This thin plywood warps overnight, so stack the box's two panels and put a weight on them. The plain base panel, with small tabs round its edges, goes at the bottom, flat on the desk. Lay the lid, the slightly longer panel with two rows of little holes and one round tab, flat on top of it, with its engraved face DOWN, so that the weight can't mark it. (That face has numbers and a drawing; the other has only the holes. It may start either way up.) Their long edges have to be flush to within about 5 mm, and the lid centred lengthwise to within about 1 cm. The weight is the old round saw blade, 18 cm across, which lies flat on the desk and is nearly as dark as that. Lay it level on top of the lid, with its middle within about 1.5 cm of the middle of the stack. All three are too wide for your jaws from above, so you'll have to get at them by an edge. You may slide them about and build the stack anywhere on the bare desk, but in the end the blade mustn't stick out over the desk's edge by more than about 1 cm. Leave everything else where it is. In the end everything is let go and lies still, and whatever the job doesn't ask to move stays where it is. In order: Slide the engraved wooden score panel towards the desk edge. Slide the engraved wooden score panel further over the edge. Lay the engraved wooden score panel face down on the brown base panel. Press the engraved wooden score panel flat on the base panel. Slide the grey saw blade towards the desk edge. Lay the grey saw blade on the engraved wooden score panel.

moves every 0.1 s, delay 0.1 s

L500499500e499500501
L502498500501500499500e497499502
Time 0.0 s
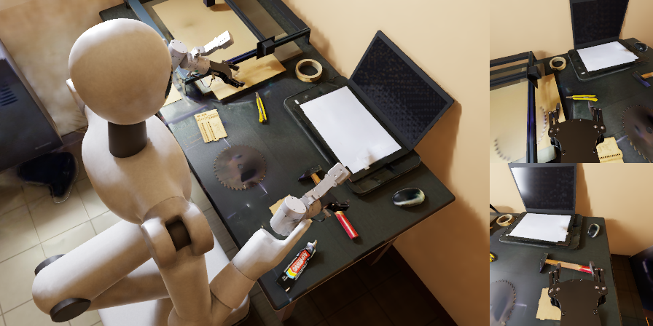C559 R569775391564556554564501423071e475768304 L500778508579558521526501403071e403772439

L504495500503501499500e493498505
L506493499504501499500e489497508
L507491498504502498500e486495511
L508492495504502498500e484494512
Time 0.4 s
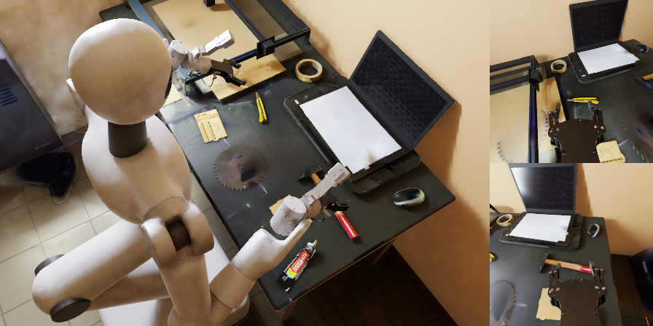C559 R569775391564556554564501423071e475768304 L502776508580555523525503403071e400771441

L508492494504502499500e482493514
L509494491503502499500e480491516
L508496490503502499500e478489517
L506501486e477487517
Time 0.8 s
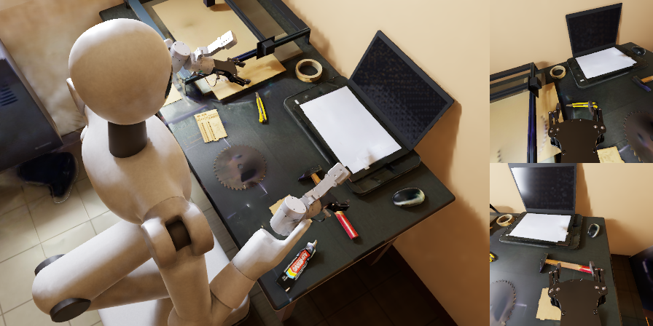C559 R569775391564556554564501423071e475768304 L505772506582551524523507403071e393768447

L504505484500501501500e477485518
L502510482498501502500e478483519
L499514481497500504500e479482519
L495519480497499506500e480481519
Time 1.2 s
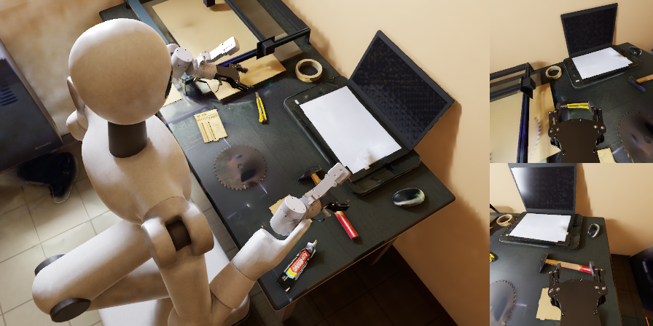C559 R569775391564556554564501423071e475768304 L507774500582552523523506403071e384762454

L491524479496499507500e481479518
L487528479495499508500e482479517
L482531481495498510500e484479517
L479531481495497511500e486479516
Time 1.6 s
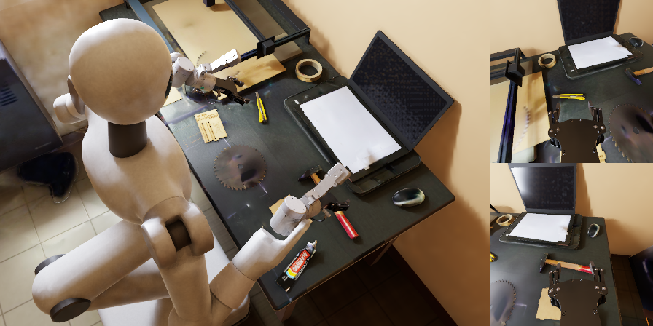C559 R569775391564556554564501423071e475768304 L503784492576562521526501403071e377754461

L476531482495497511500e488479515
L474530484495498511500e490481513
L473528486496498512500e492483511
L475523488497498511500e494485510
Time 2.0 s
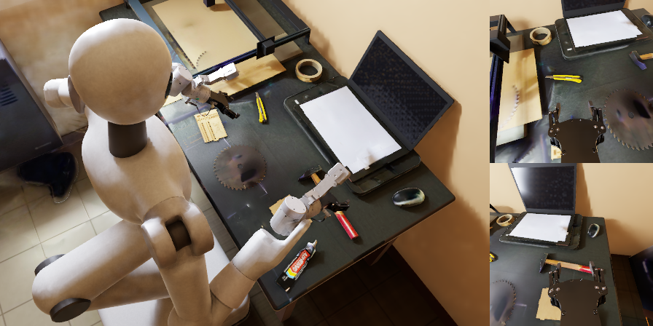C559 R569775391564556554564501423071e475768304 L493796486564574520531499405071e372746467

L479518490498498509500e495488508
L484513493499499506500e496491505
L491508495499500503500e497494503
L496504497e499497501
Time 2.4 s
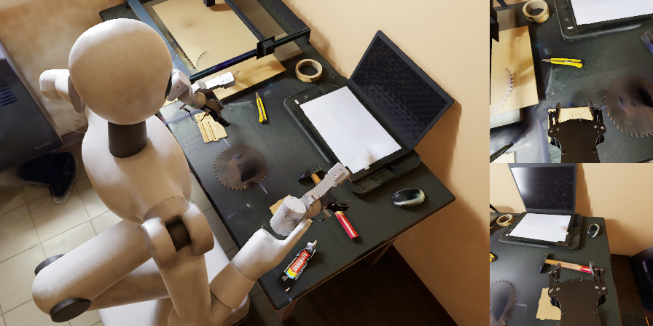C559 R569775391564556554564501423071e475768304 L485803483555581519533500406071e371742470

L499501499
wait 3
L503508500
L505515502
L506517502
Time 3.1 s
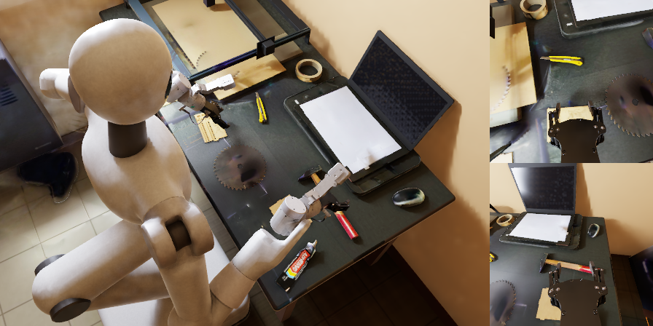C559 R569775391564556554564501423071e475768304 L485806483554582519533500406071e371741470

L504510502
L503508501500500500495
L503509501500500500495
L502509500
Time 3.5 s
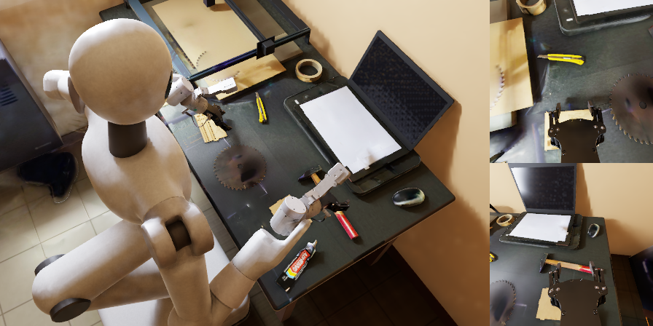C559 R569775391564556554564501423071e475768304 L486810483554582519533500406068e373743470

L502507501
L501506501
L501505500
L501504500
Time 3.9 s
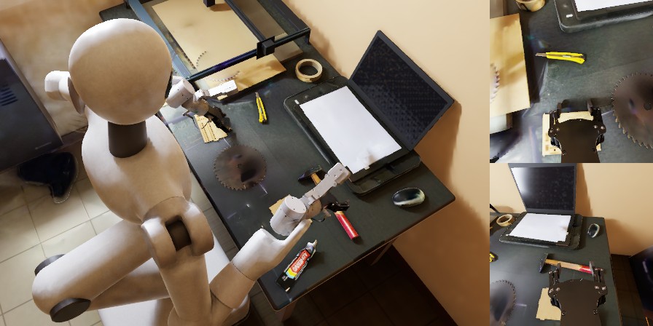C559 R569775391564556554564501423071e475768304 L487813483554582519533500406066e374744470

L501504500
L501504500
L500504500
L499504500
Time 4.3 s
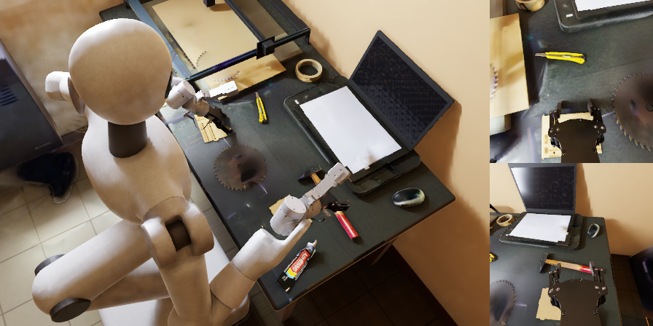C559 R569775391564556554564501423071e475768303 L487814483555582519533500406066e374745470

L498504499
L498504499
L498504499
L498504499
L498504499
L498504499
L498504499
L498504499
L498504499
L498504499
L498504499
L498504499
R497504486499492501500 L496502498498499505500
R494508472498484501500 L494500498496499509500
R496513459495482500500 L491500496496500511500
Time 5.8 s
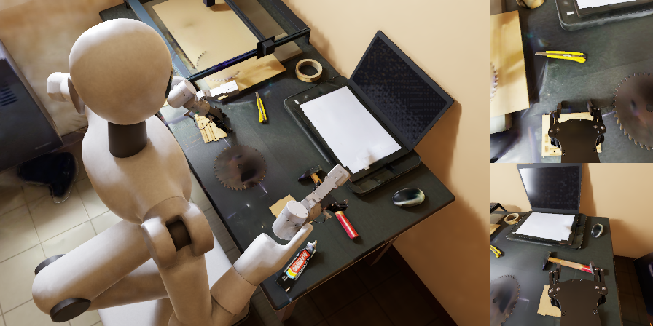C559 R568775389558555560570503429071e476764297 L487814483551584518534500406066e375745470

R494516459494482501500 L490501496496500510500
R494516459494482501500 L484500493498500505500e496486510
R493516459495482501500e508449458 L478500492e483472513
R493516459495481502500e508453467 L469501490
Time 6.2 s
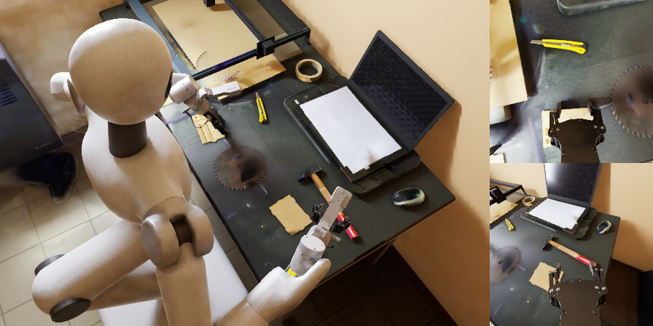C559 R565779375540558571587501451071e479747276 L481814481542589515535499406066e376744471

R492517459494481502500 L468501488
R498511474496490501500 L479501492
R497510475497490501500 L487501492500509501500
R493509470498484501500 L489500490500517501500
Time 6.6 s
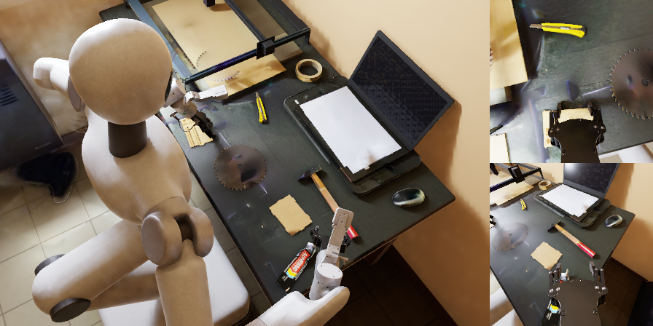C559 R562784363522562575596500471071e482734267 L472814477542590514532499405066e368733474

R498509476497490501500 L485501490500520501500
R501504490498498500500 L484501491500520501500
L482501492501520501500
L481501494501520501500
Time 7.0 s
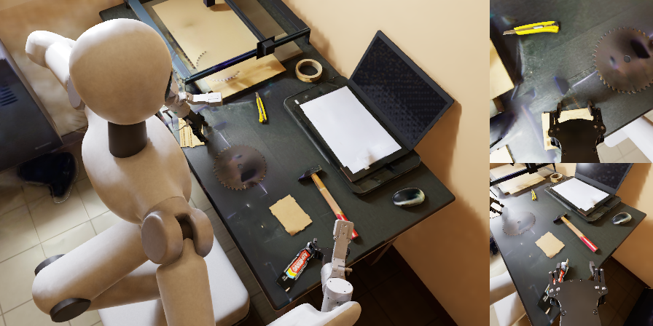C559 R561786356513564576598501482071e483730265 L467814473545589501504499400066e370716482

L480502495501521502500
L479503496501521502500
L477504498501521502500
L477503500501520502500
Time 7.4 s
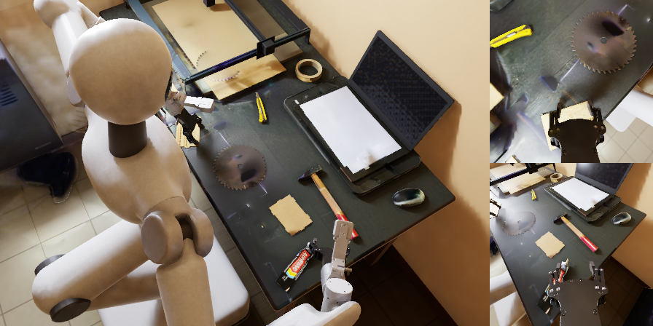C559 R561786356513564576598500482071e483730265 L461813470544589488475499403066e383694491

L477503502501520502500
L478503503502519502500
L485503504502511502500
L487503504501508502500e496500499
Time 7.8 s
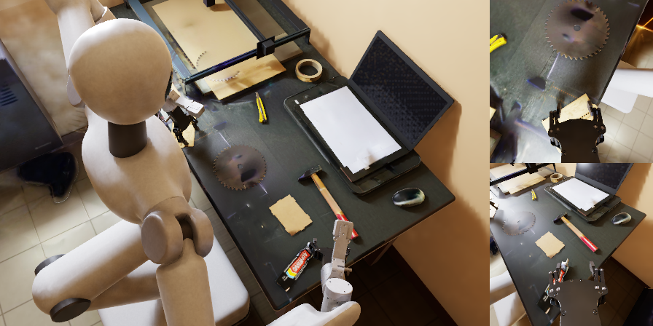C559 R561786356513564576598500482071e483730265 L454813469539589477450500413066e389686492

L486503504501510501500e494501498
L487503505501509501500
L488503506501508502500
L490503505501506502500
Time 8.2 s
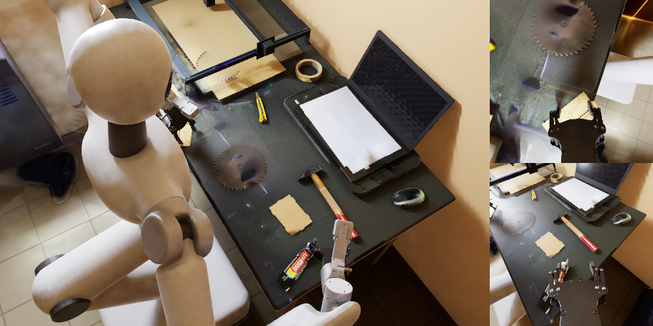C559 R561786356513564576598500482071e483730265 L451813469536589472439500421066e388685492

L495501503501503501500e494503498
L498499502e492503498
L501498500
L502497499
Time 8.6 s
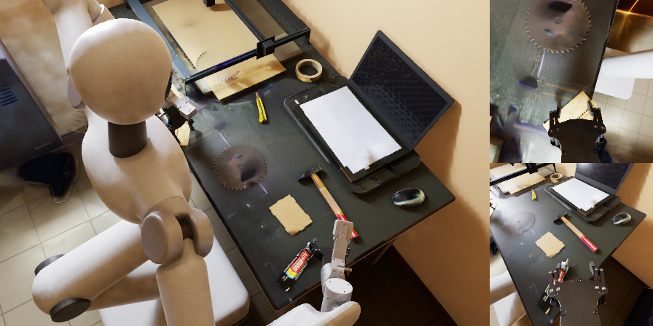C559 R561786356513564576598500482071e483730265 L449813470533590472436500424066e387685492

L502498498
hold
hold
hold
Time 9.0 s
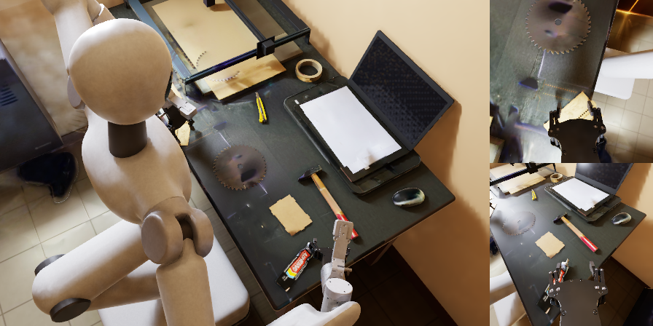C559 R561786356513564576598500482071e483730265 L450812470533590472435500424066e388684491

L499489499498499494500
L496479498496498488500
L488484497503495488485
L485493494511492489485e494487493
L484497487512492490479e490498495
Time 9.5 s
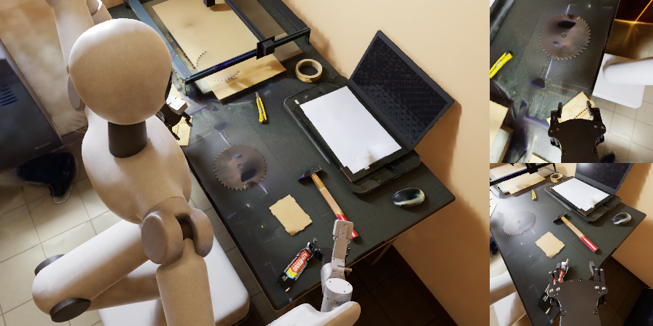C559 R561786356513564576598500482071e483730265 L448807469549584476440512421057e389678490

L486498486512491489487
L485499486512491489481
L484500485511491490487
L485500486513491491487
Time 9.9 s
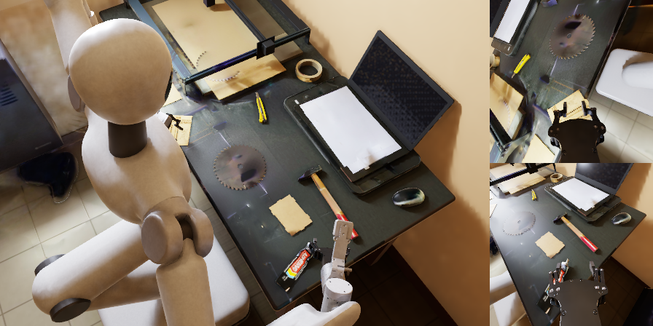C559 R561786356513564576598500482071e483730265 L443805466565576500455538419034e385681489

L486500486514492492493
L487500486514493494500
L487501488515492495500
L489501488516492496500
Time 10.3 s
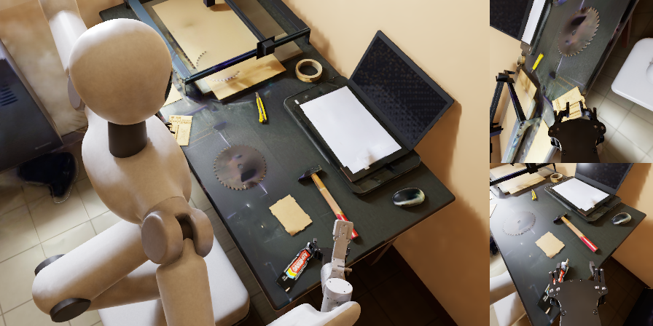C559 R561786356513564576598500482071e483730265 L438804463572565524469561427025e377696489

L489502489516493496500
L490501490516493495500
L489501491517492496500
L490501490517492496500
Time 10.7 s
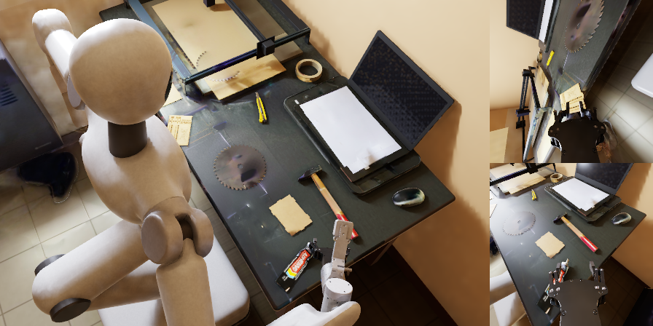C559 R561786356513564576598500482071e483730265 L435803460573551546481580442025e367714480

L489501491517492496500
L484503494517491497500
L485504494517491496500
L488508496516493497500
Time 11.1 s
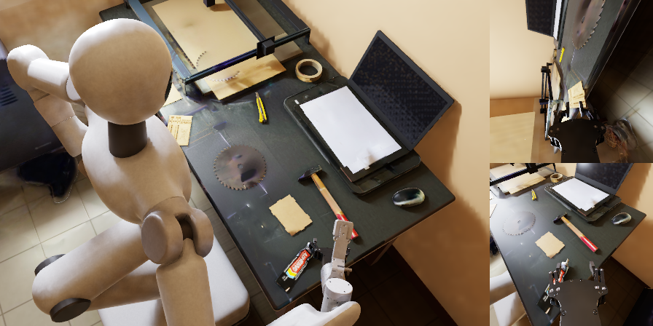C559 R561786356513564576598500482071e483730265 L432802456571530564493593463025e353726459

L490512497516495498500
L494516499514498499500e496519448
L495518500511499500500
L496516502509499500500
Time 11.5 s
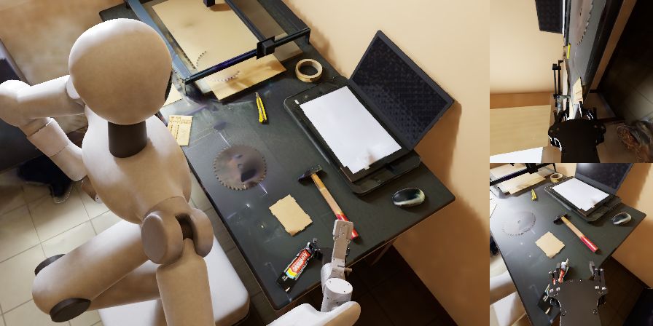C559 R561786356513564576598500482071e483730265 L429806455569513572498599483025e348734437

L500512501507500499500e505513473
L500510501505499499500e504510475
L498509501504499500500
L499507501504500500500
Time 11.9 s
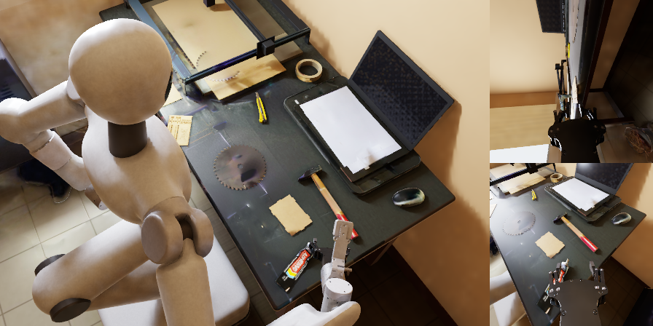C559 R561786356513564576598500482071e483730265 L429811455568506573500600493025e350739427

L500506500504500500500e505507482
L500507500504500500500e505507478
L498508501504499500500
L498505501
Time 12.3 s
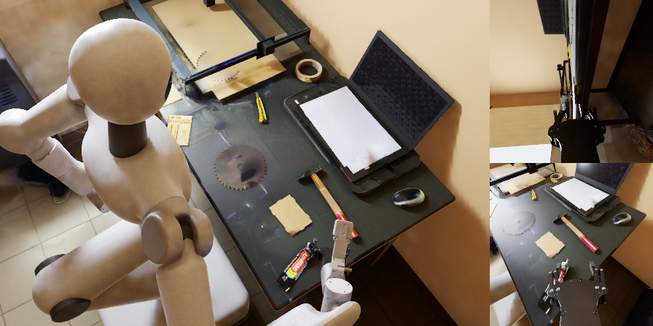C559 R561786356513564576598500482071e483730265 L429813455569501573500600498025e351742421

hold
hold
hold
L505500505
L509500510
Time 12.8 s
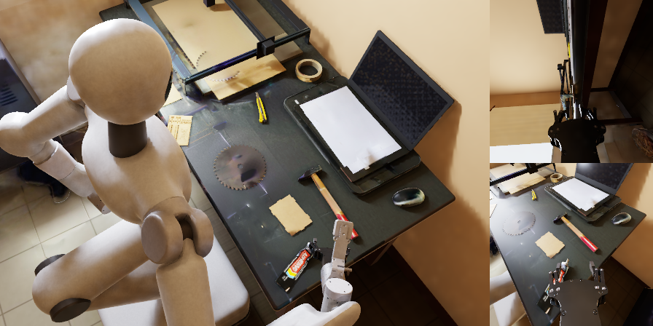C559 R561786356513564576598500482071e483730265 L429814455568500573500600500025e352743420

L512499514
L512499514e501501491
L512499514e502501488
L509500514
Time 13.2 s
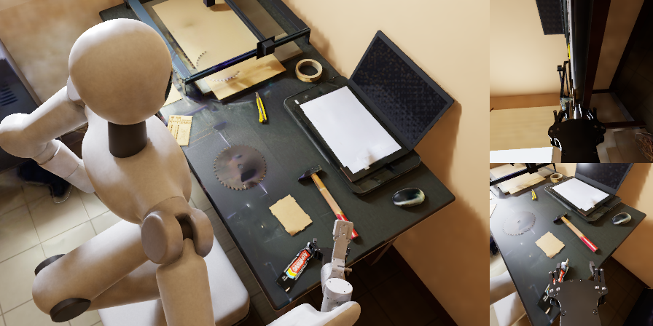C559 R561786356513564576598500482071e483730265 L434814460569500572500600500025e353744420

L511499513
L513498513
L508498509500500500476e501501496
L503499504500500500476e500499494
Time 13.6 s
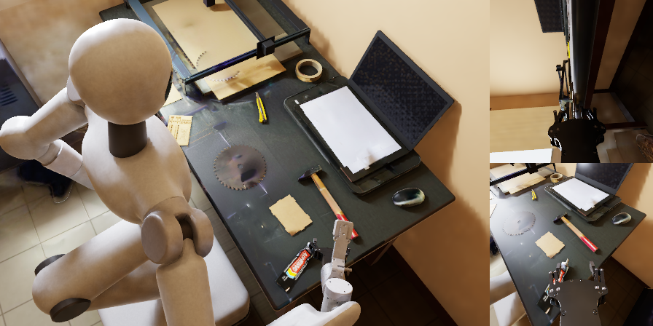C559 R561786356513564576598500482071e483730265 L438814465569500573500600500019e354745419

L499500500499500500486
hold
hold
hold
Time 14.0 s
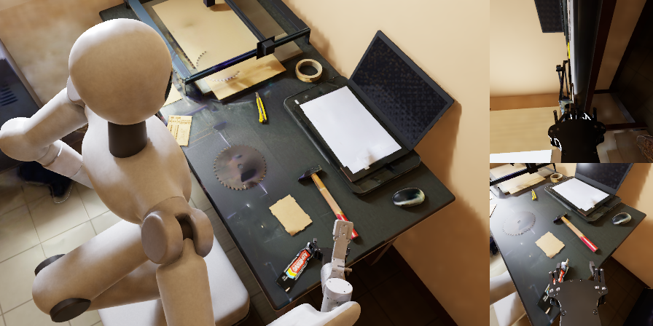C559 R561786356513564576598500482071e483730265 L439814465569500572500600499003e354744418

L500492500
L500485500
L499482500
L499481500e492487492
L500488500e496492492
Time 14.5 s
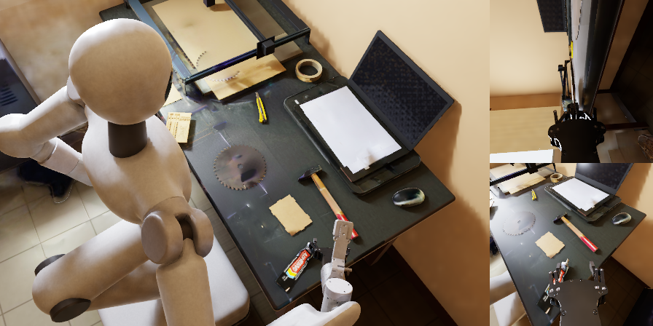C559 R561786356513564576598500482071e483730265 L439808465569501572500600499003e352741419

L498497500
hold
hold
L515486499494501495498
L529471499488504490498
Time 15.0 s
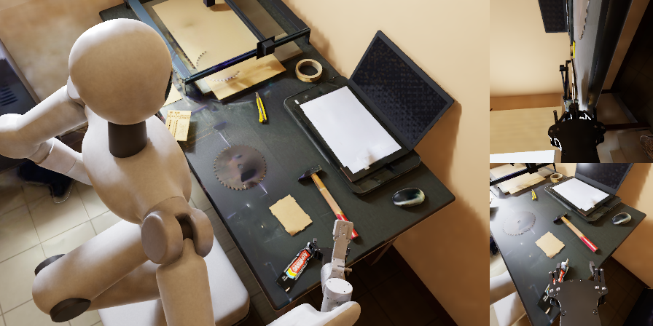C559 R561786356513564576598500482071e483730265 L439805466569501572501600497003e350739417

L537461498485506488498
L536462497485505488498
L536462497485505488498
L536463497485506488498
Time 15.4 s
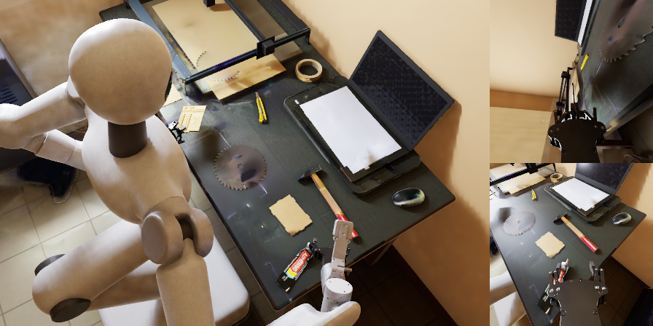C559 R561786356513564576598500482071e483730265 L453792465574505567516596476003e347735422

L536461498485506488498
L536461498485505487498
L522475499474502478498
L508490500463498469498e501502507
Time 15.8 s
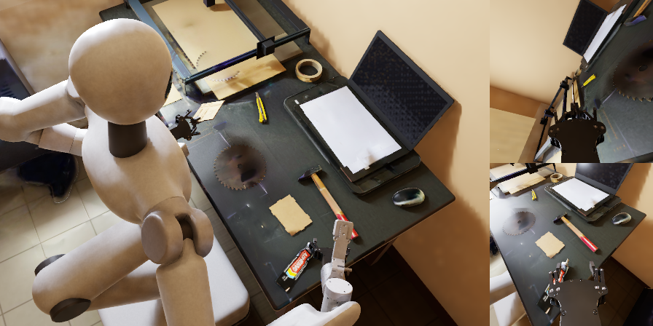C559 R561786356513564576598500482071e483730265 L467779464579507560531581450003e347734426

L500498501460497468498e501502507
L501500499459498468498
L500500499459498468498
L501500499459498467498
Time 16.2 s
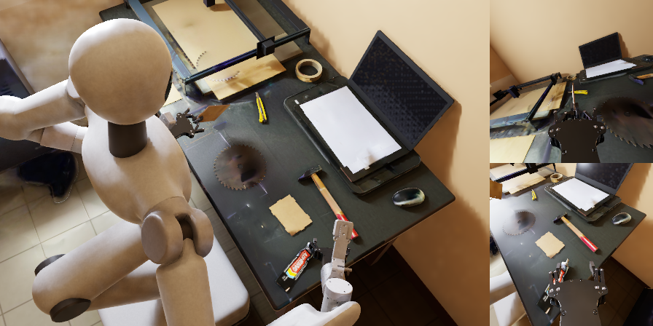C559 R561786356513564576598500482071e483730265 L468777464579506560559517421003e347734429

L501500498459498468498
L501500498459498468498
L502499498459498467498
L503499498460498467498
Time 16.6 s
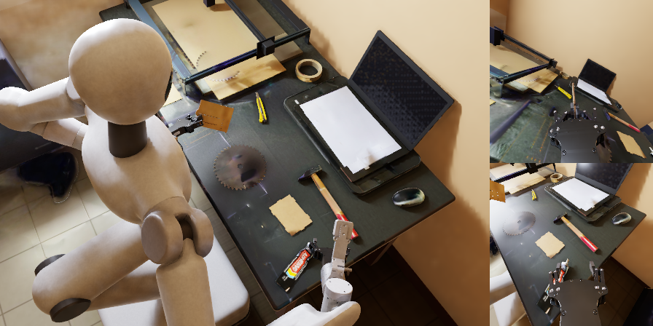C559 R561786356513564576598500482071e483730265 L468778464579506561552442438003e349736438

L513502487475503482498
L522506477487508494498
L527506473494509499498e501512478
L517503483497506500498e496508471
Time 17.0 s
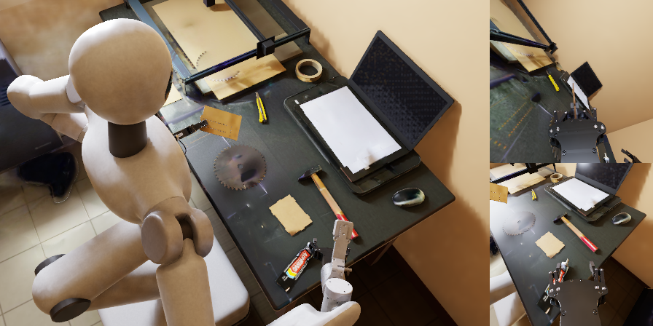C559 R561786356513564576598500482071e483730265 L474780457584508554535416458003e354739448

L514505487497504501498
L521507480496507502498
L526506475496509501498
L517504483498506500498
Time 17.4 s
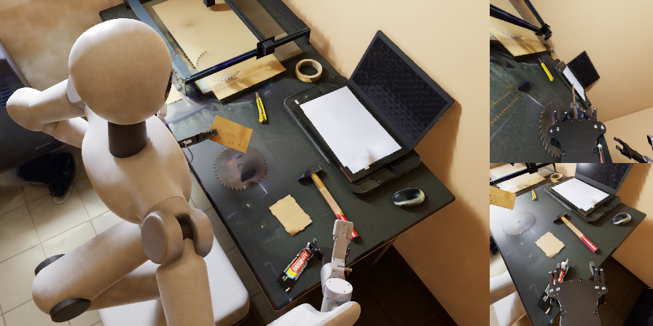C559 R561786356513564576598500482071e483730265 L482782449588513545533415459003e355743441

L516505483498505501498
L522507477496507502498
L526507474495509501498
L517504484497506500498
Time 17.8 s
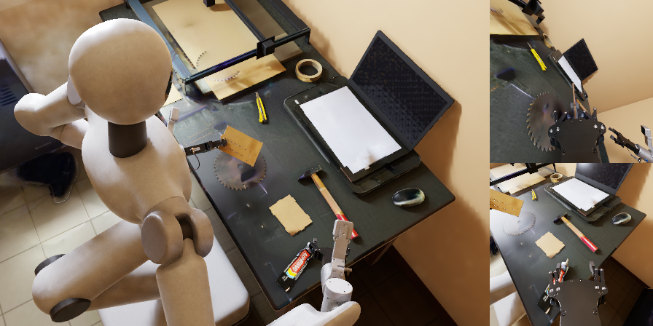C559 R561786356513564576598500482071e483730265 L490785441592517535531414460003e358748440

L517505484498506501498
L522508477497508502498
L526508474496509501498
L517504484497505500498
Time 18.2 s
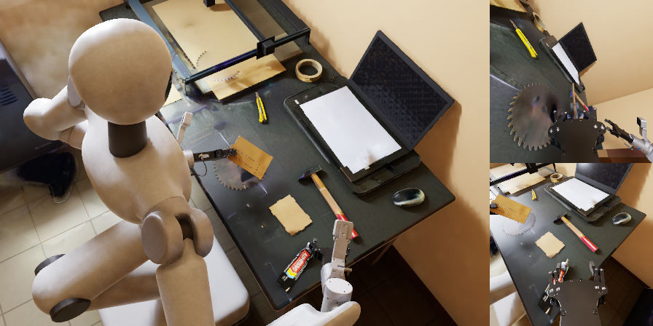C559 R561786356513564576598500482071e483730265 L498788432595520525529413461003e363753440

L517504484497505501498
L522507477496508502498
L527507474496509501498
L517504484497506501498
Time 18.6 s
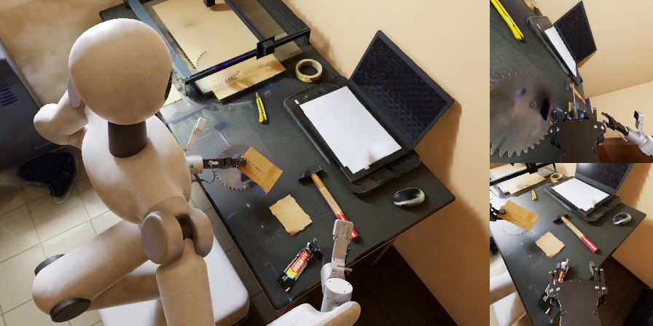C559 R561786356513564576598500482071e483730265 L506790424596523514527411463003e369758439

L517504483497506501498
L522507477497508501498e518513493
L527507474496509501498e522515492
L517504484497505501498
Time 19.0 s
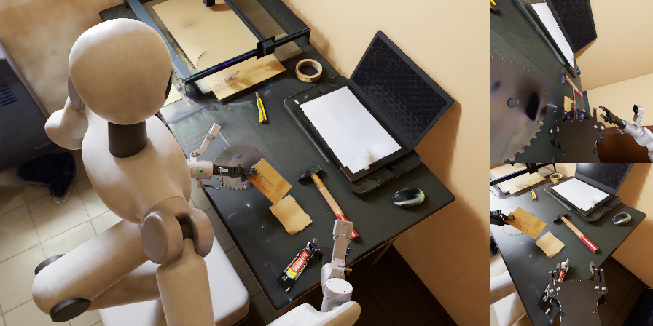C559 R561786356513564576598500482071e483730265 L514793415597525503525410464003e375763438

L517504484497505501498
L522508477496508501498
L525506476496508501498
L517503484498506501498
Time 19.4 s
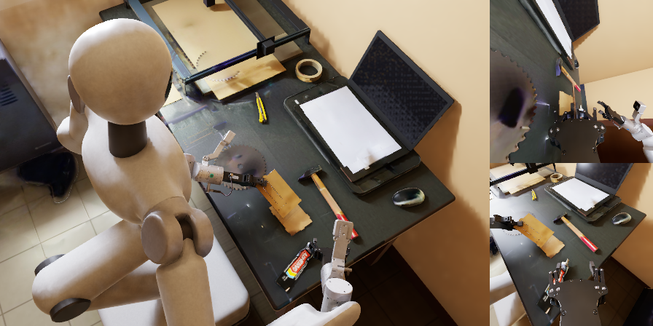C559 R561786356513564576598500482071e483730265 L521796407596527493523409467003e383767436

L514503486498505501498
L513505486498505501498
L513503487498504500498
L511502489499503500498
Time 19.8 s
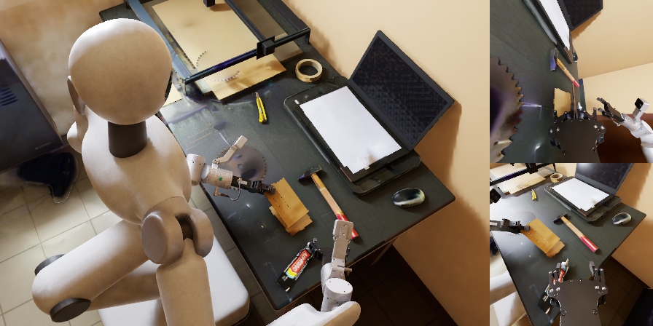C559 R561786356513564576598500482071e483730265 L527797402595528485522408468003e389769436

L509502491499503500498
L507502492499503500498
L505502494499502500498
L504501494499502501498
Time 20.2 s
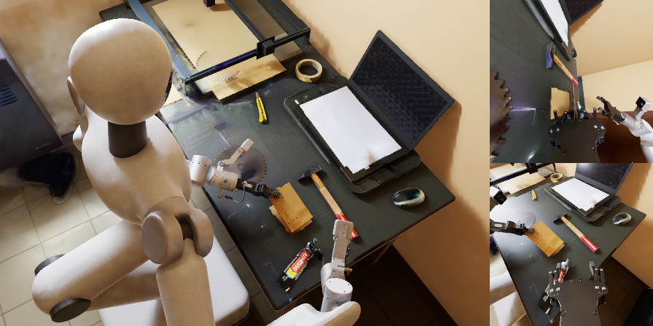C559 R561786356513564576598500482071e483730265 L530798399594528481521407469003e393770435

L504501494
L505501494499502500498
L504502494
L503501497
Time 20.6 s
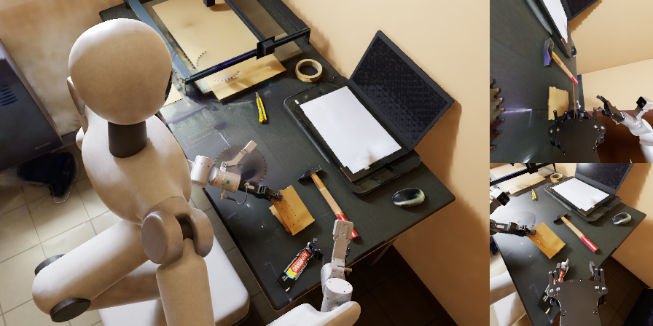C559 R561786356513564576598500482071e483730265 L532799397593529479521407469003e395771435

L501500498
hold
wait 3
L498506502500502500498
L497511505500504500498
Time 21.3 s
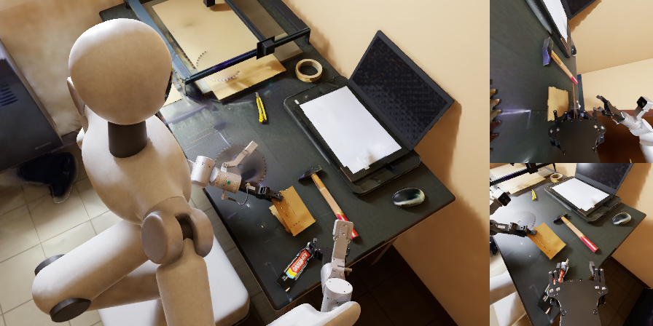C559 R561786356513564576598500482071e483730265 L532799396593528478521407470003e395771435

L497513507
L499510505
L500507502
L500504502
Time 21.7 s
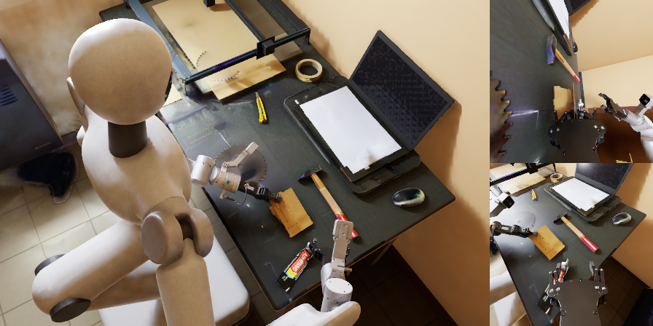C559 R561786356513564576598500482071e483730265 L531803397592528475520407469003e395771437

L500502502501500501514
L499502502502499502506
L498502501504500502506
L497500500504500502500
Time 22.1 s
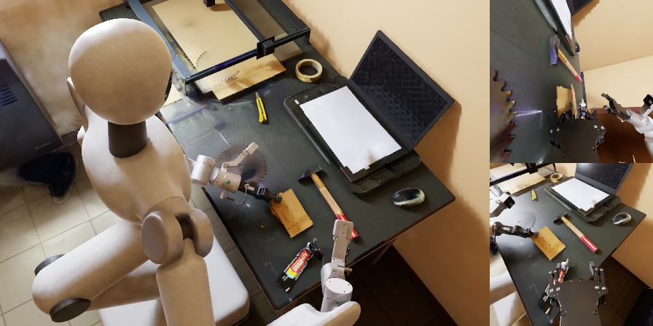C559 R561786356513564576598500482071e483730265 L531804398592531476522408467009e395771437

L497501500505500503511
L498501500506500504510
L499501500506500504519
L500500499506500504514
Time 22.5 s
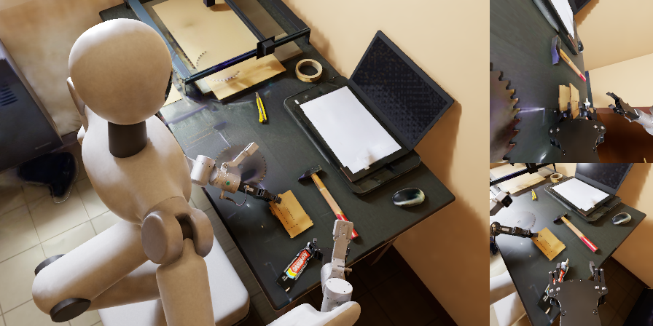C559 R561786356513564576598500482071e483730265 L530806398590537479527412460021e396771438

L501501498506500504520
L502500497506500503513
L498499503503500501508
L494498508
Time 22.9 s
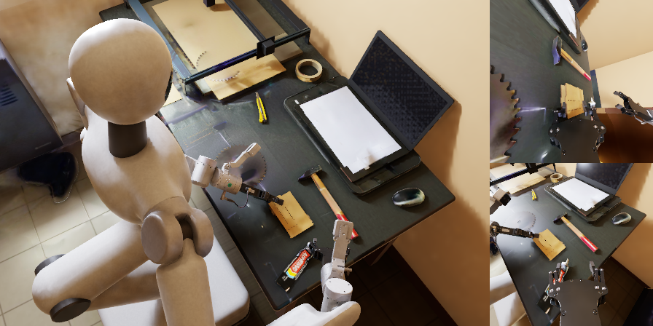C559 R561786356513564576598500482071e483730265 L530806398588543482531417453042e397771438

L491500513
L490500513
L488485516
L486470519
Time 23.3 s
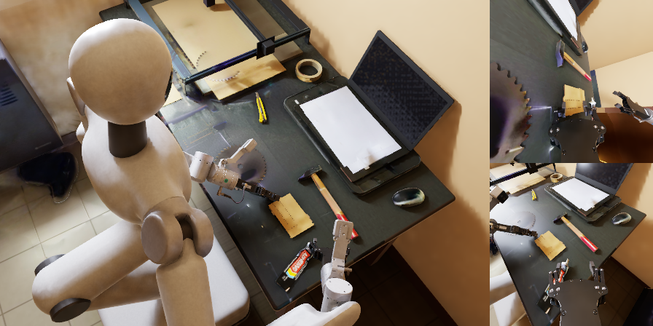C559 R561786356513564576598500482071e483730265 L527805402588544482531417453043e394770440

L492477513
L498492505
hold
hold
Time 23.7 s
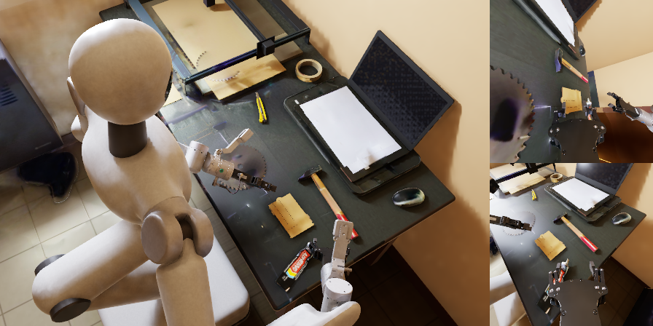C559 R561786356513564576598500482071e483730265 L524799406588543482531417453043e391768444

hold
L501501493506506500500
L503502485512513499500
L504503482514515498500
L504504482514515498500
L504504481514515498500
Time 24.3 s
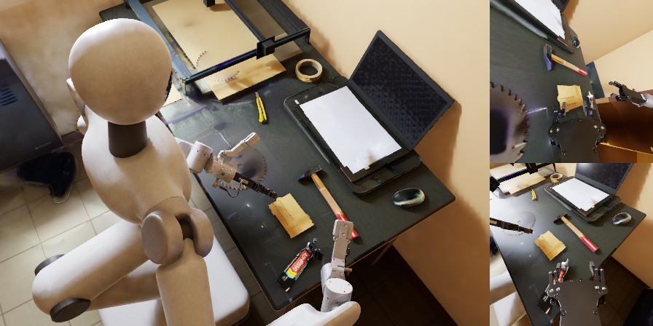C559 R561786356513564576598500482071e483730265 L525799400585545474520426436043e395768448

L504503482514515498500
L504503481514515499500
L505503481514514498500
L505503481514514498500
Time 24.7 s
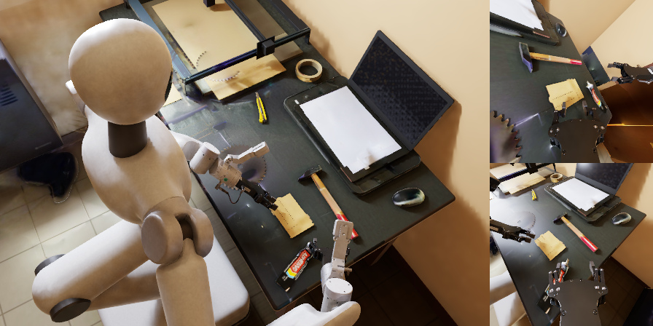C559 R561786356513564576598500482071e483730265 L526801393580549466503440420043e403768452

L504503480513515498500
L505502481513515498500
L505502481514515498500
L505502481514515498500
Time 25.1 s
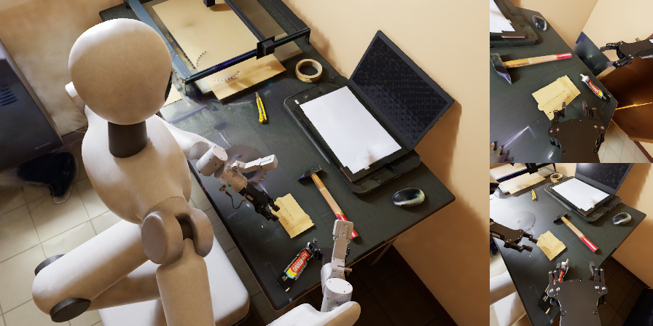C559 R561786356513564576598500482071e483730265 L527803385573555460483457411043e413767455

L505502480514515498500
L506502481514515498500
L506502480513515498500
L505503481513515498500
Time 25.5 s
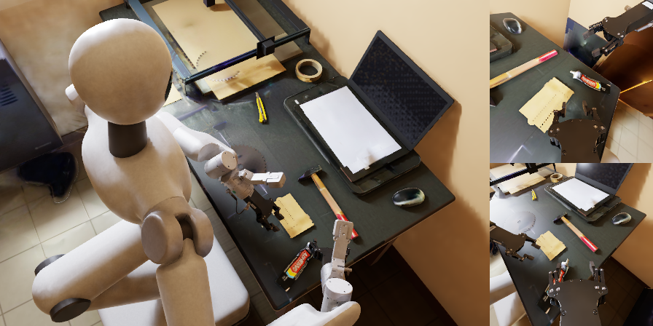C559 R561786356513564576598500482071e483730265 L529804377565561456463475410043e425765456

L505502481514515498500
L505503482514515498500
L505503482514515498500
L504509488510510498500
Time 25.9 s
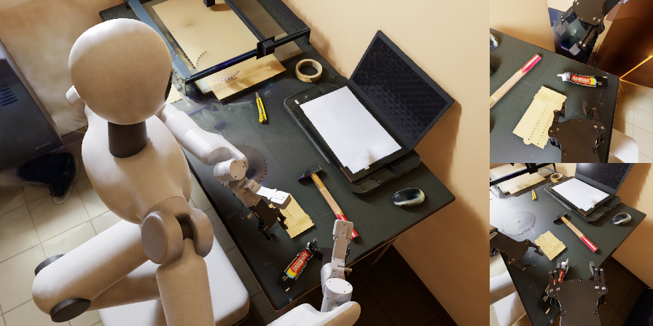C559 R561786356513564576598500482071e483730265 L530805370557569455444493417043e437762456

L503513492505505498500
L500512497
L500509498
L501509499
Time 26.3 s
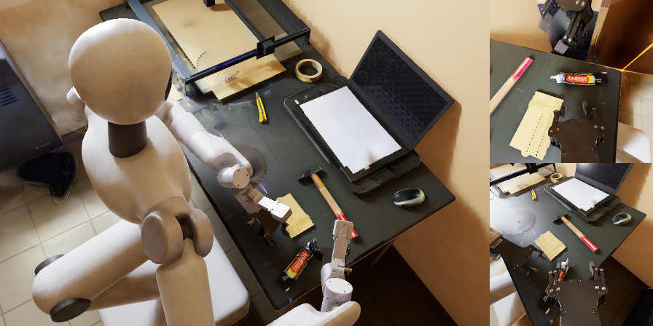C559 R561786356513564576598500482071e483730265 L531809367556571456438500421043e442760455

L501511500
L500507499
L501505499
L502503499
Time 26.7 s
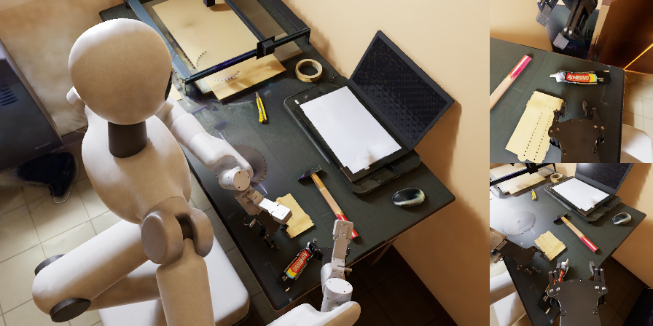C559 R561786356513564576598500482071e483730265 L532812367556571456438500421043e443760455

L503503500
L504501500
L504500499
L504500499
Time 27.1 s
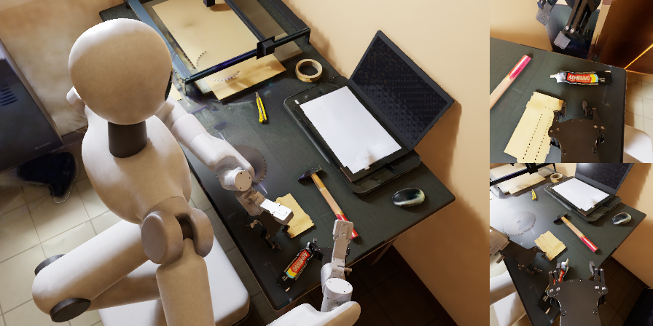C559 R561786356513564576598500482071e483730265 L533813367555571456438500421043e443760454

L505500500
L505500500
L504500500
hold
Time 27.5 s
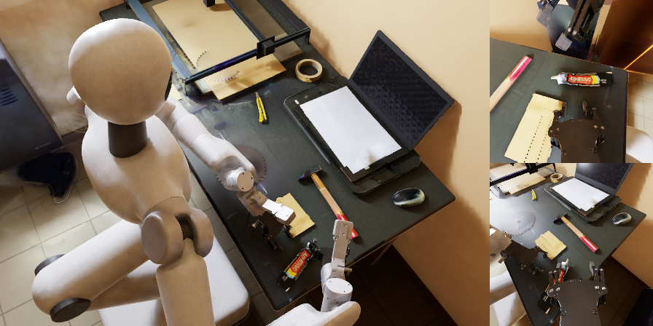C559 R561786356513564576598500482071e483730265 L534813367555571456438500421043e444759454

hold
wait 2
L495488503
L490477506
L489478518500498501500
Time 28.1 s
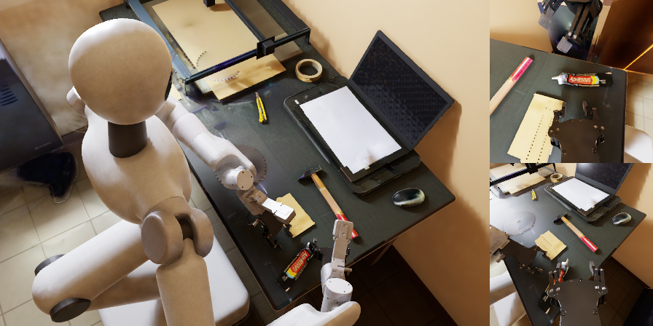C559 R561786356513564576598500482071e483730265 L533810368555571457438500421043e443759455

L490485529500496502500
L492492528501495502500
L492497529501495502508
L491500532501495503508
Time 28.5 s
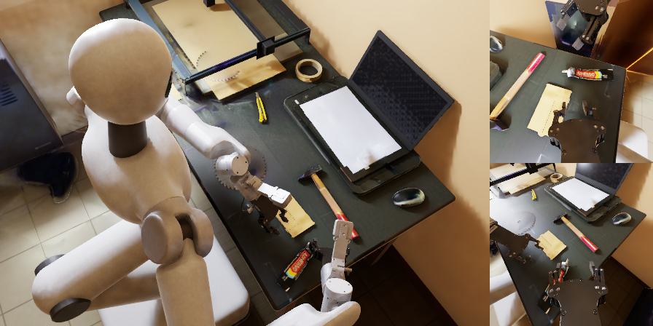C559 R561786356513564576598500482071e483730265 L530804378556572460442499418044e438759461

L492502537502494503505
L492501535501494502505
L491502536501494502500e485491520
L492503536501494503500e487489520
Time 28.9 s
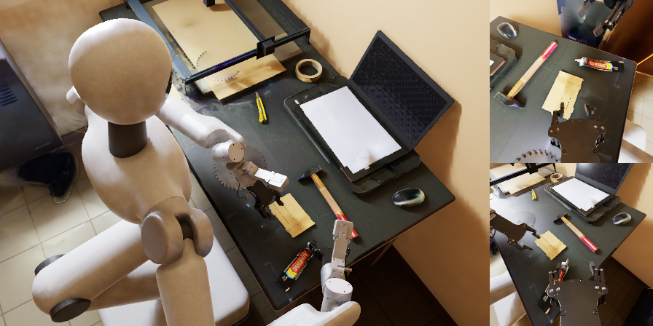C559 R561786356513564576598500482071e483730265 L527805392557575466449499414053e431757467

L493501536502494503500
L492501537502494502500
L492501535502495502500
L491502535501494503508
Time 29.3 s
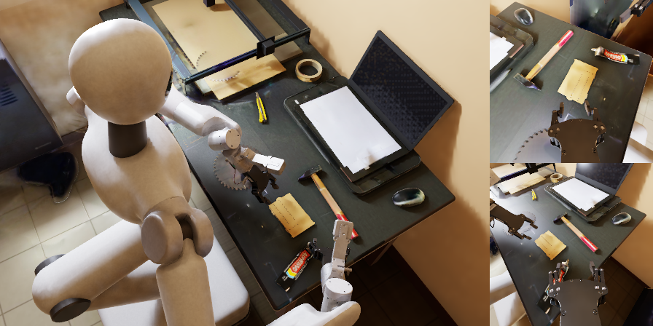C559 R561786356513564576598500482071e483730265 L524805406557578472457499410054e426754473

L492501535501494503508
L492502534501495503505e488486516
L494501521501497502500e494488513
L496500518502497501500
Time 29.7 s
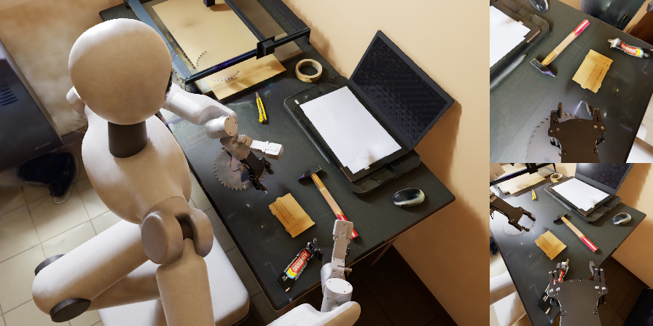C559 R561786356513564576598500482071e483730265 L522806419555580477464498407061e420750478

L495500515
L496501517501497501500
L497501515501497501500
L497500510e497492507
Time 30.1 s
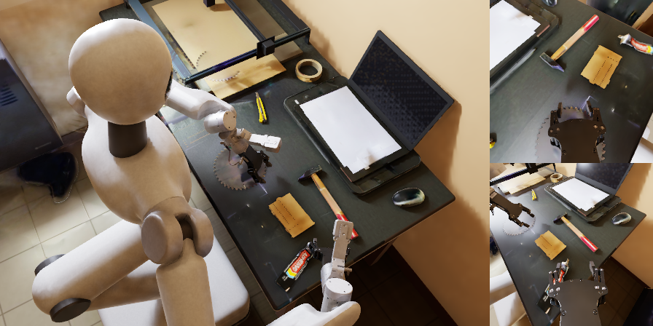C559 R561786356513564576598500482071e483730265 L521806426555581481467500405061e418747481

L496501508e498491507
L497500508501499501500
L497501506
L498500506
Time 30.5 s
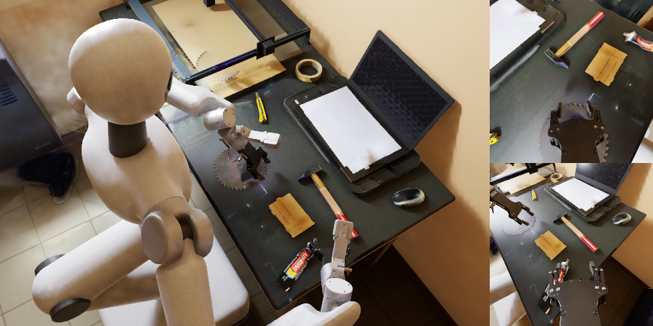C559 R561786356513564576598500482071e483730265 L520806429555582482469500405061e417745483

L498500507500499500500
L499500506
L499500502e501495504
Le502495503
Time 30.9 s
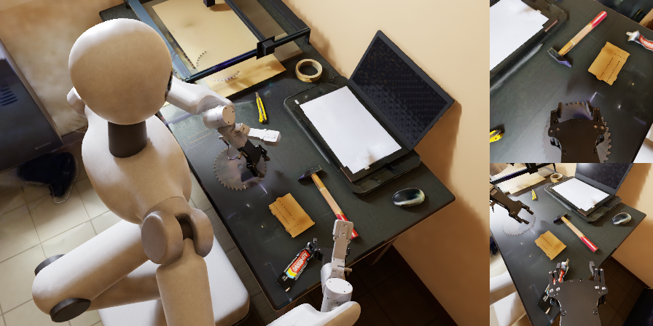C559 R561786356513564576598500482071e483730265 L519806431555582482470500405061e417744483

hold
hold
hold
L504506499
L509510497
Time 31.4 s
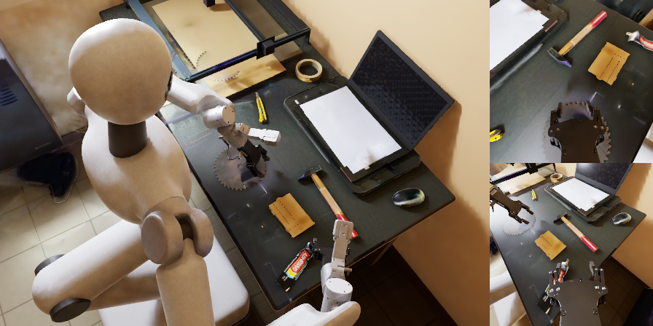C559 R561786356513564576598500482071e483730265 L520807431555582482470500405061e417743484

L511511496
L509509497
L505505499
L502505499
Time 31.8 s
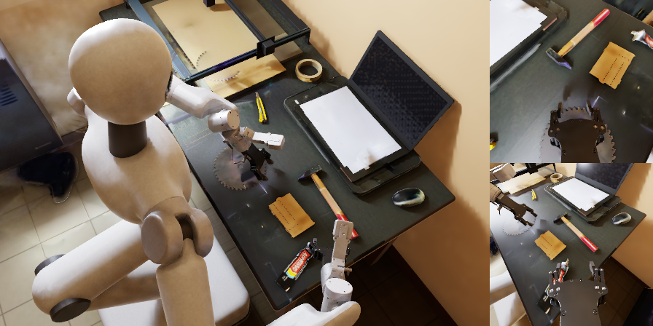C559 R561786356513564576598500482071e483730265 L523810430555582482470500405061e420745482

L502506499
L501508499
L500506499
L500505499
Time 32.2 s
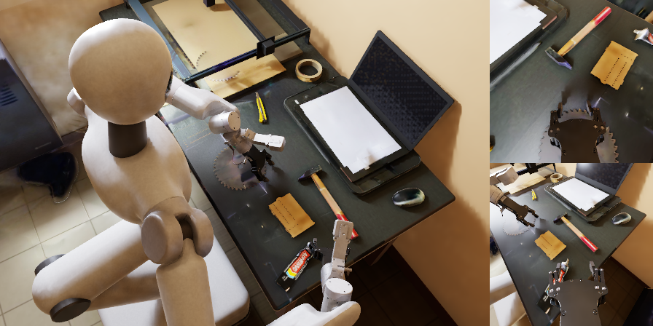C559 R561786356513564576598500482071e483730265 L523812430555582483470500405061e421745482

L500505499
L500505500
L500505500
L500503499
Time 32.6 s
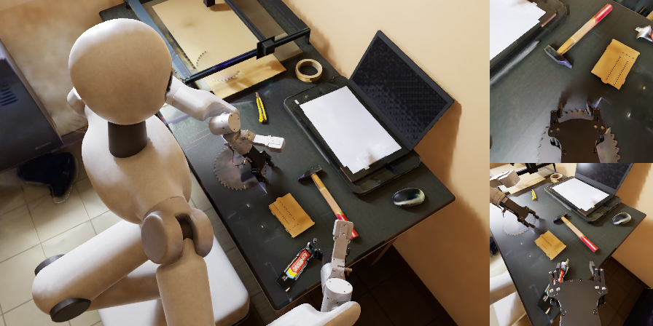C559 R561786356513564576598500482071e483730265 L523814430555582482470500405061e421746482

L499503499
L499503499
L499503499
L499503499
L498503499
L498503500
L498503500
L498503500
L498503500
L498503500
L498503500
L498503500
L496502500502500507500
L494502501504500513500
L493502502505500516500
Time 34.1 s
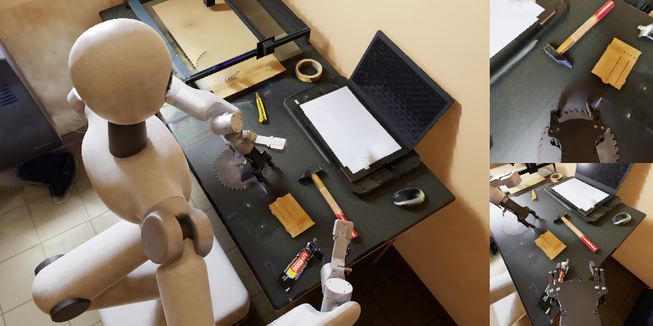C559 R561786356513564576598500482071e483730265 L523814430550585484470500405062e423746481

L492503503504500516500
L487502505502500509500e511489506
L483502507e496482516
L476502510
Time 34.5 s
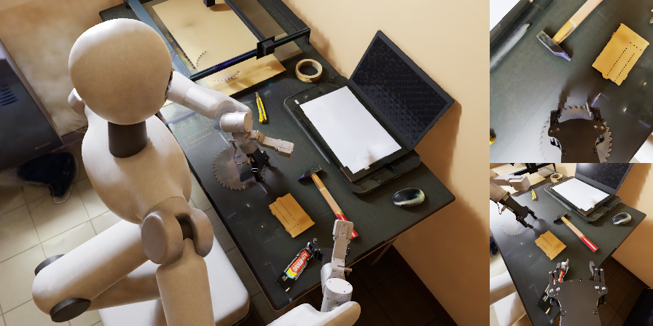C559 R561786356513564576598500482071e483730265 L519814430536592487470499404062e429745480

L474502509
L473502509
L474502508e483483514
L474502508e484480515
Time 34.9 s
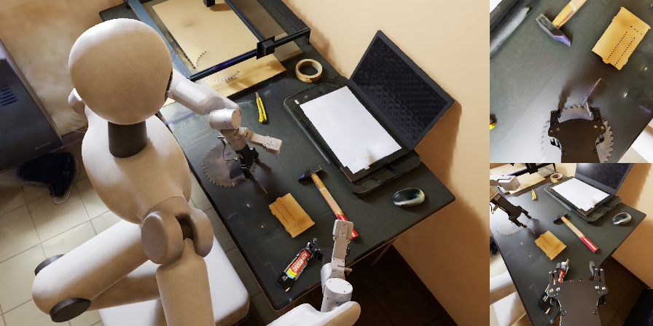C559 R561786356513564576598500482071e483730265 L510814434536592488470499404062e422741485

L473502509
L472502509
L473502508
L473502508
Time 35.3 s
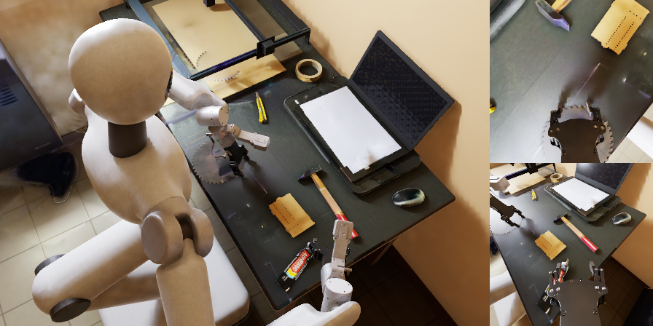C559 R561786356513564576598500482071e483730265 L501814437536592488470500405062e415735489

L473502507
L472502508
L474502507e481484505
L482502505e489488504
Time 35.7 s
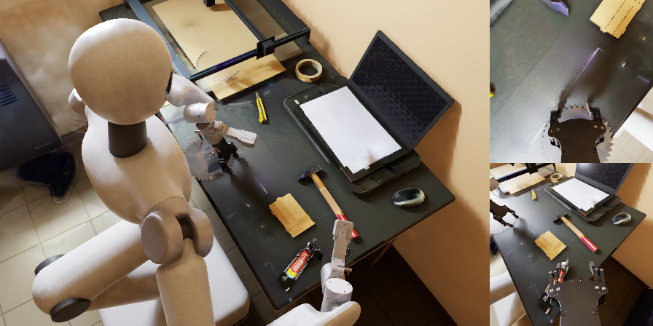C559 R561786356513564576598500482071e483730265 L491814440537592488470500405062e406731491

L484502504
L484502504
L486502504
L488502503
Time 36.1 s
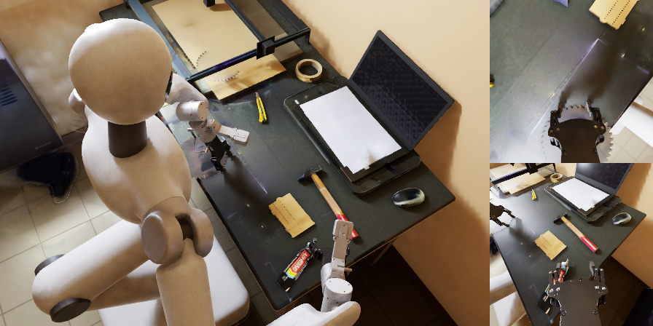C559 R561786356513564576598500482071e483730265 L486814442536592488470500405062e402727492

L489502502
L491502502
L496498500
L501494498
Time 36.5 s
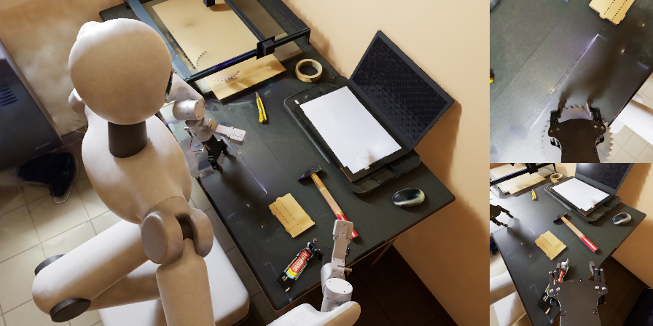C559 R561786356513564576598500482071e483730265 L484814442536592488470500405062e400725493

L503494498
L504495499
L502497500
L502498500
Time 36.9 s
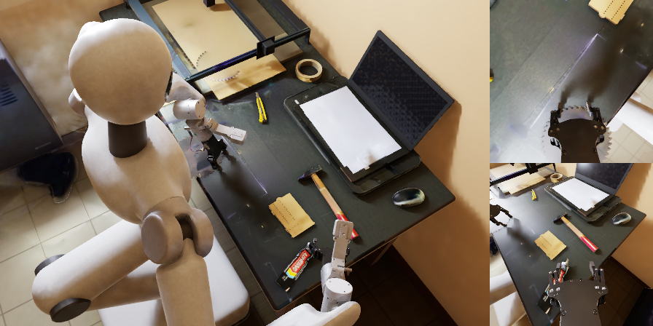C559 R561786356513564576598500482071e483730265 L484813442535593488470499405062e400725493

L502498500
L502498500
L502498500
L502499500
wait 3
L497489500500501492500
L494479501499502485500
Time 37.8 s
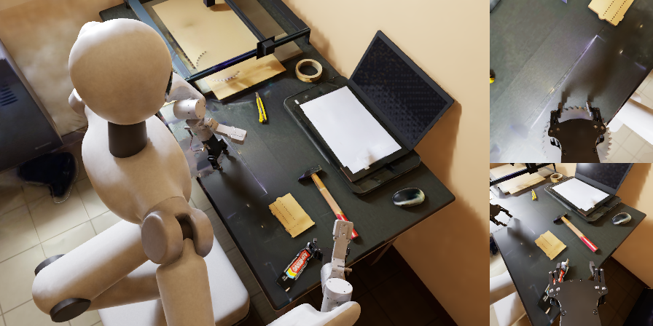C559 R561786356513564576598500482071e483730265 L485811442538592488470500405062e399724493

L483487501503505486490
L481496501508507487490
L478500497509508487483
L477501498509508487488
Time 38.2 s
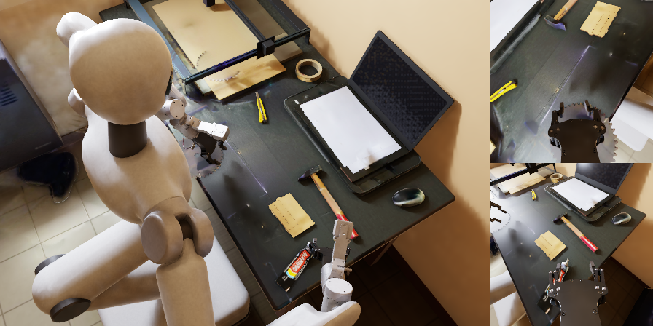C559 R561786356513564576598500482071e483730265 L482806443558581491463516408051e387716492

L476503499509507488482
L475503499509507488488
L473503499511507489485
L471505502512506490491
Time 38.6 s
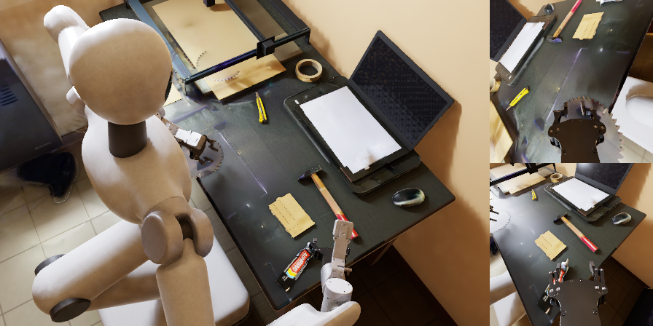C559 R561786356513564576598500482071e483730265 L475804443574567494459538417031e380712490

L470505501514504491495
L467505502516503493500
L466504499516503494500
L465504499516502493500
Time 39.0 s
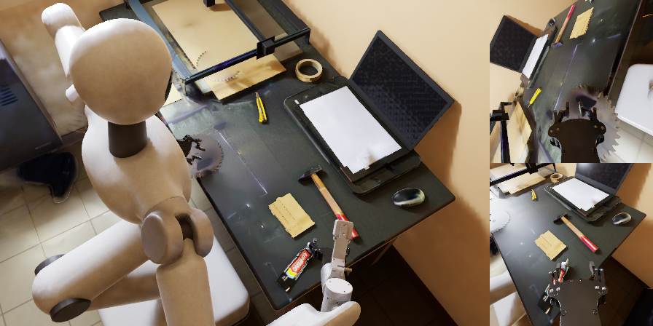C559 R561786356513564576598500482071e483730265 L465803444583555503462561431025e378711489

L465505498516503493500
L464505498516503493500
L464504499517503493500
L464504498517503493500
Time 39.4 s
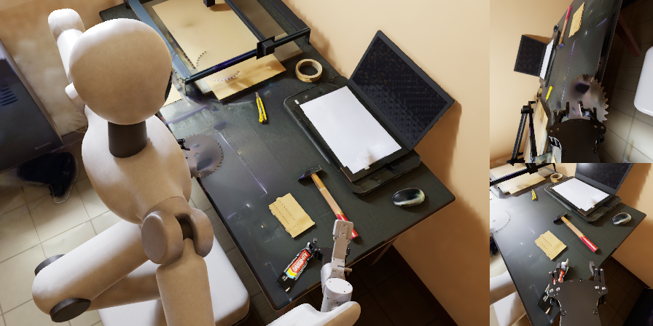C559 R561786356513564576598500482071e483730265 L452802445590541512470581450025e377716487

L465503498517503493500
L466503498517504493500e477513481
L471507498516503493500e461510469
L470512501517501492500e452510457
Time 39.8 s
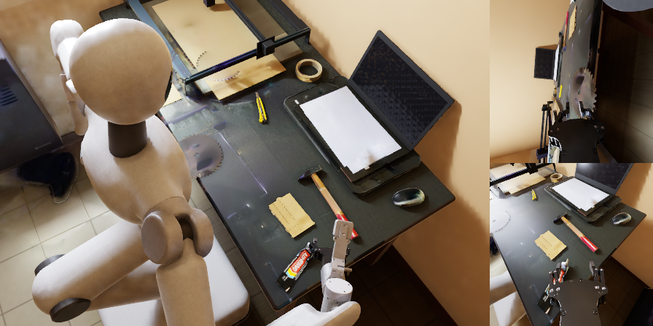C559 R561786356513564576598500482071e483730265 L442802445595526515480594471025e374724482

L476519502516500492500e456517452
L481522503513499493500e464519453
L487521503509499496500
L494515502506499497500
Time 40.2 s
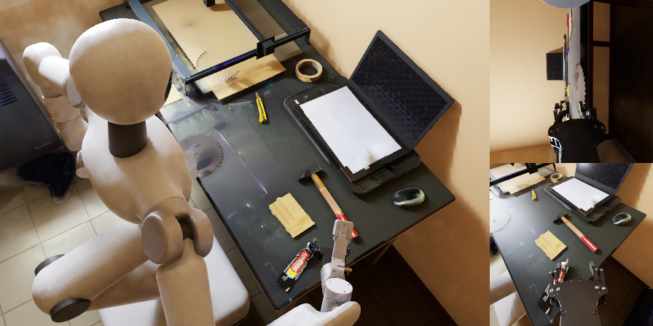C559 R561786356513564576598500482071e483730265 L436807445598510517491599489025e360730467

L497512502505499497500
L498509501504500497500
L498508501503500498500
L498508501503499498500
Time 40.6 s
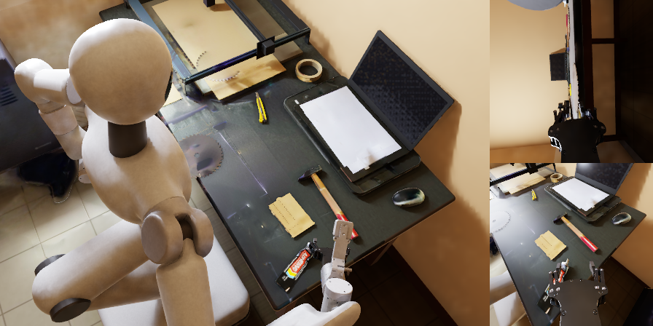C559 R561786356513564576598500482071e483730265 L435811445598504517496600496025e356735458

L498508501503499498500
L498508501503499498500
L498505501
L498503502
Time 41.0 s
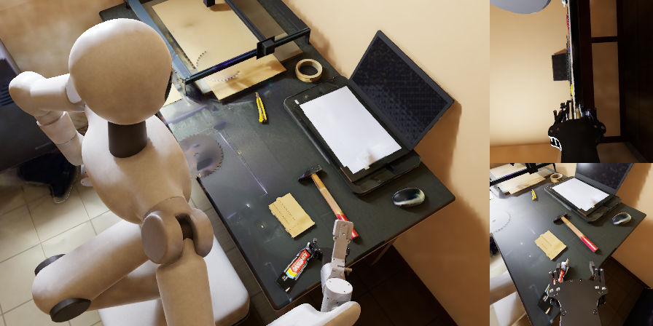C559 R561786356513564576598500482071e483730265 L435813445599500517500600499025e354738450

L499501501
hold
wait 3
L506501501
L513501502
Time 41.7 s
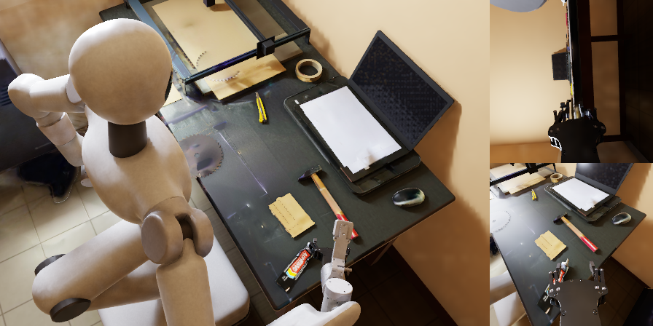C559 R561786356513564576598500482071e483730265 L435814445598500518500600500025e354738449

L518499503
L519498503
L519498502e498503492
L518498502e498503490
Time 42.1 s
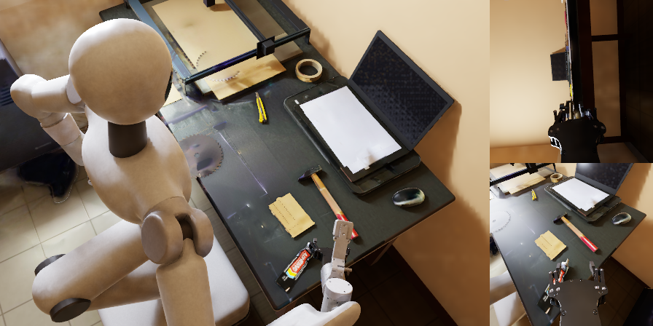C559 R561786356513564576598500482071e483730265 L442814446598501517499600500025e355740450

L509499503500499500475
L503499501500500500475
L501499500500500499486
hold
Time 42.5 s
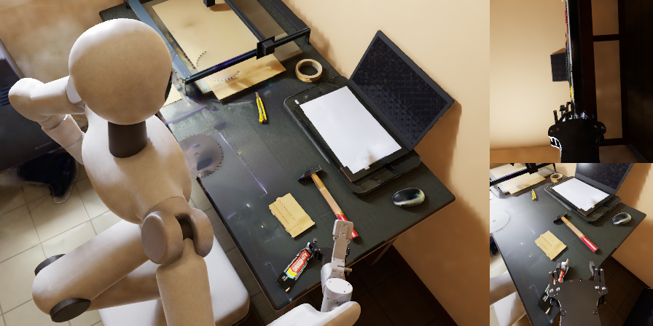C559 R561786356513564576598500482071e483730265 L445814447598500518500600500002e355740448

hold
hold
L501492500
L501485500
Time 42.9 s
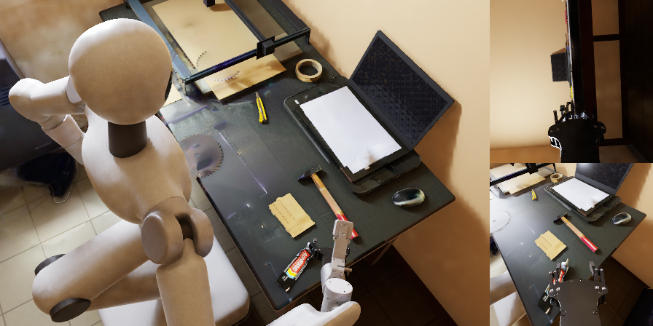C559 R561786356513564576598500482071e483730265 L445814447598500518500600500002e354740448

L500479500
L500479500
L500487500e493489498
L501494500e495495495
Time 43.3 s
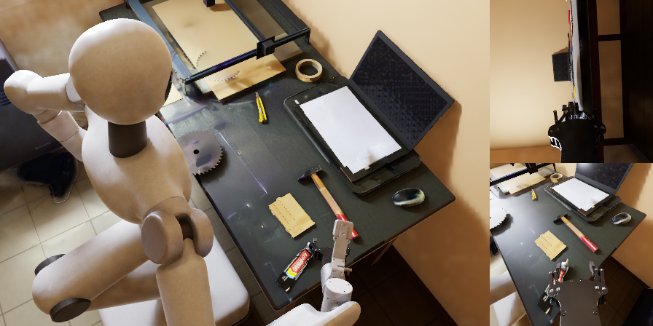C559 R561786356513564576598500482071e483730265 L445808447598501517499600500002e353735450

L500497500
L501497500
L501497500
L502497500
L501498500
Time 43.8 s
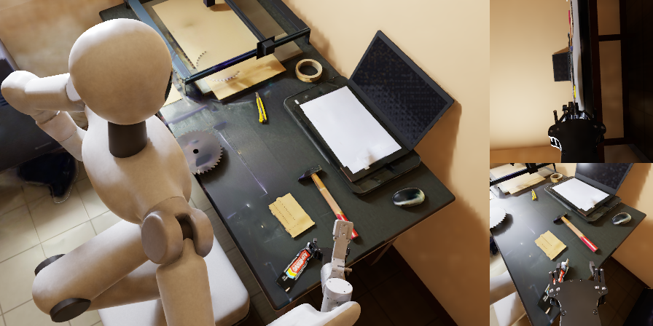C559 R561786356513564576598500482071e483730265 L445807447598501518499600500002e352734449

hold
hold
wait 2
L512493493500504503499
L523485486500508505499
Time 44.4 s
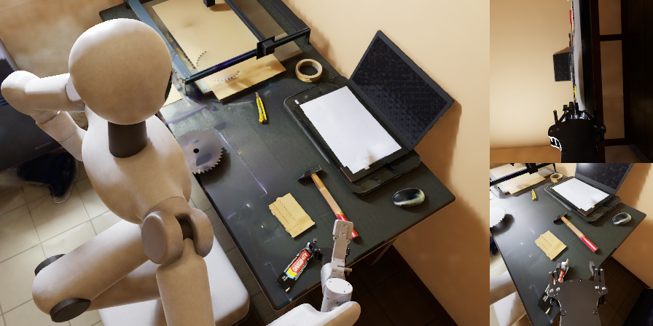C559 R561786356513564576598500482071e483730265 L446806446599501517499600500002e352734450

L528478483500511504499
L517486489500507503499
L520490490500507502499
L527493488500508503499
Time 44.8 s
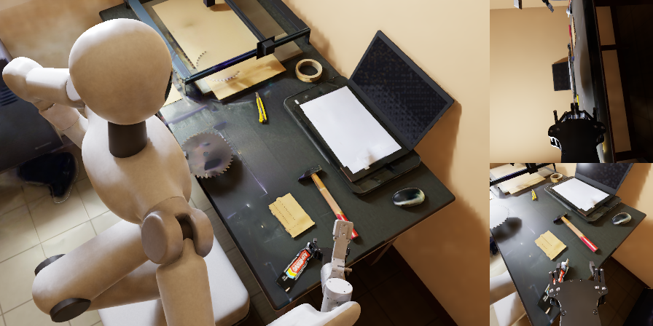C559 R561786356513564576598500482071e483730265 L455801441600507505493600501002e353729457

L534488487500510503499
L521492491500506502499
L522495493500506500499
L530500491500508502499
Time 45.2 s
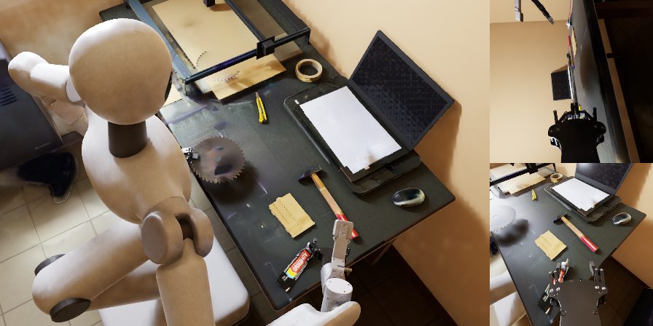C559 R561786356513564576598500482071e483730265 L465798437599511495489599502002e356729462

L538496491501509501499
L526496494501506500499
L525497494500506500499
L531499491500508502499
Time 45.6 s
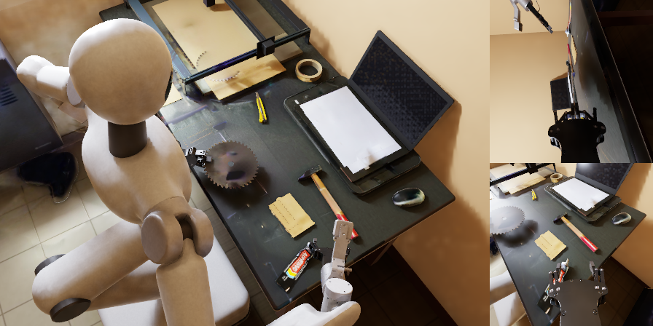C559 R561786356513564576598500482071e483730265 L477799434598513484487599504002e360734464

L537497492500508501499
L526495494500505500499
L526497494500506500499
L531500490500508501499
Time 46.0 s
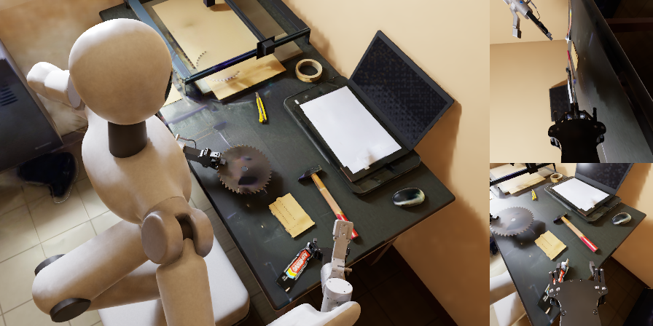C559 R561786356513564576598500482071e483730265 L488798430595516475485599506002e365740465

L537498491501509501499
L524498494501506501499
L523497491500504501499
L527500484500505502499
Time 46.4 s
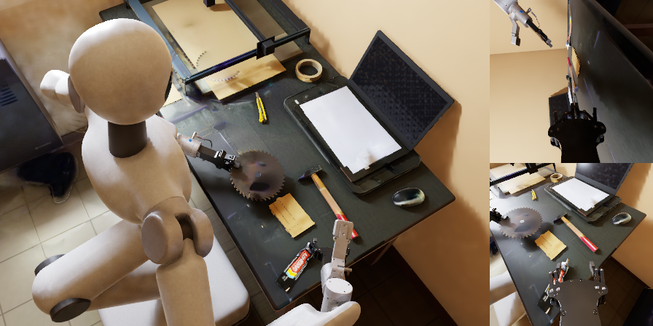C559 R561786356513564576598500482071e483730265 L500798427592518465484598508002e372747465

L531497482500505501499
L529498480500502502499
L526499474500499502499
L523498473500498502499
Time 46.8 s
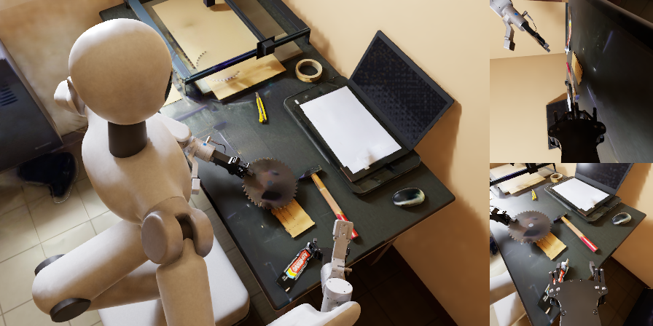C559 R561786356513564576598500482071e483730265 L511799419590522462481598510002e380755462

L521496471499498502499e518516488
L521496470499498502499e519516487
L519496470500499502499
L512496480
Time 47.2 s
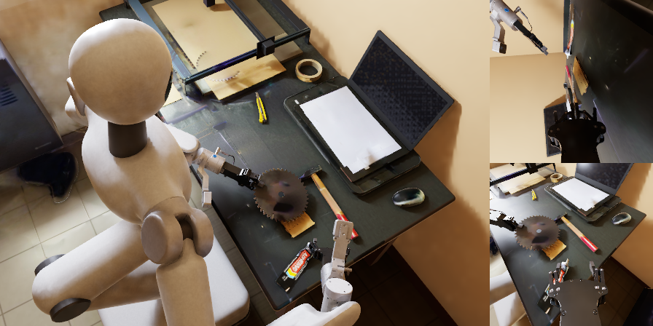C559 R561786356513564576598500482071e483730265 L519799408590525465477597510002e386761457

L509497485
L509499485500499501499
L509500485
L507499487499499501499
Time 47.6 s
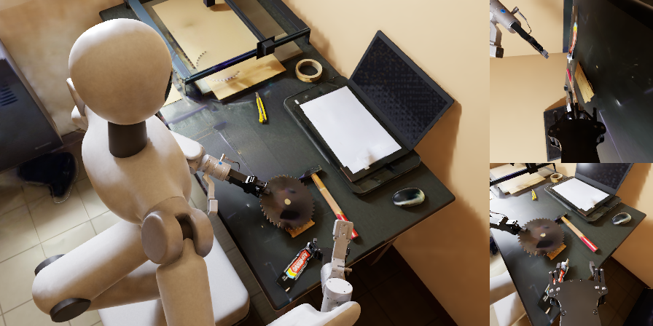C559 R561786356513564576598500482071e483730265 L523798402590526466476597510002e390765452

L506500490
L505500491
L504500493500500501499
L504500494
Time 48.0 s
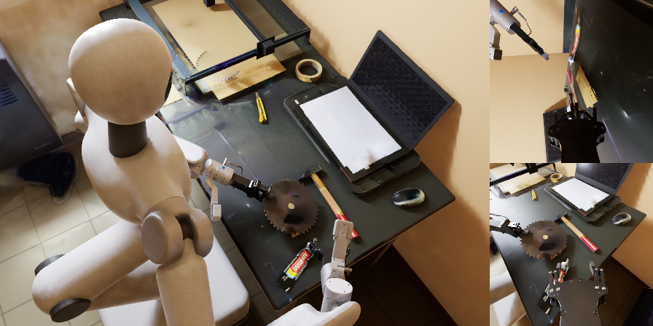C559 R561786356513564576598500482071e483730265 L525798399590527466475596509002e393767450

L504499493
L503500493500499501499
L502500494
L501499496
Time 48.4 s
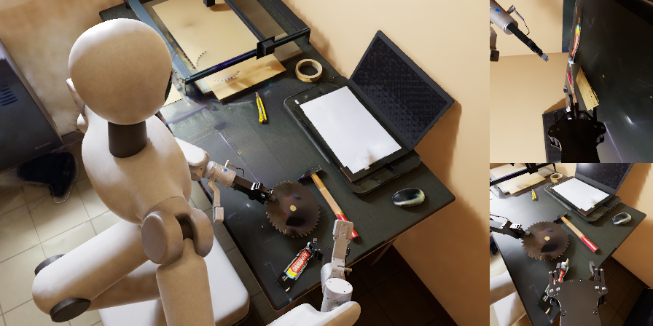C559 R561786356513564576598500482071e483730265 L527798397590528467474596510002e394768448

L500499498
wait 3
L499505500
L498510502
L498513502
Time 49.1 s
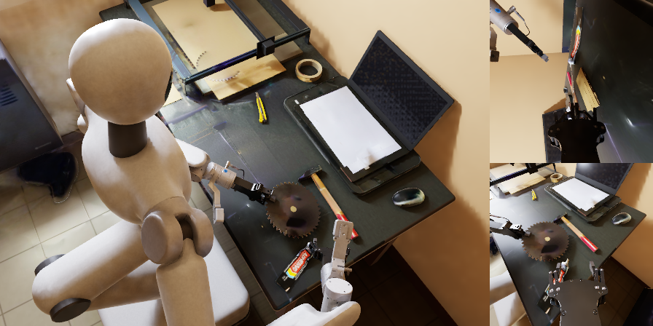C559 R561786356513564576598500482071e483730265 L527799396590528467474596509002e394768448

L498512501
L498508500
L499505499
L499504499500500501514
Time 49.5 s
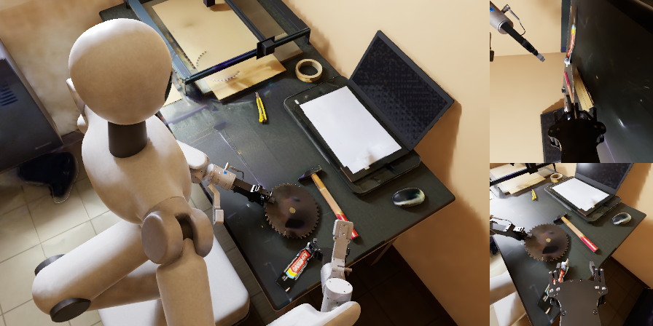C559 R561786356513564576598500482071e483730265 L526802397590528467474596509002e394768448

L498503500501500502506
L497503500501500503506
L496503501501500504500
L496505502502500505511
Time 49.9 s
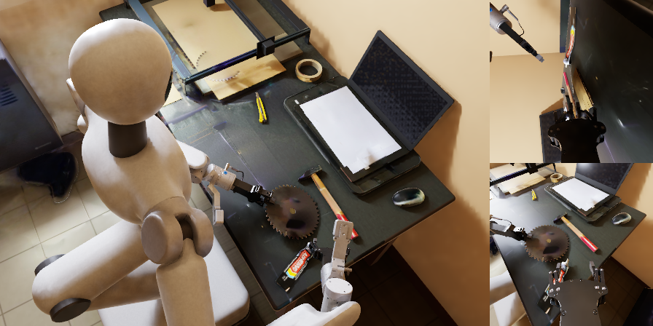C559 R561786356513564576598500482071e483730265 L526802397590530468471595510009e394768448

L497505502502500505510
L498504502502500505519
L499504502502500505514
L500504501502500505520
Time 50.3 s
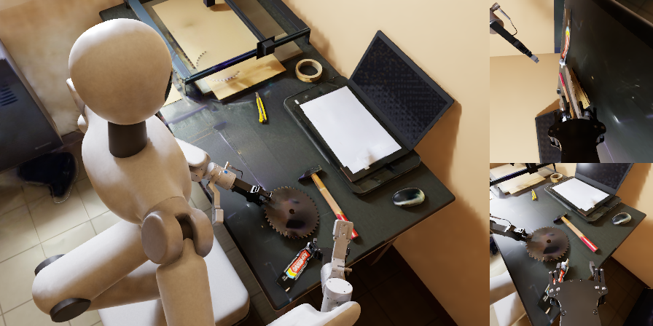C559 R561786356513564576598500482071e483730265 L525804397587537468465593513027e395768448

L500504500502500505513
L495502501501500503508
L489502504
L484504506
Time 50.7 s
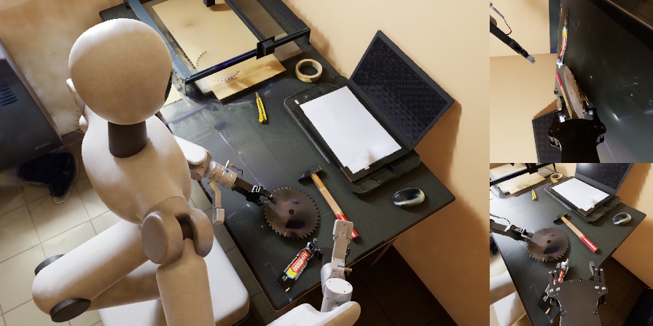C559 R561786356513564576598500482071e483730265 L524804397585542469461591514043e395768449

L484504507
L485496506
L486490506
L486487506
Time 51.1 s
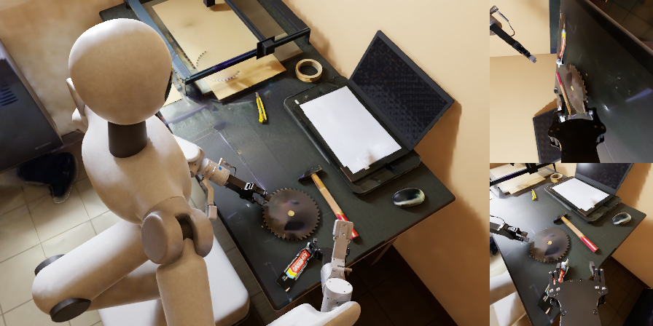C559 R561786356513564576598500482071e483730265 L519802399585542469461591514043e390765451

L486485506
L491492504
L496501502
L497505502
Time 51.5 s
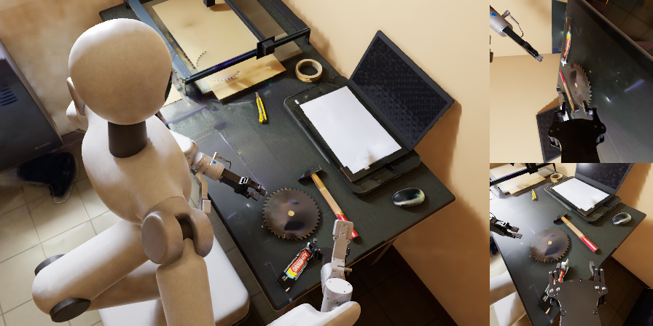C559 R561786356513564576598500482071e483730265 L515796400586541469461591514043e386763453

L498505502
L498505502
L498505502
L498504502
L499503501
L499502500
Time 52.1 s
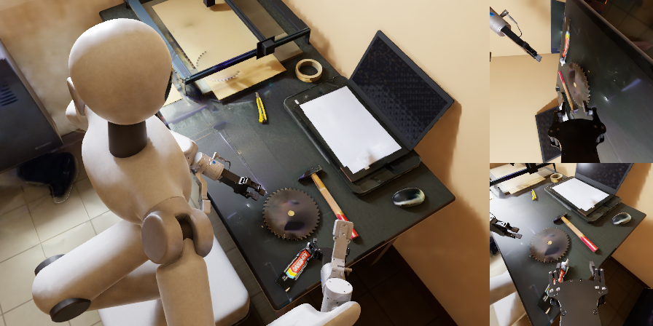C559 R561786356513564576598500482071e483730265 L515797401585542469460591514043e386763453

hold
hold
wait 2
L496495511500500500514
L493491520500500500514
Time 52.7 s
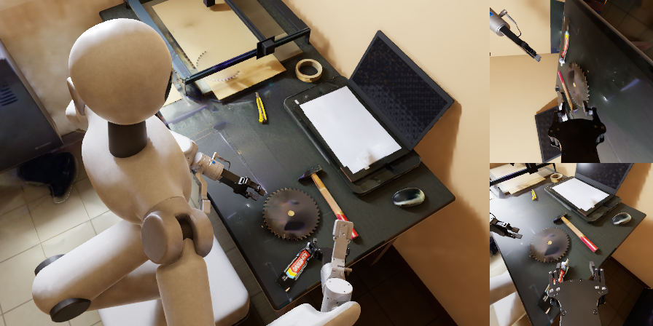C559 R561786356513564576598500482071e483730265 L514797401585543469460590514046e386762454

L493489523500500500509
L496493512
L497494510500500499514
L496493510500500499514
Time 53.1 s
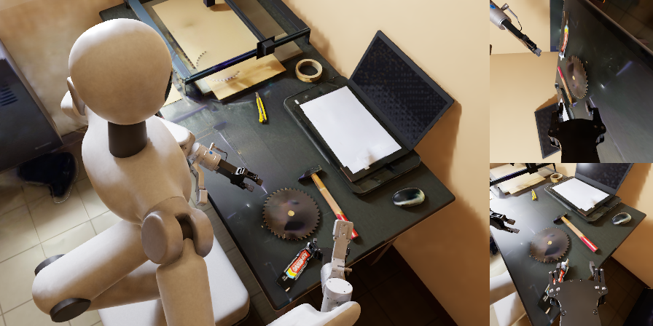C559 R561786356513564576598500482071e483730265 L512795408585543469459590514059e383759459

L496494511501500500509
L497494508
L497495506
L498495505
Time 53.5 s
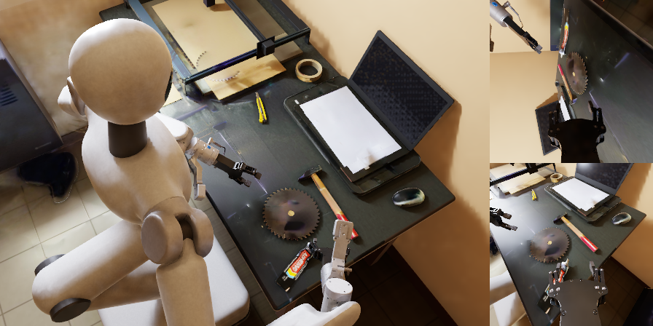C559 R561786356513564576598500482071e483730265 L511793412585543470459590515070e381756461

L498495505
L498496505
L498496505
L499496503
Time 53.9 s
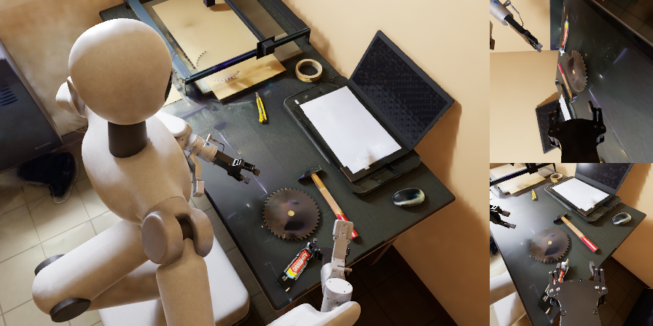C559 R561786356513564576598500482071e483730265 L510792414585543470459590515070e380755462

L500497501
L500498499
L500498499
L500498499
hold
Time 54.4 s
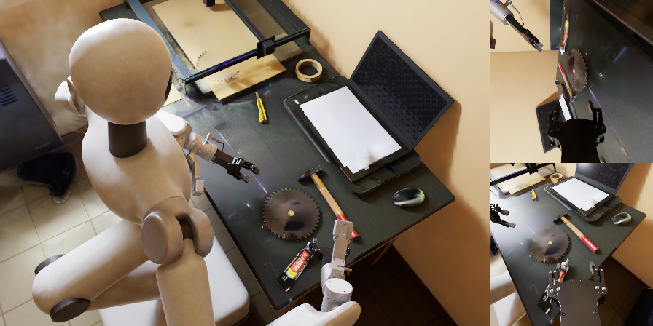C559 R561786356513564576598500482071e483730265 L510792415585543470459590515070e380754463

hold
hold
hold
hold
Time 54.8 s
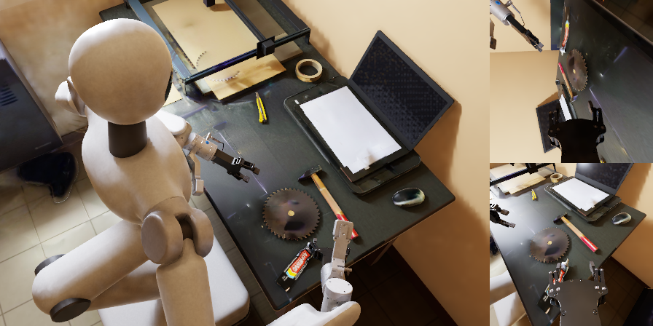C559 R561786356513564576598500482071e483730265 L510791415585543470460590515070e380754463

hold
hold
hold
hold
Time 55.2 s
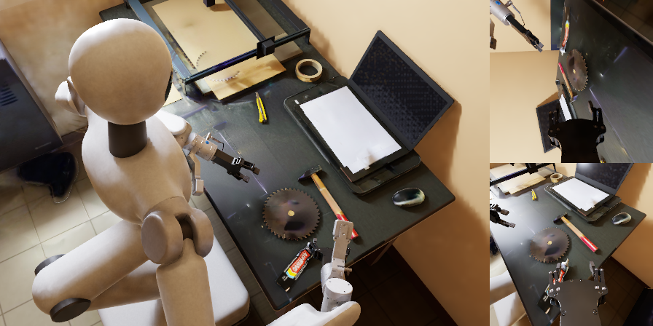C559 R561786356513564576598500482071e483730265 L510791415585543469460590515070e380754463

hold
hold
hold
hold
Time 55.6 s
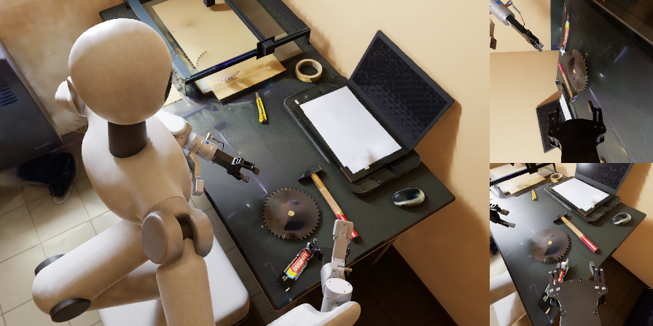C559 R561786356513564576598500482071e483730265 L510791415585543469460590515070e380754463

done
